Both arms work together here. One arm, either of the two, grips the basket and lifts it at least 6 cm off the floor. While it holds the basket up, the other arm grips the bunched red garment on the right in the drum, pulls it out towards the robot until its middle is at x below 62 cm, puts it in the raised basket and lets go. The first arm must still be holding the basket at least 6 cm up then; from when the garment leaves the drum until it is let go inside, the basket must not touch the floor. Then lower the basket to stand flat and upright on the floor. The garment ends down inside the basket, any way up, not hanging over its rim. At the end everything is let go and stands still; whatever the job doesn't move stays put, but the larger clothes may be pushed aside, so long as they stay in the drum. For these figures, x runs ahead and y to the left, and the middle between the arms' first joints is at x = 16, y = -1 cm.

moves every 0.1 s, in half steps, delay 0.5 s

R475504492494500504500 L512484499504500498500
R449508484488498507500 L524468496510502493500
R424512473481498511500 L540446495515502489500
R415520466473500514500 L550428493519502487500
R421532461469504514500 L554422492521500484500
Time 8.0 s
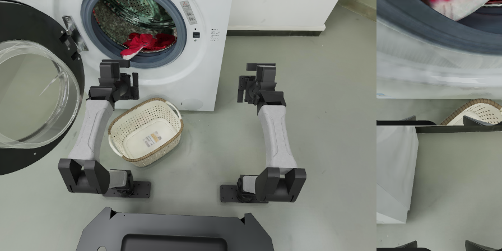C561 R560685386505567574600497496073 L436685391503567575600500496073

R425542457465506512500 L553424490519500483500
R425544453463506513500 L551432488517498483500
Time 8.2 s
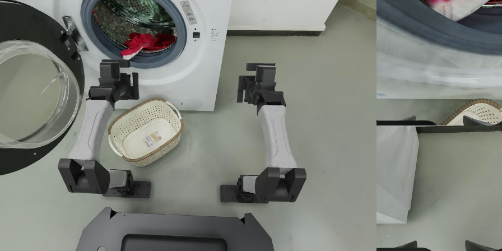C561 R558684386503567574600498498073 L437684391504566575600500496073

R427540455463506513500 L551436490515498483500
R427534457465506512495 L551436490517498483500
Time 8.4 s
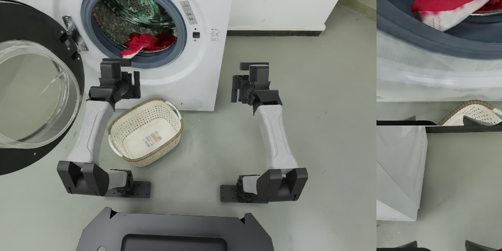C561 R550682384498568573600502502073 L440679391507561579600497494073

R425536455467506510495 L549432491517496483500
R425536455467506510500 L547430491519496483500
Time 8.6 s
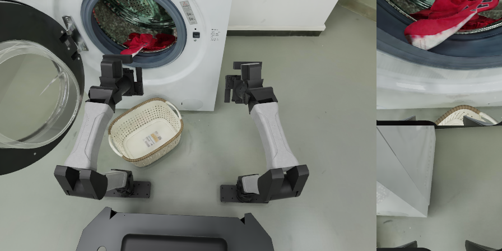C561 R541684382493573568600506503073 L446670390511554583599493491073

R423536455468506508500 L548426495519496483500
R423534459468506508500 L548426495521496482500
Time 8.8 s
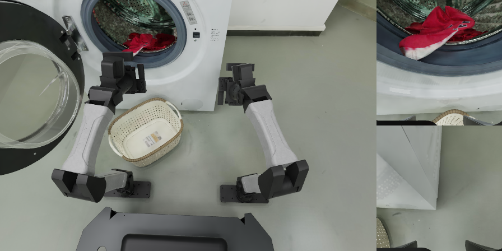C561 R534686379490577563599510503072 L451665390514550586599490490073

R425532461470506508500 L546426497519496483500
R425532461470506508500 L538442499515496485500
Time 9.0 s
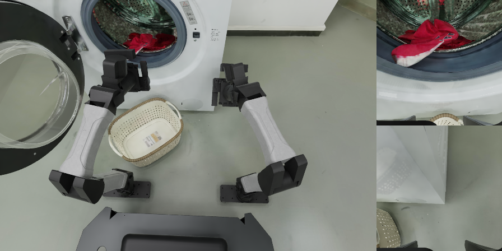C561 R529687378487579559599513503064 L454661389516546587599487489073

R431530463472506508500 L526458502511494487500
R437528464474506506500 L517478507505494492500
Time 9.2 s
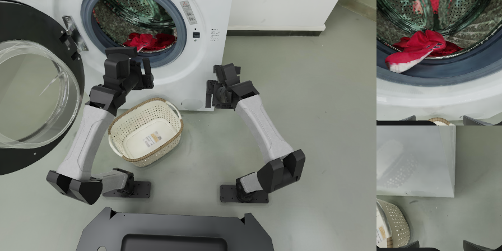C561 R522688375484582554599516504066 L459655388519541589598484487073

R448526470476504506500 L515490507502494494500
R464522474480504503500 L511496507
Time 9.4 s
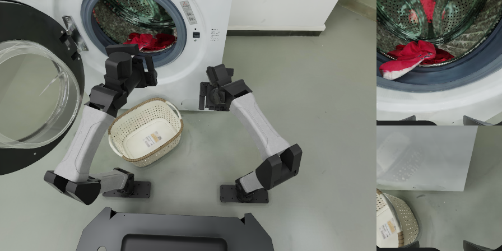C561 R514690372482585549598520503066 L464647387521533592597480485073

R472520478482504501496 L511500507
R477520480484504501500 L507506508
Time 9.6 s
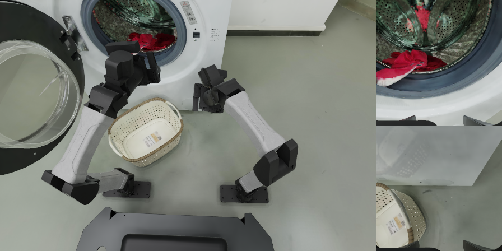C561 R509691371480586546598521502066 L466643387522529593596478484073

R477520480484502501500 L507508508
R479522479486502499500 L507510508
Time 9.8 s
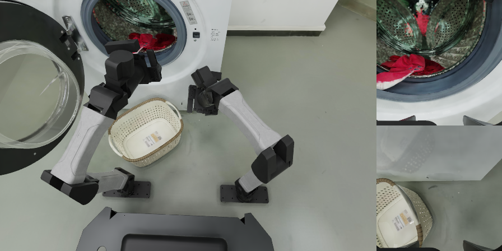C561 R505692369478588543597523501066 L466642387522528594596477485073

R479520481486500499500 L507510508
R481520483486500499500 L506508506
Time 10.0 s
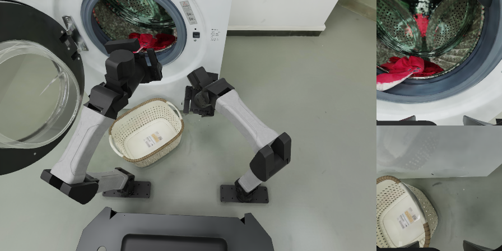C561 R502692368478588541597525500066 L467641387521527594596476485073

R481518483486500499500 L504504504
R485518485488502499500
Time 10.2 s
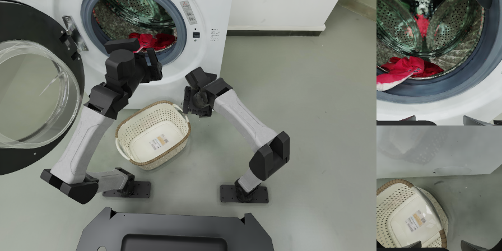C561 R500692367476589540597526499060 L467641387521527594596476486073

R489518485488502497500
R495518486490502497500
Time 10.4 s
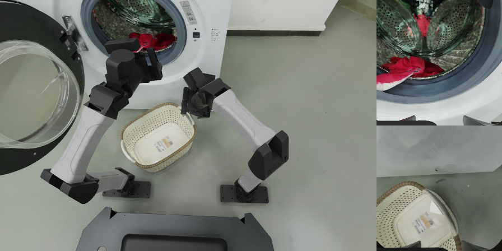C561 R499693367476589539596526499060 L467642387521527594596476486073

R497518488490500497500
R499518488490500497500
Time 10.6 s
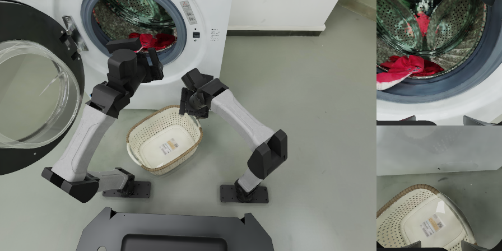C561 R497693367475589538596527499060 L468642388520528594596476486073

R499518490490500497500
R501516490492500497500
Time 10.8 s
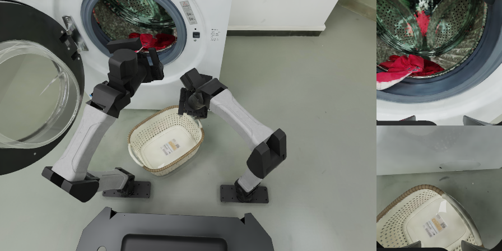C561 R496693366475589538596528499060 L468642388520528594596476486073

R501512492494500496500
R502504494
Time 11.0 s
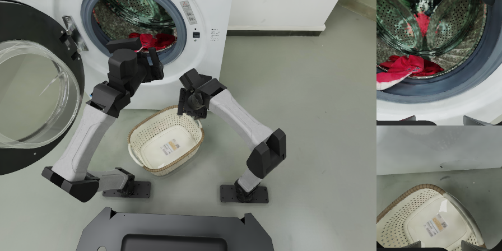C561 R496693366475589538596528499060 L468642388520528594596476486073

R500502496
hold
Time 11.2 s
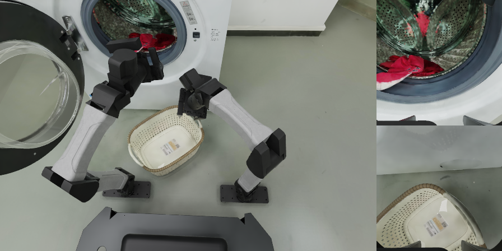C561 R496694366475590536596527498060 L468642388520528594596476486073

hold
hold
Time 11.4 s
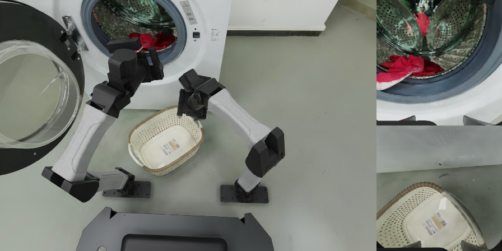C561 R496695365476591535596527497060 L468642388520528594596476486073

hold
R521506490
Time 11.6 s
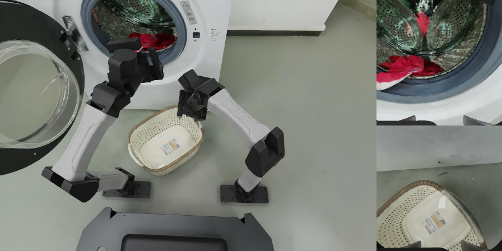C561 R496695364476591534597526497060 L468642388520528594596476486073

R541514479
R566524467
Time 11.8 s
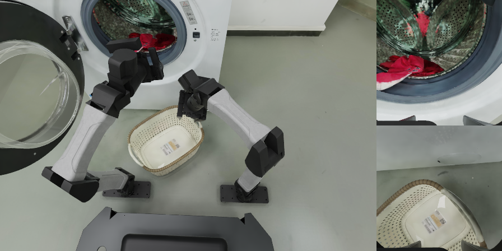C561 R496695364477591533597526497060 L468642388520528594596476486073

R580520462
R572510473508498503500
R559518478508496505500
R549532479508494505500
R527552488506494504496
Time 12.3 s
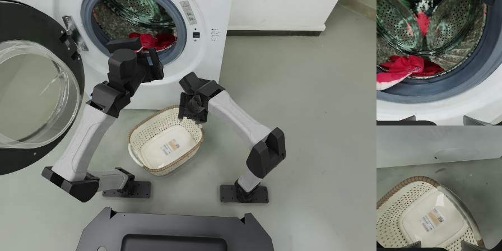C561 R502699359478593530597524496060 L468642388520528594596476486073

R506556498508494503500
R487548511510494503500
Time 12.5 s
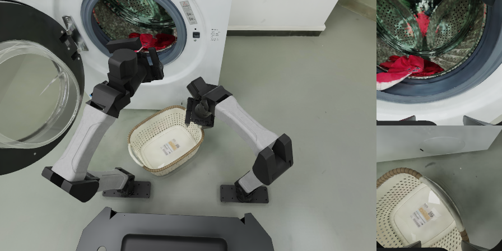C561 R507700357479593531597524494060 L468642388520528594596476486073

R485528517512496505500
R485522517512498505500
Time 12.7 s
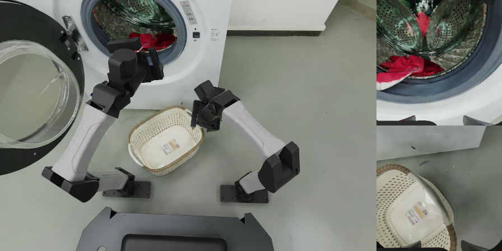C561 R512704354478593530597525495060 L468642388520528594596476486073

R487524515510498503500
R491530511506500502500
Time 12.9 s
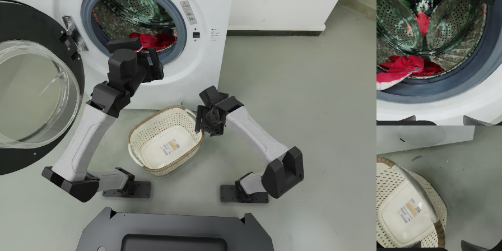C561 R513708353479593529597524495054 L468642388520528594596476486073

R493528509
R495526508
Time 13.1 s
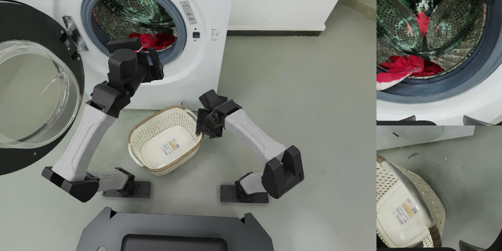C561 R512711353477593530597525496054 L468642388520528594596476486073

R496522506
R496522506
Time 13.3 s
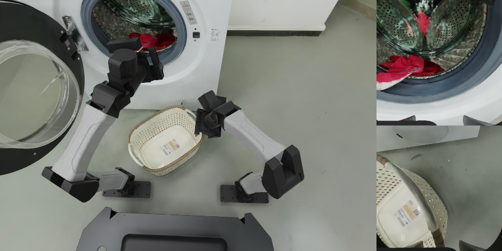C561 R511712354476592531597526497054 L468642388520528594596476486073

R496524506
R496524506
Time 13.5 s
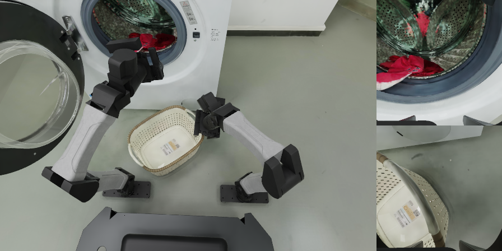C561 R511714354476592531597526498054 L468642388520528594596476486073

R500520504504500500460
R500514506504500500460
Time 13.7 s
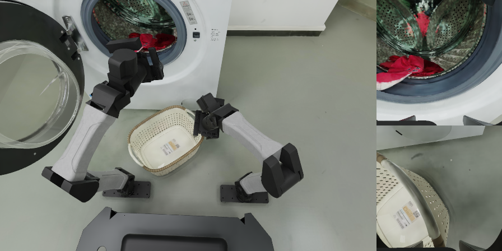C561 R510715354476592532596526498054 L468642388520528594596476486073

R502510506504502500460
R502508506504502500479
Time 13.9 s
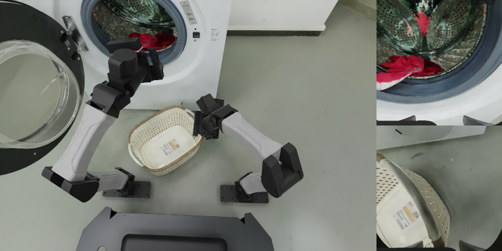C561 R510716354476592532596527498054 L468642388520528594596476486073

R500506504504500502486
R500506504504500502486
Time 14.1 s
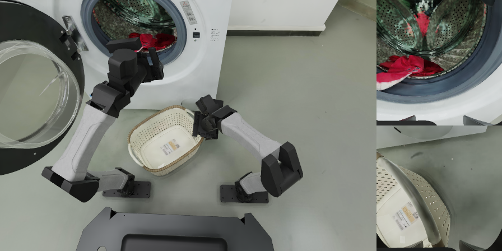C561 R509717354476592531596527498043 L468642388520528594596476486073

R500506504504500502486
R500506504
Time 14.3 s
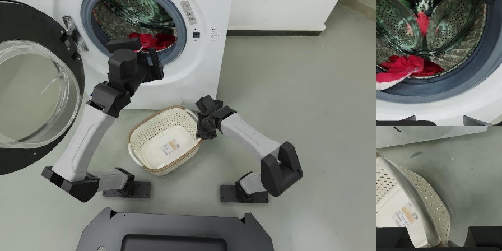C561 R510717354476592532597526497015 L468642388520528594596476486073

R500506504
R500506504
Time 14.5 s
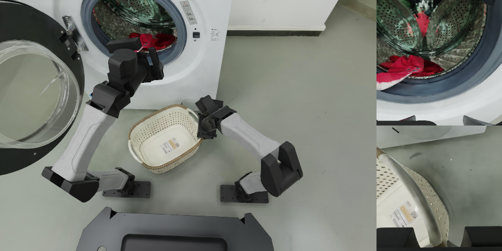C561 R510717354476592532597526497015 L468642388520528594596476486073

R500506504
R500506504
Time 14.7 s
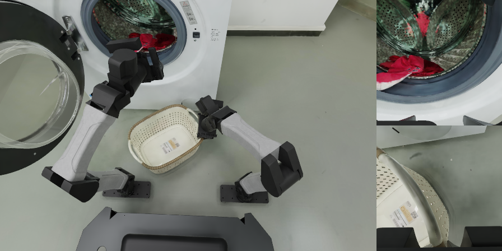C561 R510717354476591533596526498015 L468642388520528594596476486073

R500506504
R500506504
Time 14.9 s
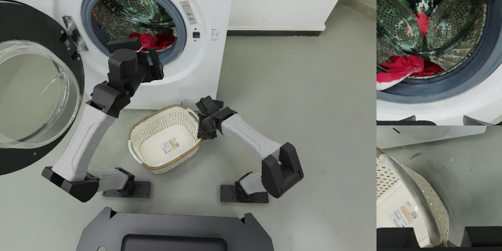C561 R510717354476591533596527498015 L468642388520528594596476486073

R500506504
R500506504
R500506504
R500506504
R500506504
R500506504
R502494504 L495506518
R506482502 L489510537
R512462499 L484518563496502502500
R520444497 L480524586
R522428492 L484522587496504502500
R532412496 L488518585498506500500
R540400499506500506490 L490510585500506500500
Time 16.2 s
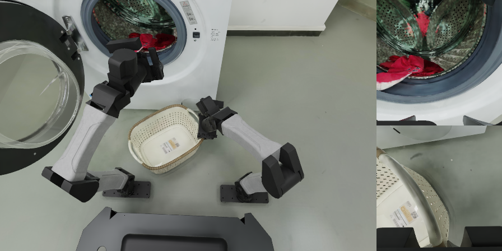C561 R510717354476591533596527498015 L467642389520528594596475486073

R542404499507498508490 L491502579502506500500
R546404495505496510490 L495504579500506500500
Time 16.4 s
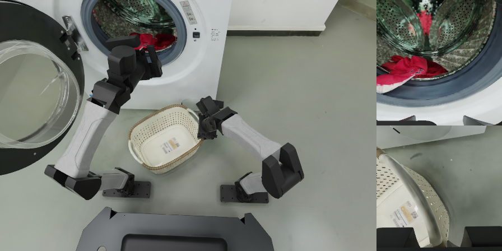C561 R511717353477592532597525498015 L465645395518531593596476489073

R547406489503494510490 L497510578498508500500
R541414483501492510490 L499510568498506500500
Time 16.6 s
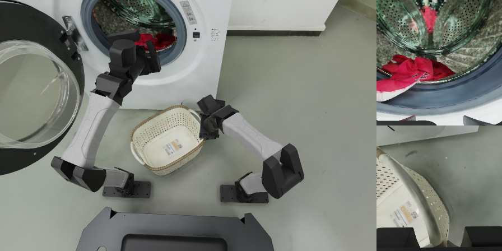C561 R514714352479593531597523497015 L463648402518534592597476490073

R531420482501492512490 L497516574496506502500
R521430481501490512490 L497520576494506502500
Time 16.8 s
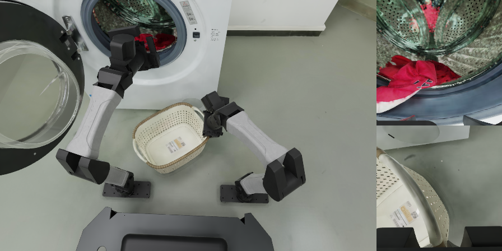C561 R518708354481592533597522495015 L462649408519535592597476490073

R509444481501490512490 L496518562494506502500
R499454484503490512490 L492532553488504505500
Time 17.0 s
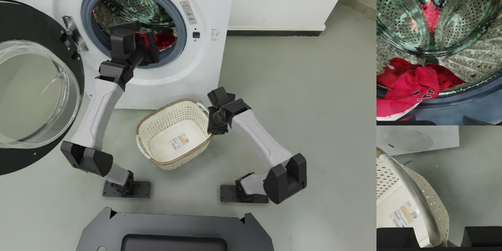C561 R523704354481593533597522494015 L463650414520535591596476488073

R491460487505492512490 L491540541482502505500
R487462491505494514490 L489540537482500505500
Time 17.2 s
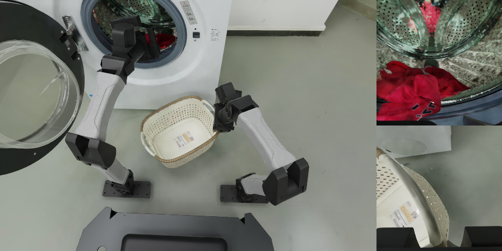C561 R527700354482593533597521494015 L463651419521536591596476488073

R487460493507496514490 L486548531480500505500
R486460495507496514490 L486552523478500506500
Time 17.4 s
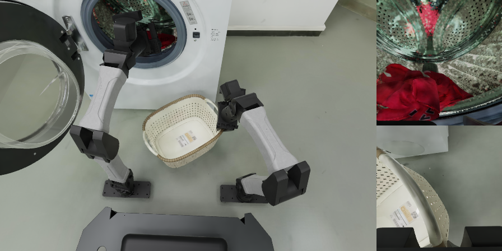C561 R529697354482593532598521494015 L464650427523535591596475486073

R488464497507496512490 L485550519480500503500
R490476497505498510490 L487550517480498503500
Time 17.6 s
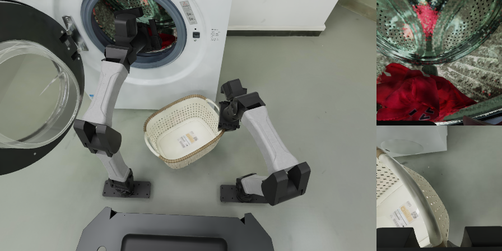C561 R530697353481593531598521495015 L464650429523536590596476485073

R496494498 L487550513480498503500
R500504498 L485548513480498503500
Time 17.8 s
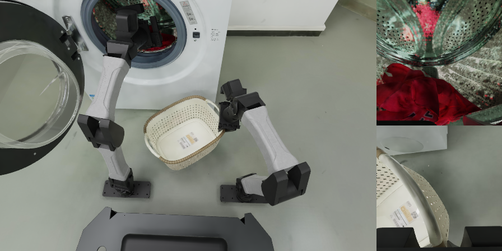C561 R530697353481593530598521496015 L464651432523538589596476486073

R502506500 L485552515480498503500
R500506500 L483554515478498504500
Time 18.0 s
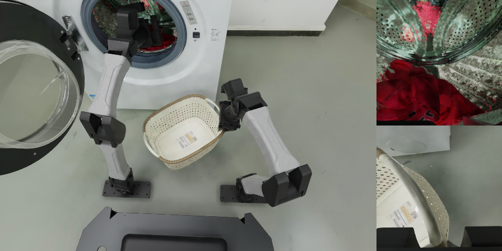C561 R529693352477592533597525498015 L464652434523540589596476486073

R500506500 L483554511480498503500
R500506500 L482554505480498503500
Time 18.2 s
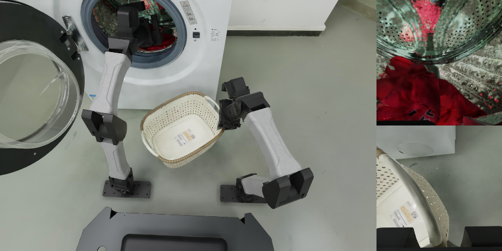C561 R528692352475591534596528498015 L464653436523541588596476486073

R500506500 L484552499482498503500
R500506500 L488540499486498503500
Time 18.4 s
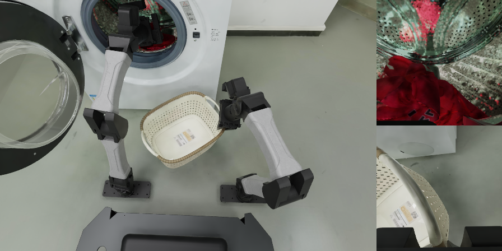C561 R528692352475591534596528498015 L464653436523542588596476486073

R502506500 L488532503490498503500
R502504500 L488530503490498503500
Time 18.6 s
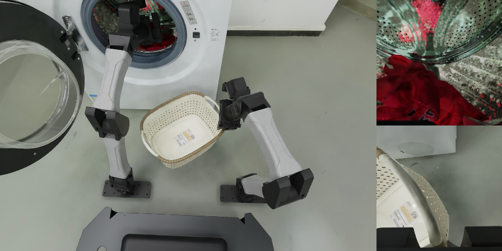C561 R528692352475591534596528498015 L464653438523543587596476486073

R500504500 L490528505492498503500
R500504500 L492522503494498502500
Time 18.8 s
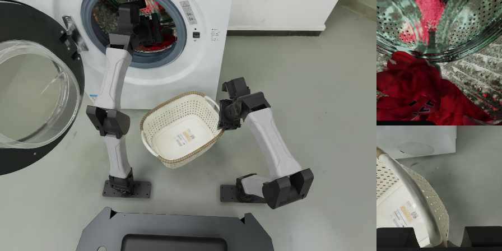C561 R528692352475591534596528498015 L463656438523546586596476488073

R500504500 L496512500
L498504500
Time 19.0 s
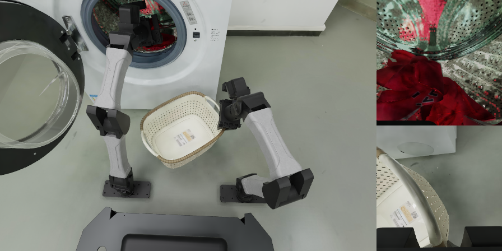C561 R528692352475591534596528498015 L463656437523547585596476488073

hold
hold
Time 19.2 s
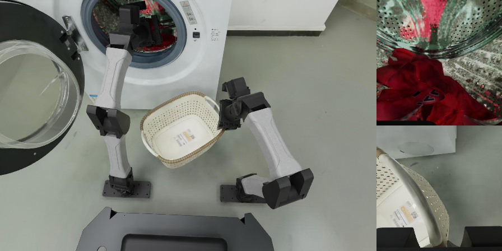C561 R528692352475591534596528498015 L462658438522549584596476489073

hold
hold
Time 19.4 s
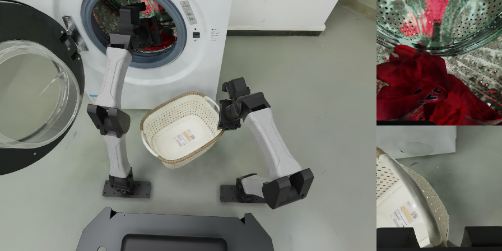C561 R528692352475591533596528498015 L462659438522550584597476489073

hold
hold
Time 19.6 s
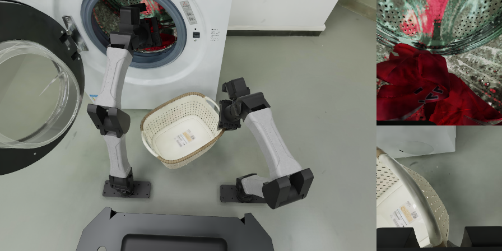C561 R528692352475591533596527498015 L462660438521551583597476490073

L500496500
L502496500
L502494500
L502492500
L502490500
L502490500
L504502504498500498500
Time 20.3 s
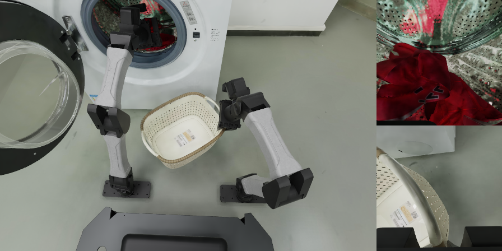C561 R528692352475591533596527497015 L462661438521551583597477490073

L504514506492498499500
L513524507488496499500
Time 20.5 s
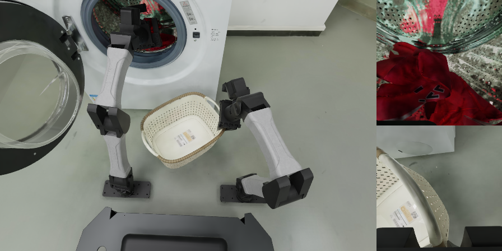C561 R528692352475591533596527497015 L462661438521551583597477490073

L519538509482494497500
L528542502479490491500
L540536495479486487500
L549522489483486485500
L551506488489486483500
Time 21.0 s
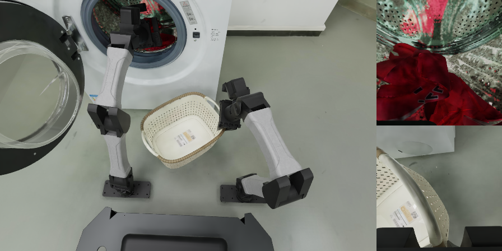C561 R528692352475591533596527497015 L462660439521550584597476490073

L543502489493486482500
L533504492493486484500
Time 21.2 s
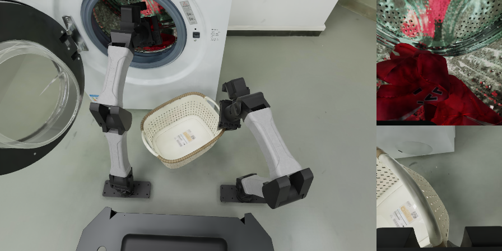C561 R528692352475591533596527497015 L462661440520552583597475492073

L522510494493488488500
L518510495493492492500
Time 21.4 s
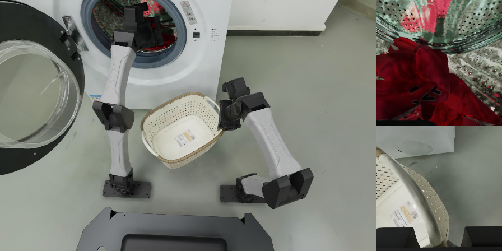C561 R528692352475591533596527497015 L466663440519554582596472496073

L516516497492496495484
L514524497492498497484
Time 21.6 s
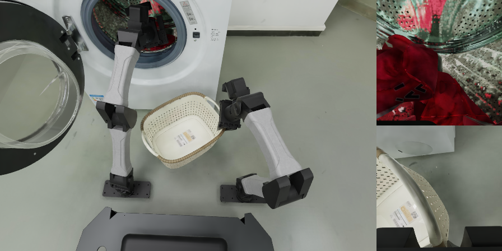C561 R528692352475591533596527497015 L470661439519554582595469498073

L514532497490500499479
L514542499488500499494
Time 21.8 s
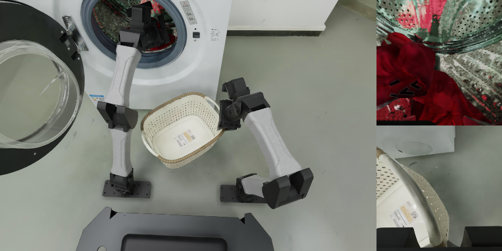C561 R528692352475591533596527497015 L470661439518554582594466502073

L514536497490500499478
L516530499494500498493
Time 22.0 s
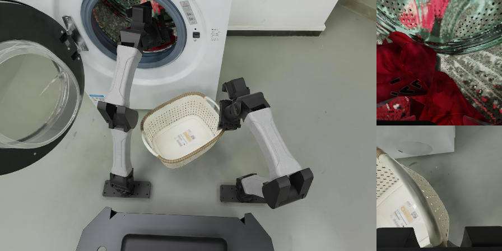C561 R528692352475591533596527497015 L470661439517554583594465503065

L516524497496502496477
L514516493496502496484
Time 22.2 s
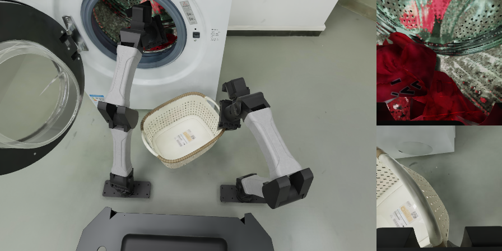C561 R528692352475591533596527497015 L470662440517554582594465504052

L514514493496502498470
L512516493494500498473
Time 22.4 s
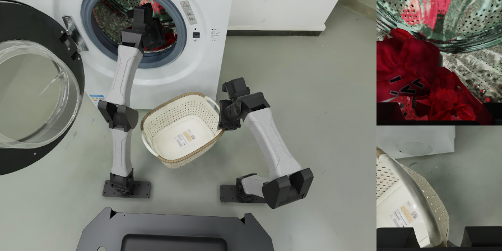C561 R528692352475591533596527497015 L470665440516556581594466505039

L510518493494500498473
L510516493494500500473
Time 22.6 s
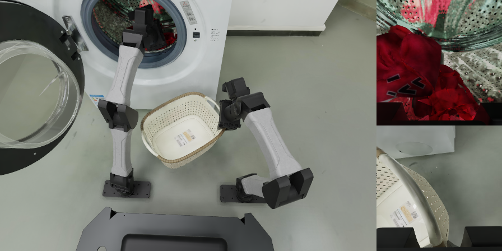C561 R528692352475591533596527497015 L471666440516556581594466505031

L509516491494500500490
L505498492502502500490
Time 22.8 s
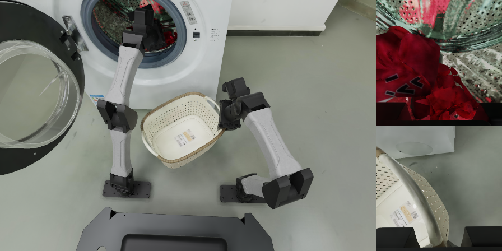C561 R528692352475591533596527497015 L471665440517555582594465504028

L501482492510504501490
L495454490522506502490
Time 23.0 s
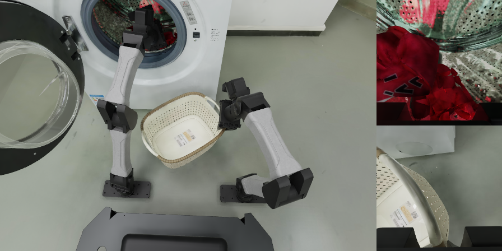C561 R528692352475591533596527497015 L471666440517555582593465504028

L491428489532508504490
L483400485544508505490
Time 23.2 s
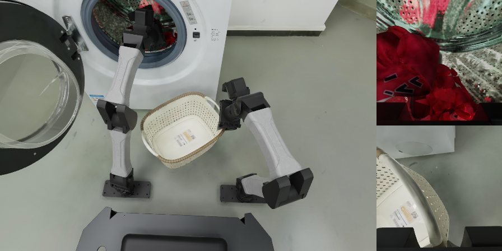C561 R528692352475591533596527497015 L471666440517555582594465504028

L475372488556508504490
L471362492558508504490
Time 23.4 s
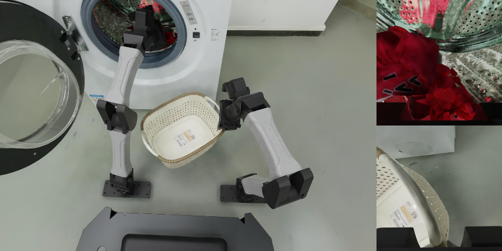C561 R528692352475591533596527497015 L472665440517554583593464504028

L474358498560508502490
L480382505548506501490
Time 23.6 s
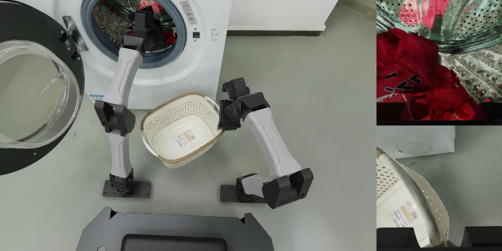C561 R528692352475591533596527497015 L471665440517551584594465502027

L484412507536504499490
L490436507524502500490
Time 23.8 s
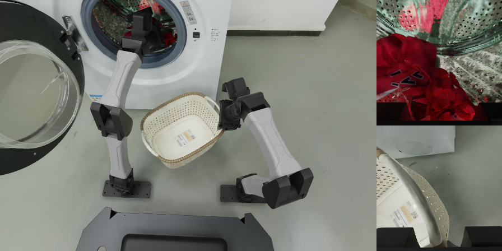C561 R528692352475591533596527497015 L470662438518545587594467498027

L494452504518502499490
L492456501516502499490
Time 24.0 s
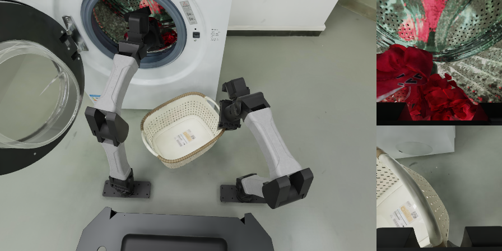C561 R528692352475591533596527497015 L468653437520533592595469491027

L492456501514502499490
L492460499514502499490
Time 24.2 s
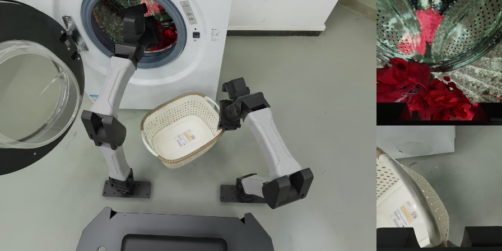C561 R528692352475591533596527497015 L468650437520529594595469489027

L492464497510500499490
L496470496508500499490
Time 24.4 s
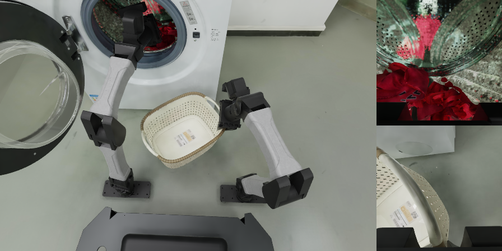C561 R528692352475591533596527497015 L468649438520527594595470488027

L500480498
L500490500
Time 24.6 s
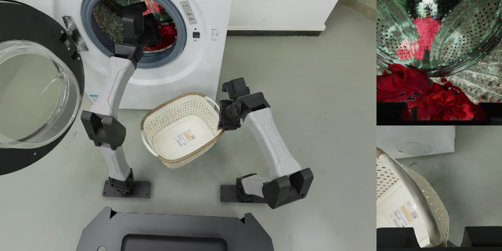C561 R528692352475591533596527497015 L468648438521526594594470487027

L500494502
hold
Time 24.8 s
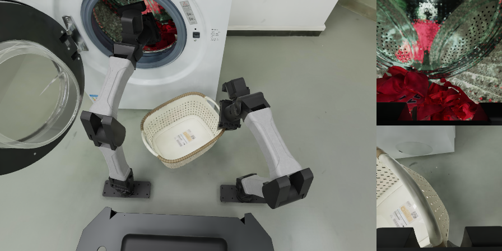C561 R528692352475591533596527497015 L467646438521524595594470487027

hold
L500508502
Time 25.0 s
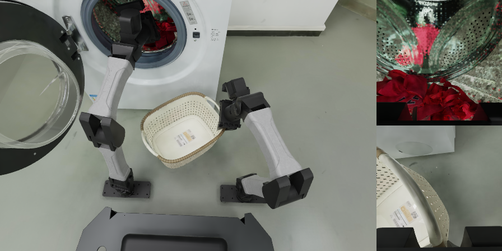C561 R528692352475591533596527497015 L467645437521522595594470486027

L500512502
L500514502
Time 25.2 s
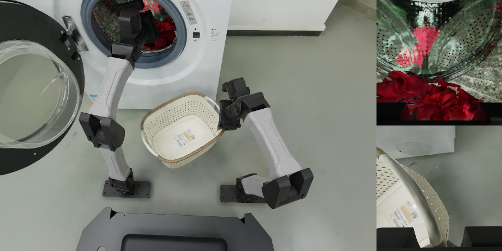C561 R528692352475591533596527497015 L467644437521521595594470486027

L500514502
L500512502
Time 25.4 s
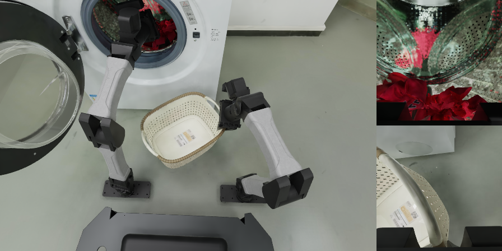C561 R528692352475591533596527497015 L467642437521520596594470485027

L500512502
L498506500502500502490
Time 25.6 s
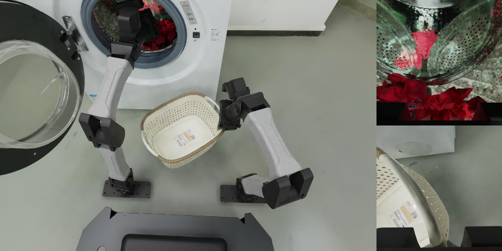C561 R528692352475591533596527497015 L467642437521520596594470485027

L494498500506500502490
L486478497518500505490
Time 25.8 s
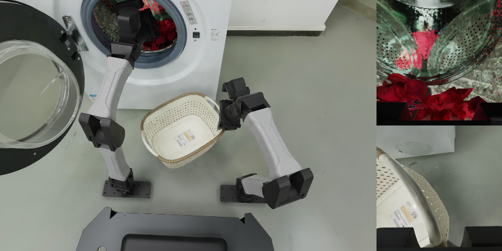C561 R528692352475591533596527497015 L467642437521520596594470485027

L477454492531500508490
L469424482545498513490
L466396474557498514490
L465384462561494518490
L467386456562492520490
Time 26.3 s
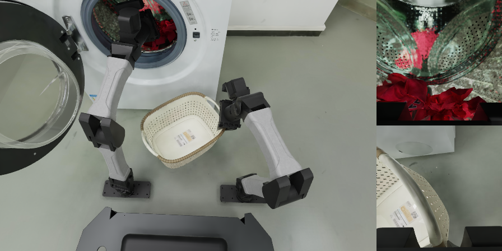C561 R528692352475591533596527497015 L466645438521520596595472485027

L470388442556488520490
L473394430549486519490
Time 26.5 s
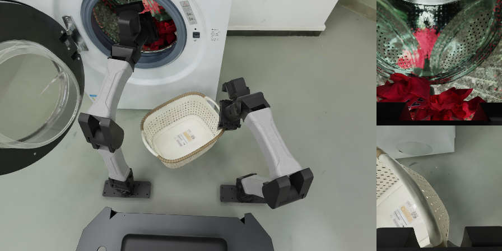C561 R528692352475591533596527497015 L465644438520517597596475484027

L480402419541490515490
L488412413533494512490
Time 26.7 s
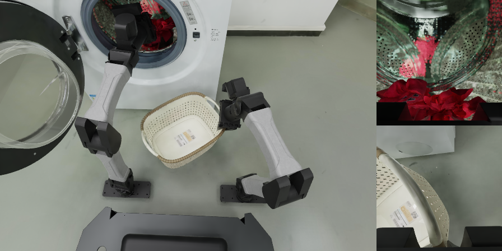C561 R528692352475591533596527497015 L462639435520506598596481482027

L497432422525498508490
L503452422512504505490
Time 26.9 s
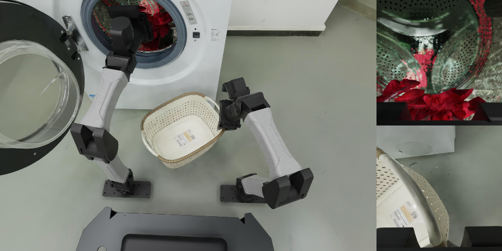C561 R528692352475591533596527497015 L459631431518493598598490482027

L509474421502510506490
L513490425494514506490
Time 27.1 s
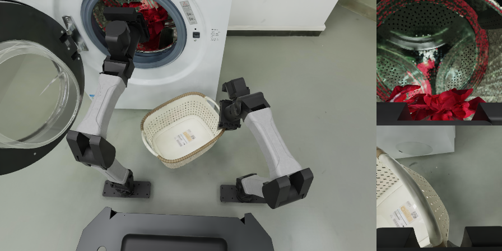C561 R528692352475591533596527497015 L457626426515486598598494484027

L520504418486522507490
L530514414482528507490
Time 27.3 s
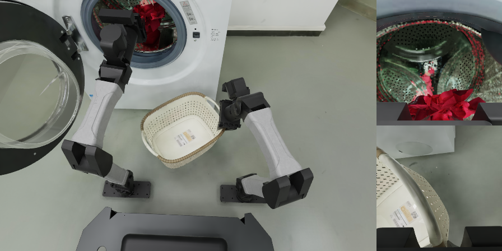C561 R528692352475591533596527497015 L456617418516478596599498483027

L534518415480530507490
L542518413478530508490
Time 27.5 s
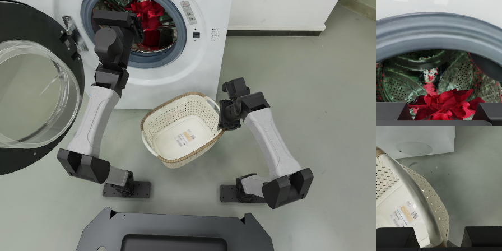C561 R528692352475591533596527497015 L456613414516475596599499483027

L552516410478530506490
L554516414480528505490
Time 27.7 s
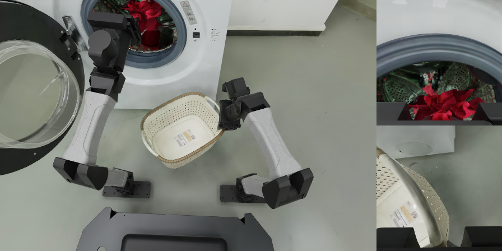C561 R528692352475591533596527497015 L456611407519476595598500480027

L558526418480526505490
L559534424480522507490
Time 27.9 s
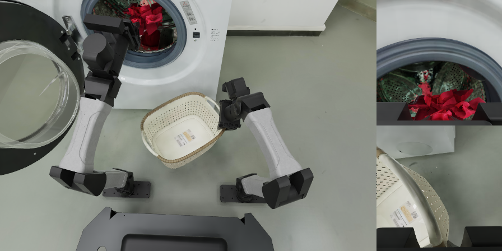C561 R528692352475591533596527497015 L457612401525480595597501474027

L563540427480518507490
L541532451484510507490
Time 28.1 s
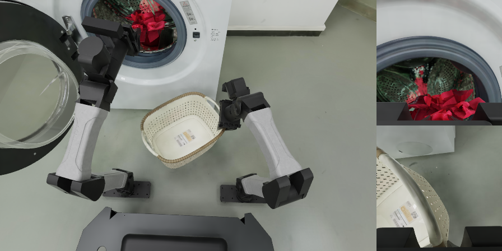C561 R528692352475591533596527497015 L460612395532485594595502468027

L539530449486510507490
L542530447484510507490
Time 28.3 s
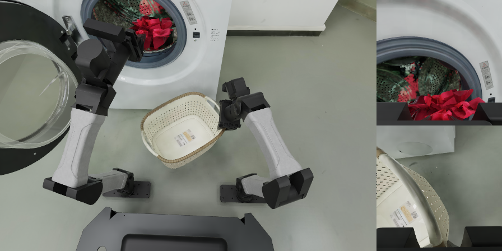C561 R528692352475591533596527497015 L466613387541489591591502459027

L560532434484514507490
L546524447486514505490
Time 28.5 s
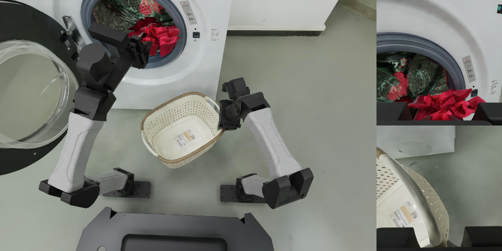C561 R528692352475591533596527497015 L470615383544493589590502456027

L554526440486518505490
L558526434484520503475
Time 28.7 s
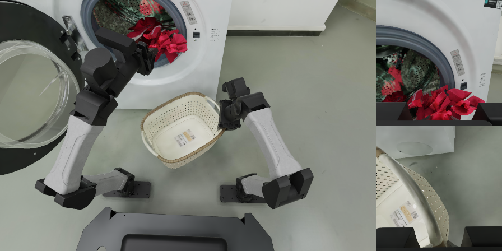C561 R528692352475591533596527497015 L472617380546496589589502454027

L563530429484518505475
L535524455486506503475
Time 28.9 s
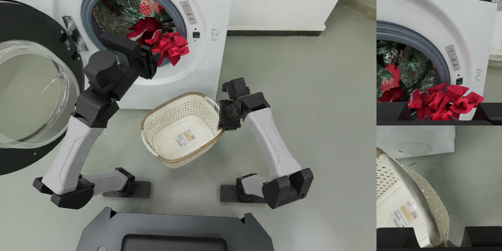C561 R528692352475591533596527497015 L477619376547501588588503453026

L526538464484502507490
L526552466481500511490
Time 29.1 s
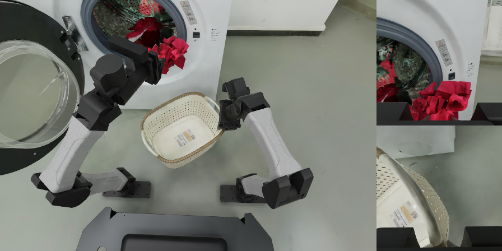C561 R528692352475591533596527497015 L480621373550503586586503449026

L528554464481502511490
L522574468477502516490
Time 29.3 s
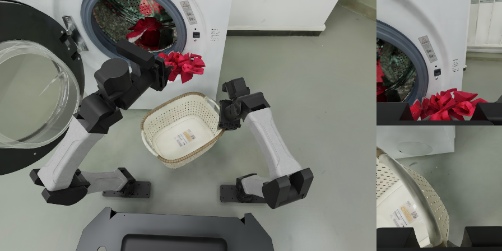C561 R528692352475591533596527497015 L487622366558507581581503441025

L507588481473496518490
L499594486473496520490
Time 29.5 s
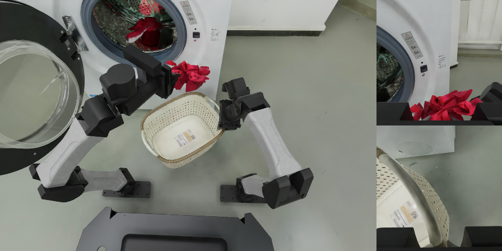C561 R528692352475591533596527497015 L489624363560509580580502440025

L497610486469496522490
L495616484470498524490
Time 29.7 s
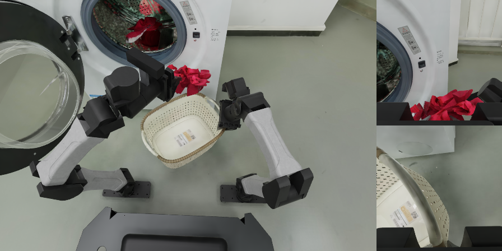C561 R528692352475591533596527497015 L493628358562515577578502437025

L495614484469498522490
L493612482469500522490
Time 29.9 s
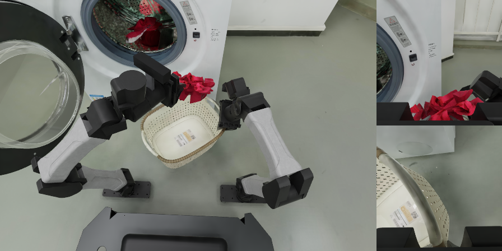C561 R528692352475591533596527497015 L493630357562519577578501437025

L490610479469500520490
L490604479471500520490
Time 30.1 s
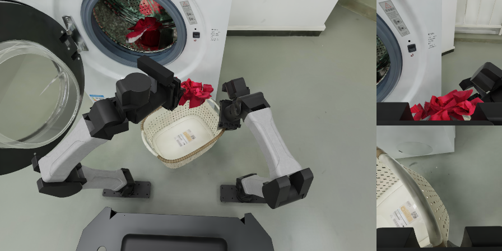C561 R528692352475591533596527497015 L493637357560526576578501438025

L490606477471500520490
L492604474471500520490
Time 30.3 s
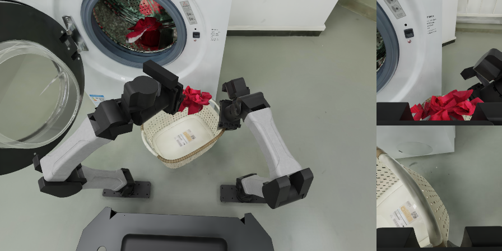C561 R528692352475591533596527497015 L493645356557535574579502438025

L494588476475500516490
L498590472475498516490
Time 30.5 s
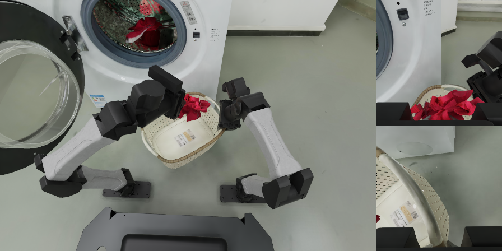C561 R528692352475591533596527497015 L493652355556542571578502438025

L504594466475498516490
L504580472479498516490
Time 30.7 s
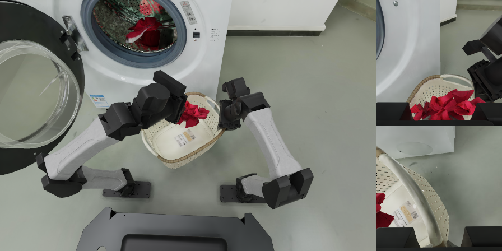C561 R528692352475591533596527497015 L492659354553550568578502437025

L506584468477500516490
L506578470479498516490
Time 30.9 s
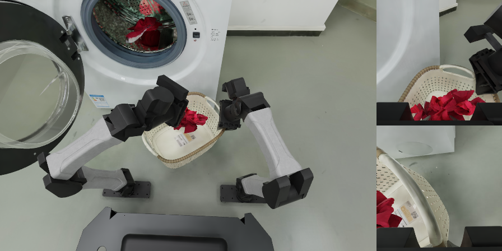C561 R528692352475591533596527497015 L492665352551556565578502437025

L504576468481500513490
L504572470481500515490
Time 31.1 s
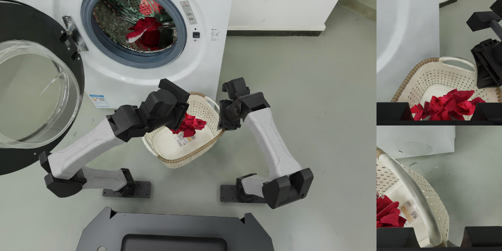C561 R528692352475591533596527497015 L491670351549560563578501438025

L502566474483498513490
L502558476485498511490
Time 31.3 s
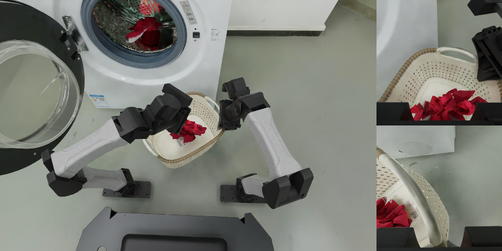C561 R528692352475591533596527497015 L492675349547564561578501438025

L500554476487500511490
L498548478489500511490
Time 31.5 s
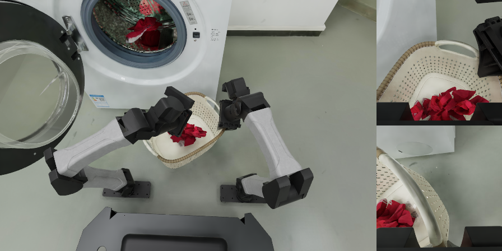C561 R528692352476591533596527497015 L493679348546567558578501438025

L499542480489500509490
L499542482489500509490
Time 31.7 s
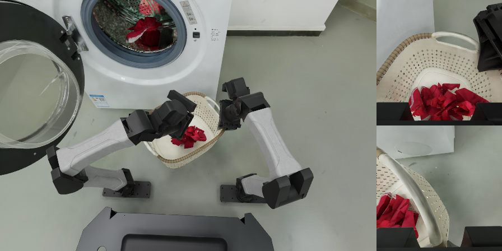C561 R528692352476591533596527497015 L493682347544570556578501438025

L499542482489500509490
L499544480489500509490
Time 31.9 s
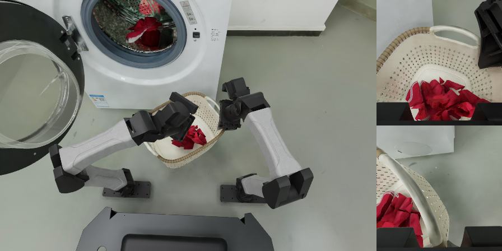C561 R528692352476591533596527497015 L493685346543572555579501438025

L499540482491500509490
L499534482492502507490
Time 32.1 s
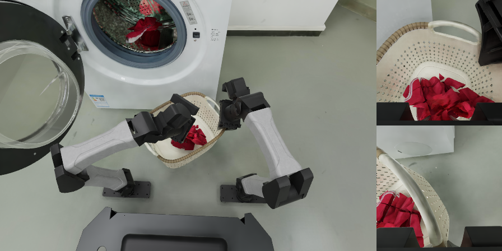C561 R528692352476591533596527497015 L493686345542573554579501438025

L499530486492502507490
L499528486494502506490
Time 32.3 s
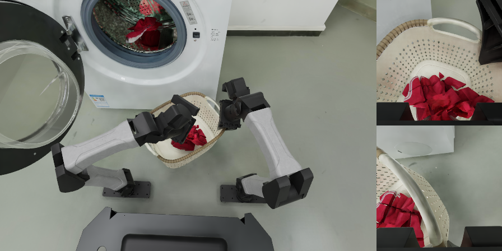C561 R528692352476591533596527497015 L493687345541574553579500438025

L499526488494502506490
L499526488494500506490
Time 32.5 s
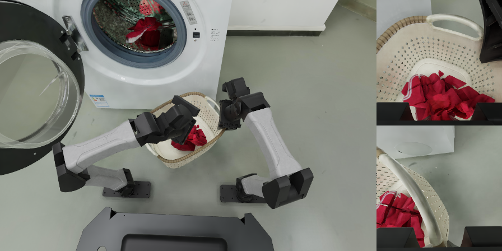C561 R528692352476591533596527497015 L493689344541575553579500439025

L499522490494500506490
L499516492
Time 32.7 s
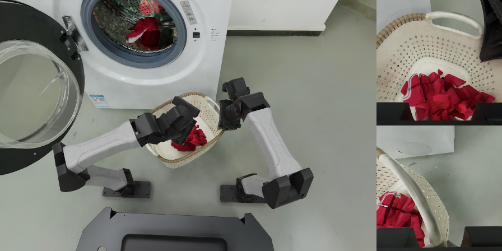C561 R528692352476591533596527497015 L493689344540575552579500439025

L498510496
L496504496
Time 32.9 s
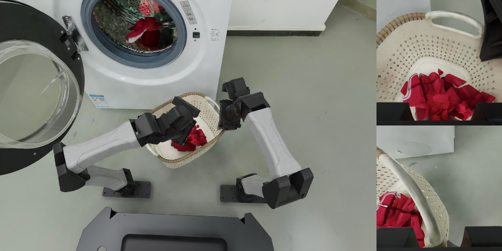C561 R528692352476591533596527497015 L494690343540575552579501438025

L496502498
L496502498
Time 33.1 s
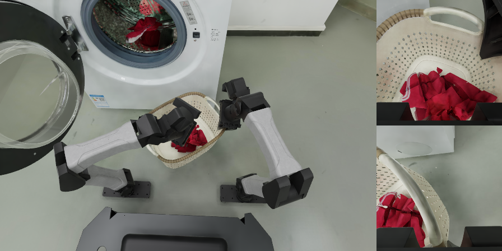C561 R528692352476591533596527497015 L494691343540576551579501438025

L496502498
L496502498
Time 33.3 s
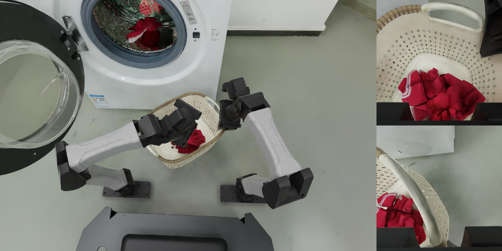C561 R528692352476591533596527498015 L494692343539577551579501438025

L496502498
L496502498
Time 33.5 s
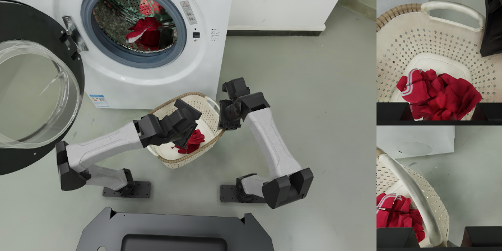C561 R528692352476591533596527498015 L494692342539577551579501438025

L496502498
L496502498
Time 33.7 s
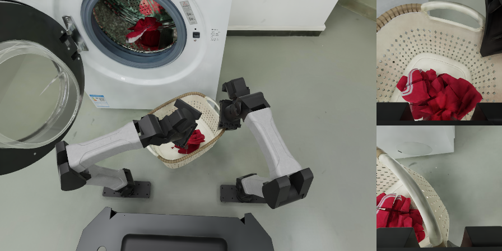C561 R528692352476591533596527498015 L494692342539577550579501438025

L496502498
hold
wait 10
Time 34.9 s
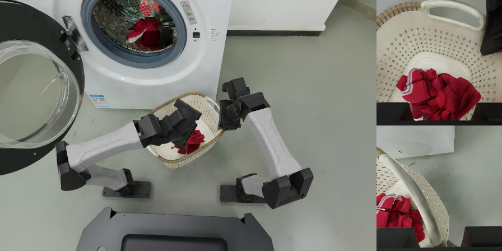C561 R528692352476591533596527498015 L494692342539577550579501438025

hold
hold
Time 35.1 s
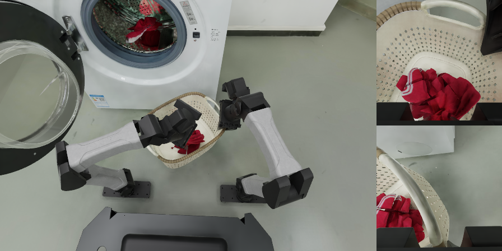C561 R528692352476591533596527498015 L494692342538578550579501438025

hold
hold
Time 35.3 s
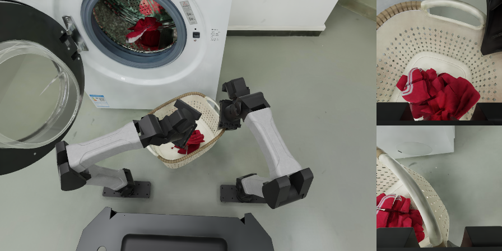C561 R528692352476591533596527498015 L493692342538578550579501438025

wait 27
L502498502500500498526
L502500500500500498526
L502500502500500498525
L502498500500500498505
R508502503 L504494502
R508502503 L504494502
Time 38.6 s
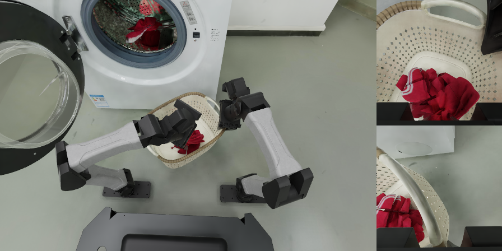C561 R528692352475591533596527497015 L493692342538578550579501438035

R508502503 L504494502
R506502504 L504494500
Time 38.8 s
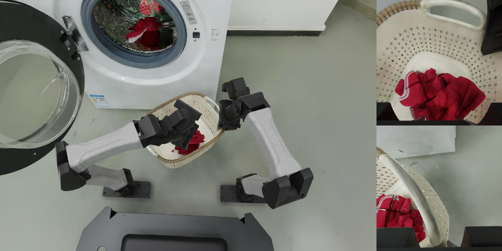C561 R527692352474591533596529497015 L493693342538578550579501438052

R506502504 L504494500
R506502502 L500478494
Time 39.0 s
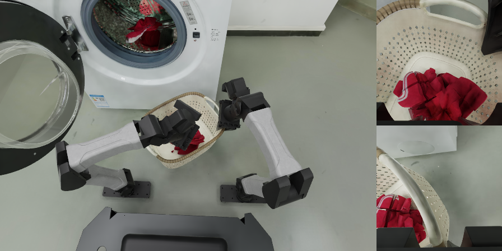C561 R527692352474591533596529497015 L493693342538578550579501438051

R506502504 L495462490502498498500
R506502502 L487434481504496496500
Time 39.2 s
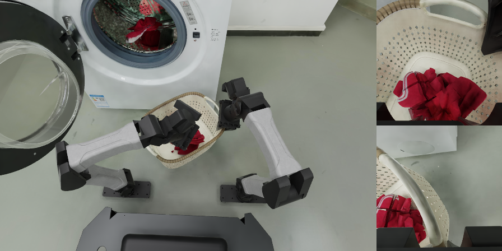C561 R527692352474591533596529497015 L493693342538578550579501438051

R504502502 L482410473506494496500
L474400470506492496500
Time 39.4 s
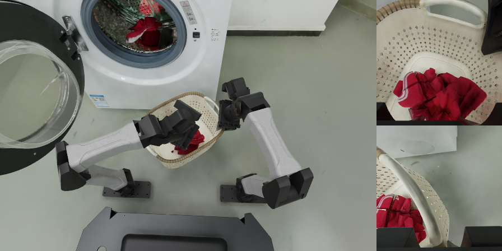C561 R527692352474591533596529497015 L493693342538578550579501438051

L464402470504490500500
L460424477502488504500
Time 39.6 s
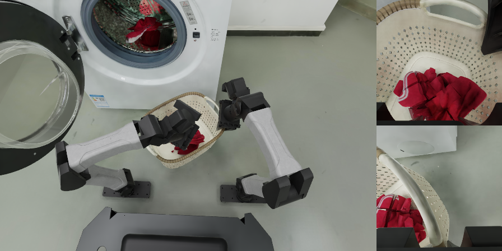C561 R528692352474591533596528497015 L493691341538578550579501438051

L461444481501488508500
L471478490499490510500
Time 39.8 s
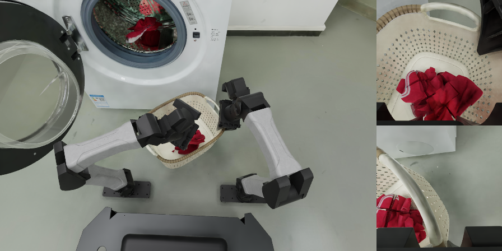C561 R528692352475591533596528498015 L493686340540577550578500438051

L482500495499492512500
L488510501499494510500
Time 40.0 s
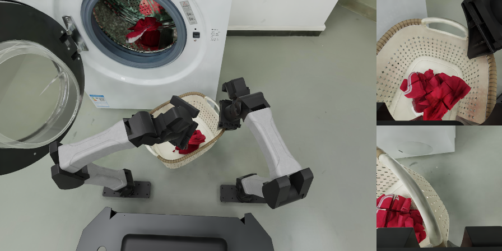C561 R528692352475591533596527498015 L492676337543574552578498438051

L494508502501496508500
L498504502500496506500
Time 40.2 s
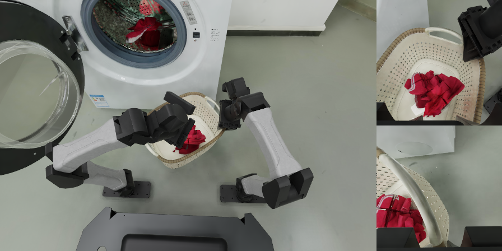C561 R528692352475591533596527498015 L489668335543573553580497440051

L500502504
hold
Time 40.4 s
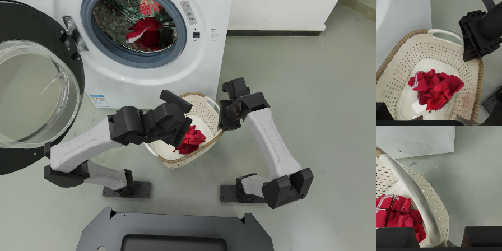C561 R528692352475591533596527498015 L488668334541574554580498441051

L502498502
L502496500
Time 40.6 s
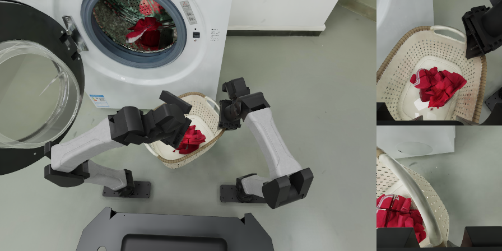C561 R528692352475591533596527498015 L487669334540575553581499441051

L502496500
hold
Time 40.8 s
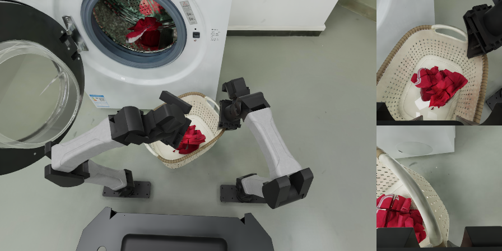C561 R528692352475591533596527498015 L487669334538575554581501442051

hold
hold
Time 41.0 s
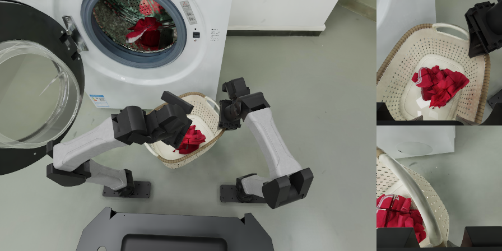C561 R528692352475591533596527498015 L487669335537576554582501442051

hold
R500518500
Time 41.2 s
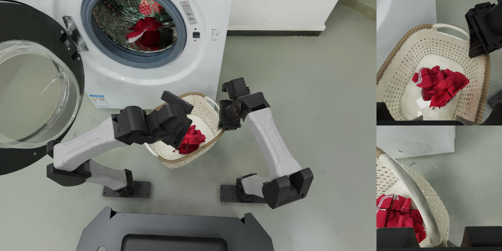C561 R528692352475591533596527498015 L487669334537575554582501442051

R500538500
R500566498
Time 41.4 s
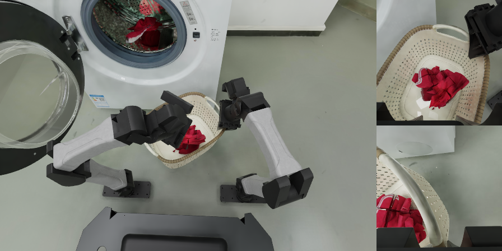C561 R528692352475591533596527498015 L487669335537575554582501442051

R500572498
R498550502
R497538510508500503490
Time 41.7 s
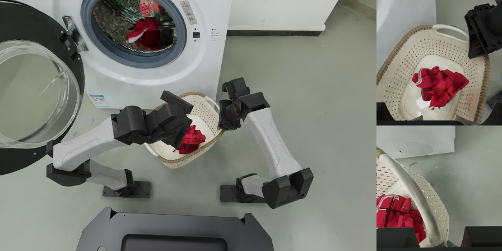C561 R528693352475591533596527498015 L487669335537575554582501442051

R495530516512500503490
R495532514510500503490
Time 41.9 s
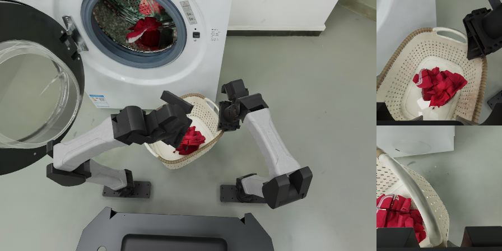C561 R528699352476592531596526497015 L487669335537575554582501442051

R497530508508500501490
R499514508506500502490
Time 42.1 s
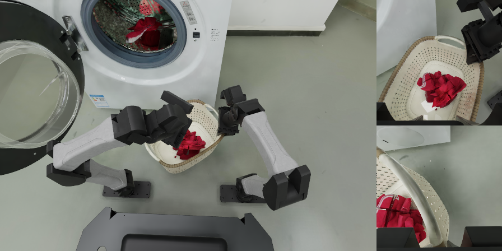C561 R529706350477593528597525496015 L487669335537575554582501442051

R499510508506500502490
R499508508506500502490
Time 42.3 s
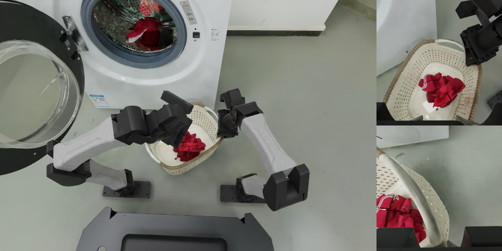C561 R529709351476592530597526497015 L487669335537575554582501442051

R498514504
R500516500
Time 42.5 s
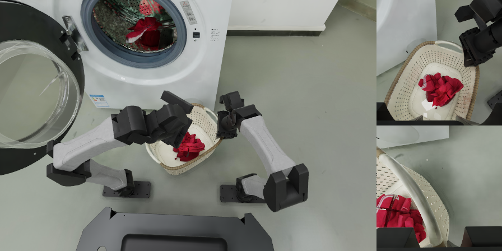C561 R529712351476592530597526497015 L487669335537575554582501442051

R500514500
R500514502
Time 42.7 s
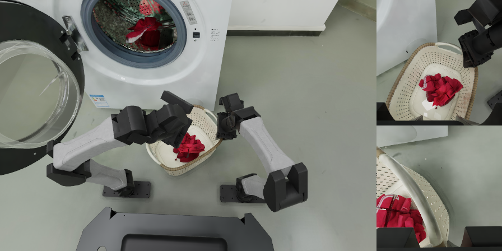C561 R528713351476592531596526497015 L487669335537575554582501442051

R500510502
R500506502
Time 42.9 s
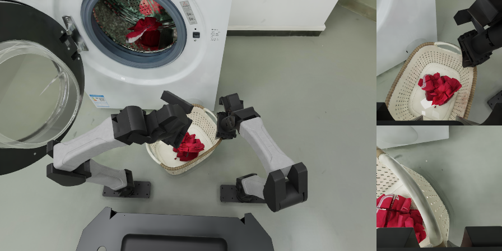C561 R528714352476592532596526497015 L487669335537575554582501442051

hold
hold
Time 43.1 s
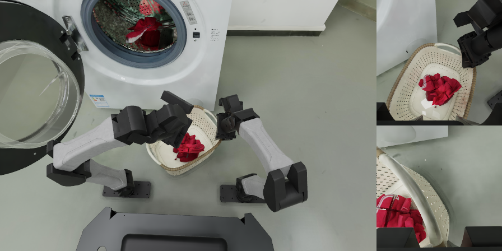C561 R528716352476592531596526497015 L487669335537575554582501442051

hold
hold
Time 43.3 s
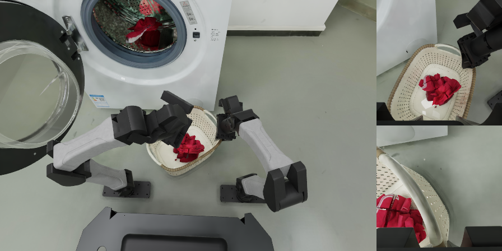C561 R528717352476592532596526497015 L487669335537575554582501442051

hold
hold
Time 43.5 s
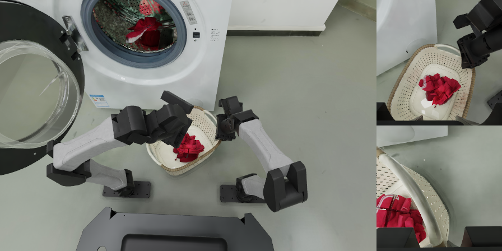C561 R528717352476591532596527497015 L487669335537575554582501442051

hold
R502500498500500500530
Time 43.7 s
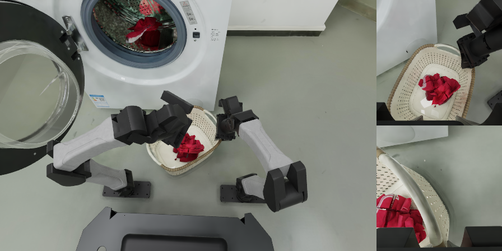C561 R528717352475591533596527497015 L487669335537575554582501442051

R502500498500500500530
R500500498500500500528
R506506494498500496507
R509510491496502494500
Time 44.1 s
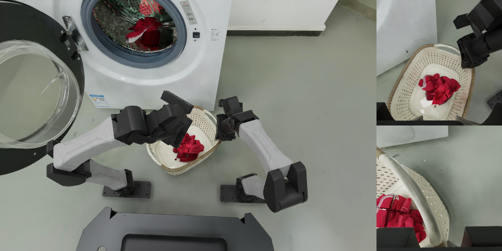C561 R528717352475591533596527498015 L487669335537575554582501442051

R512510493494502494500
R510508493496502494500
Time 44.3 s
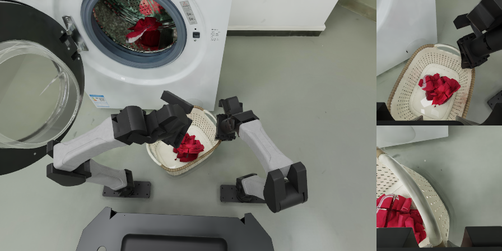C561 R527716353473590534596529499037 L487669335537575554582501442051

R509508491496502494500
R507508491496500494500
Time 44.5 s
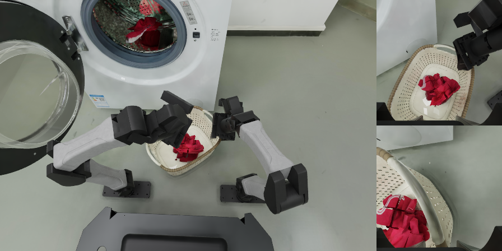C561 R527716353472590535595530499046 L487669335537575554582501442051

R514484493496500496500
R518458495
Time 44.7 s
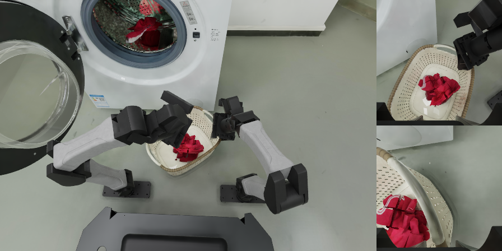C561 R527716353472590535595530499044 L487669335537575554582501442051

R526420498
R531388508
R536390503
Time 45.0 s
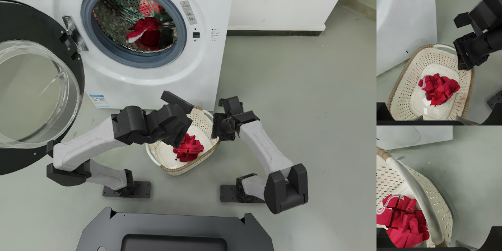C561 R527716352473590534596529499044 L487669335537575554582501442051

R540408493
R527450482494494500500
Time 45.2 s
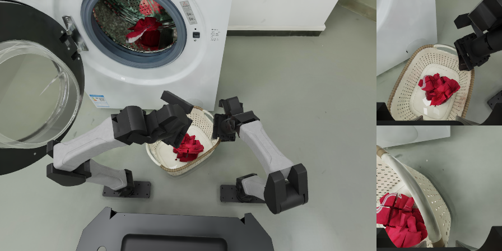C561 R529715351475592532596527497044 L487669335537575554582501442051

R511478479492492501500
R497492484492492503500
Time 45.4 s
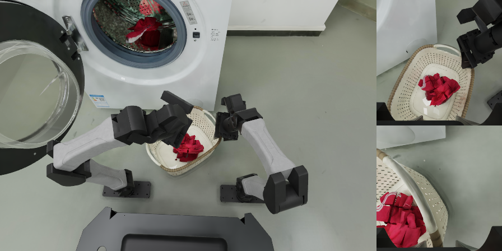C561 R532705353476591535596527496044 L487669335537575554582501442051

R493492492496492502500
R492490501500494504500
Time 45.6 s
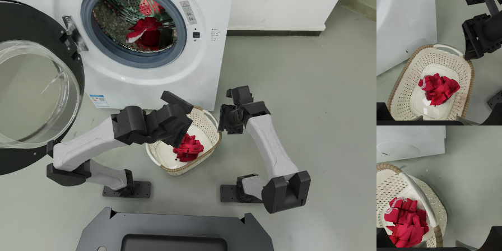C561 R536698354477590537596527495044 L487669334537575554582501442051

R492488505504494504500
R492488507504496504500
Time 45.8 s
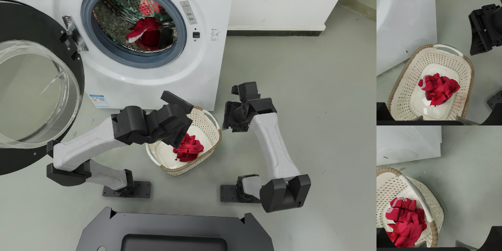C561 R537697353477591535596526495044 L487669334537575554582501442051

R494490506
R496494504
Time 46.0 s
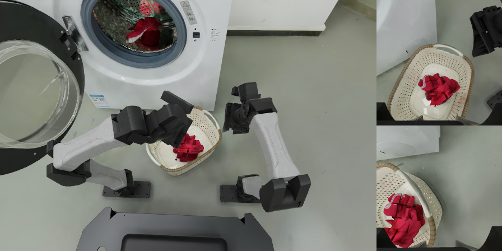C561 R537698351477592532597526495044 L487669334537575554582501442051

hold
hold
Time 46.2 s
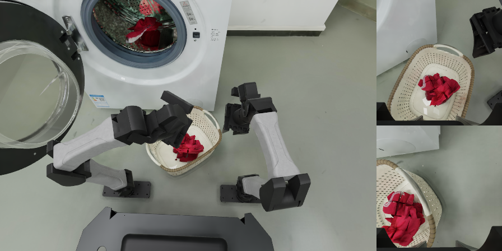C561 R537698351477592532596526496044 L487669334537575554582501442051

hold
hold
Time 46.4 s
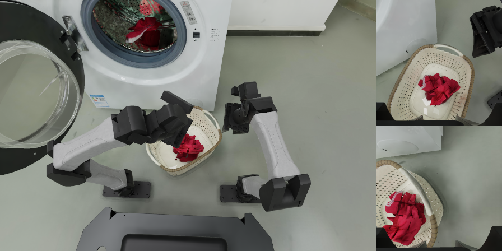C561 R537697352475591533596527497044 L487669334537575554582501442051

hold
hold
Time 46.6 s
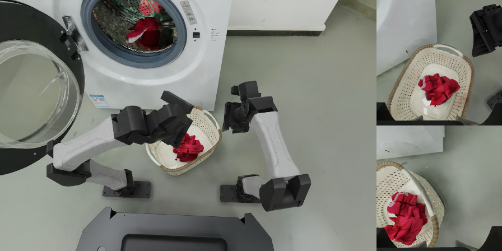C561 R537696352475591533596527497044 L487669335537575554582501442051

hold
hold
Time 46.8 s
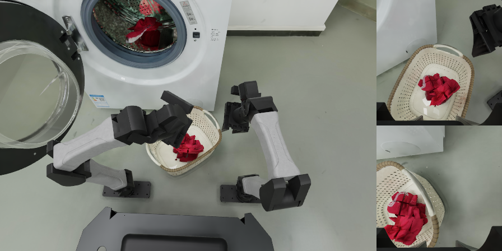C561 R537696352475591533596527497044 L487669335537575554582501442051

hold
hold
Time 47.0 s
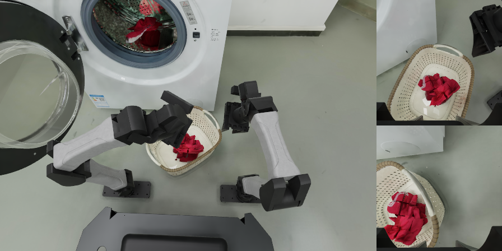C561 R537696352475591533596527497044 L487669335537575554582501442051

hold
hold
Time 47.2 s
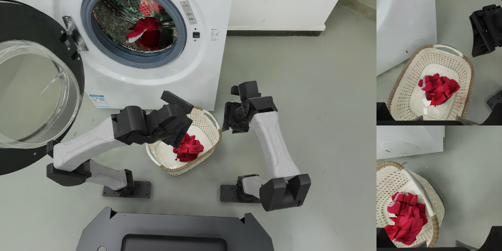C561 R537696352475591533596527497044 L487669335537575554582501442051

hold
hold
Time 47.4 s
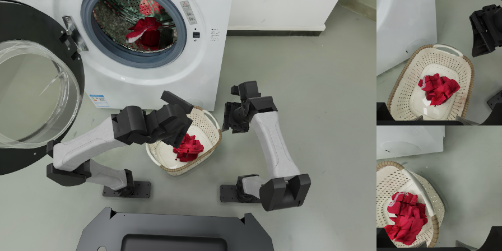C561 R536696352475591533596527497044 L487669335537575554582501442051

done
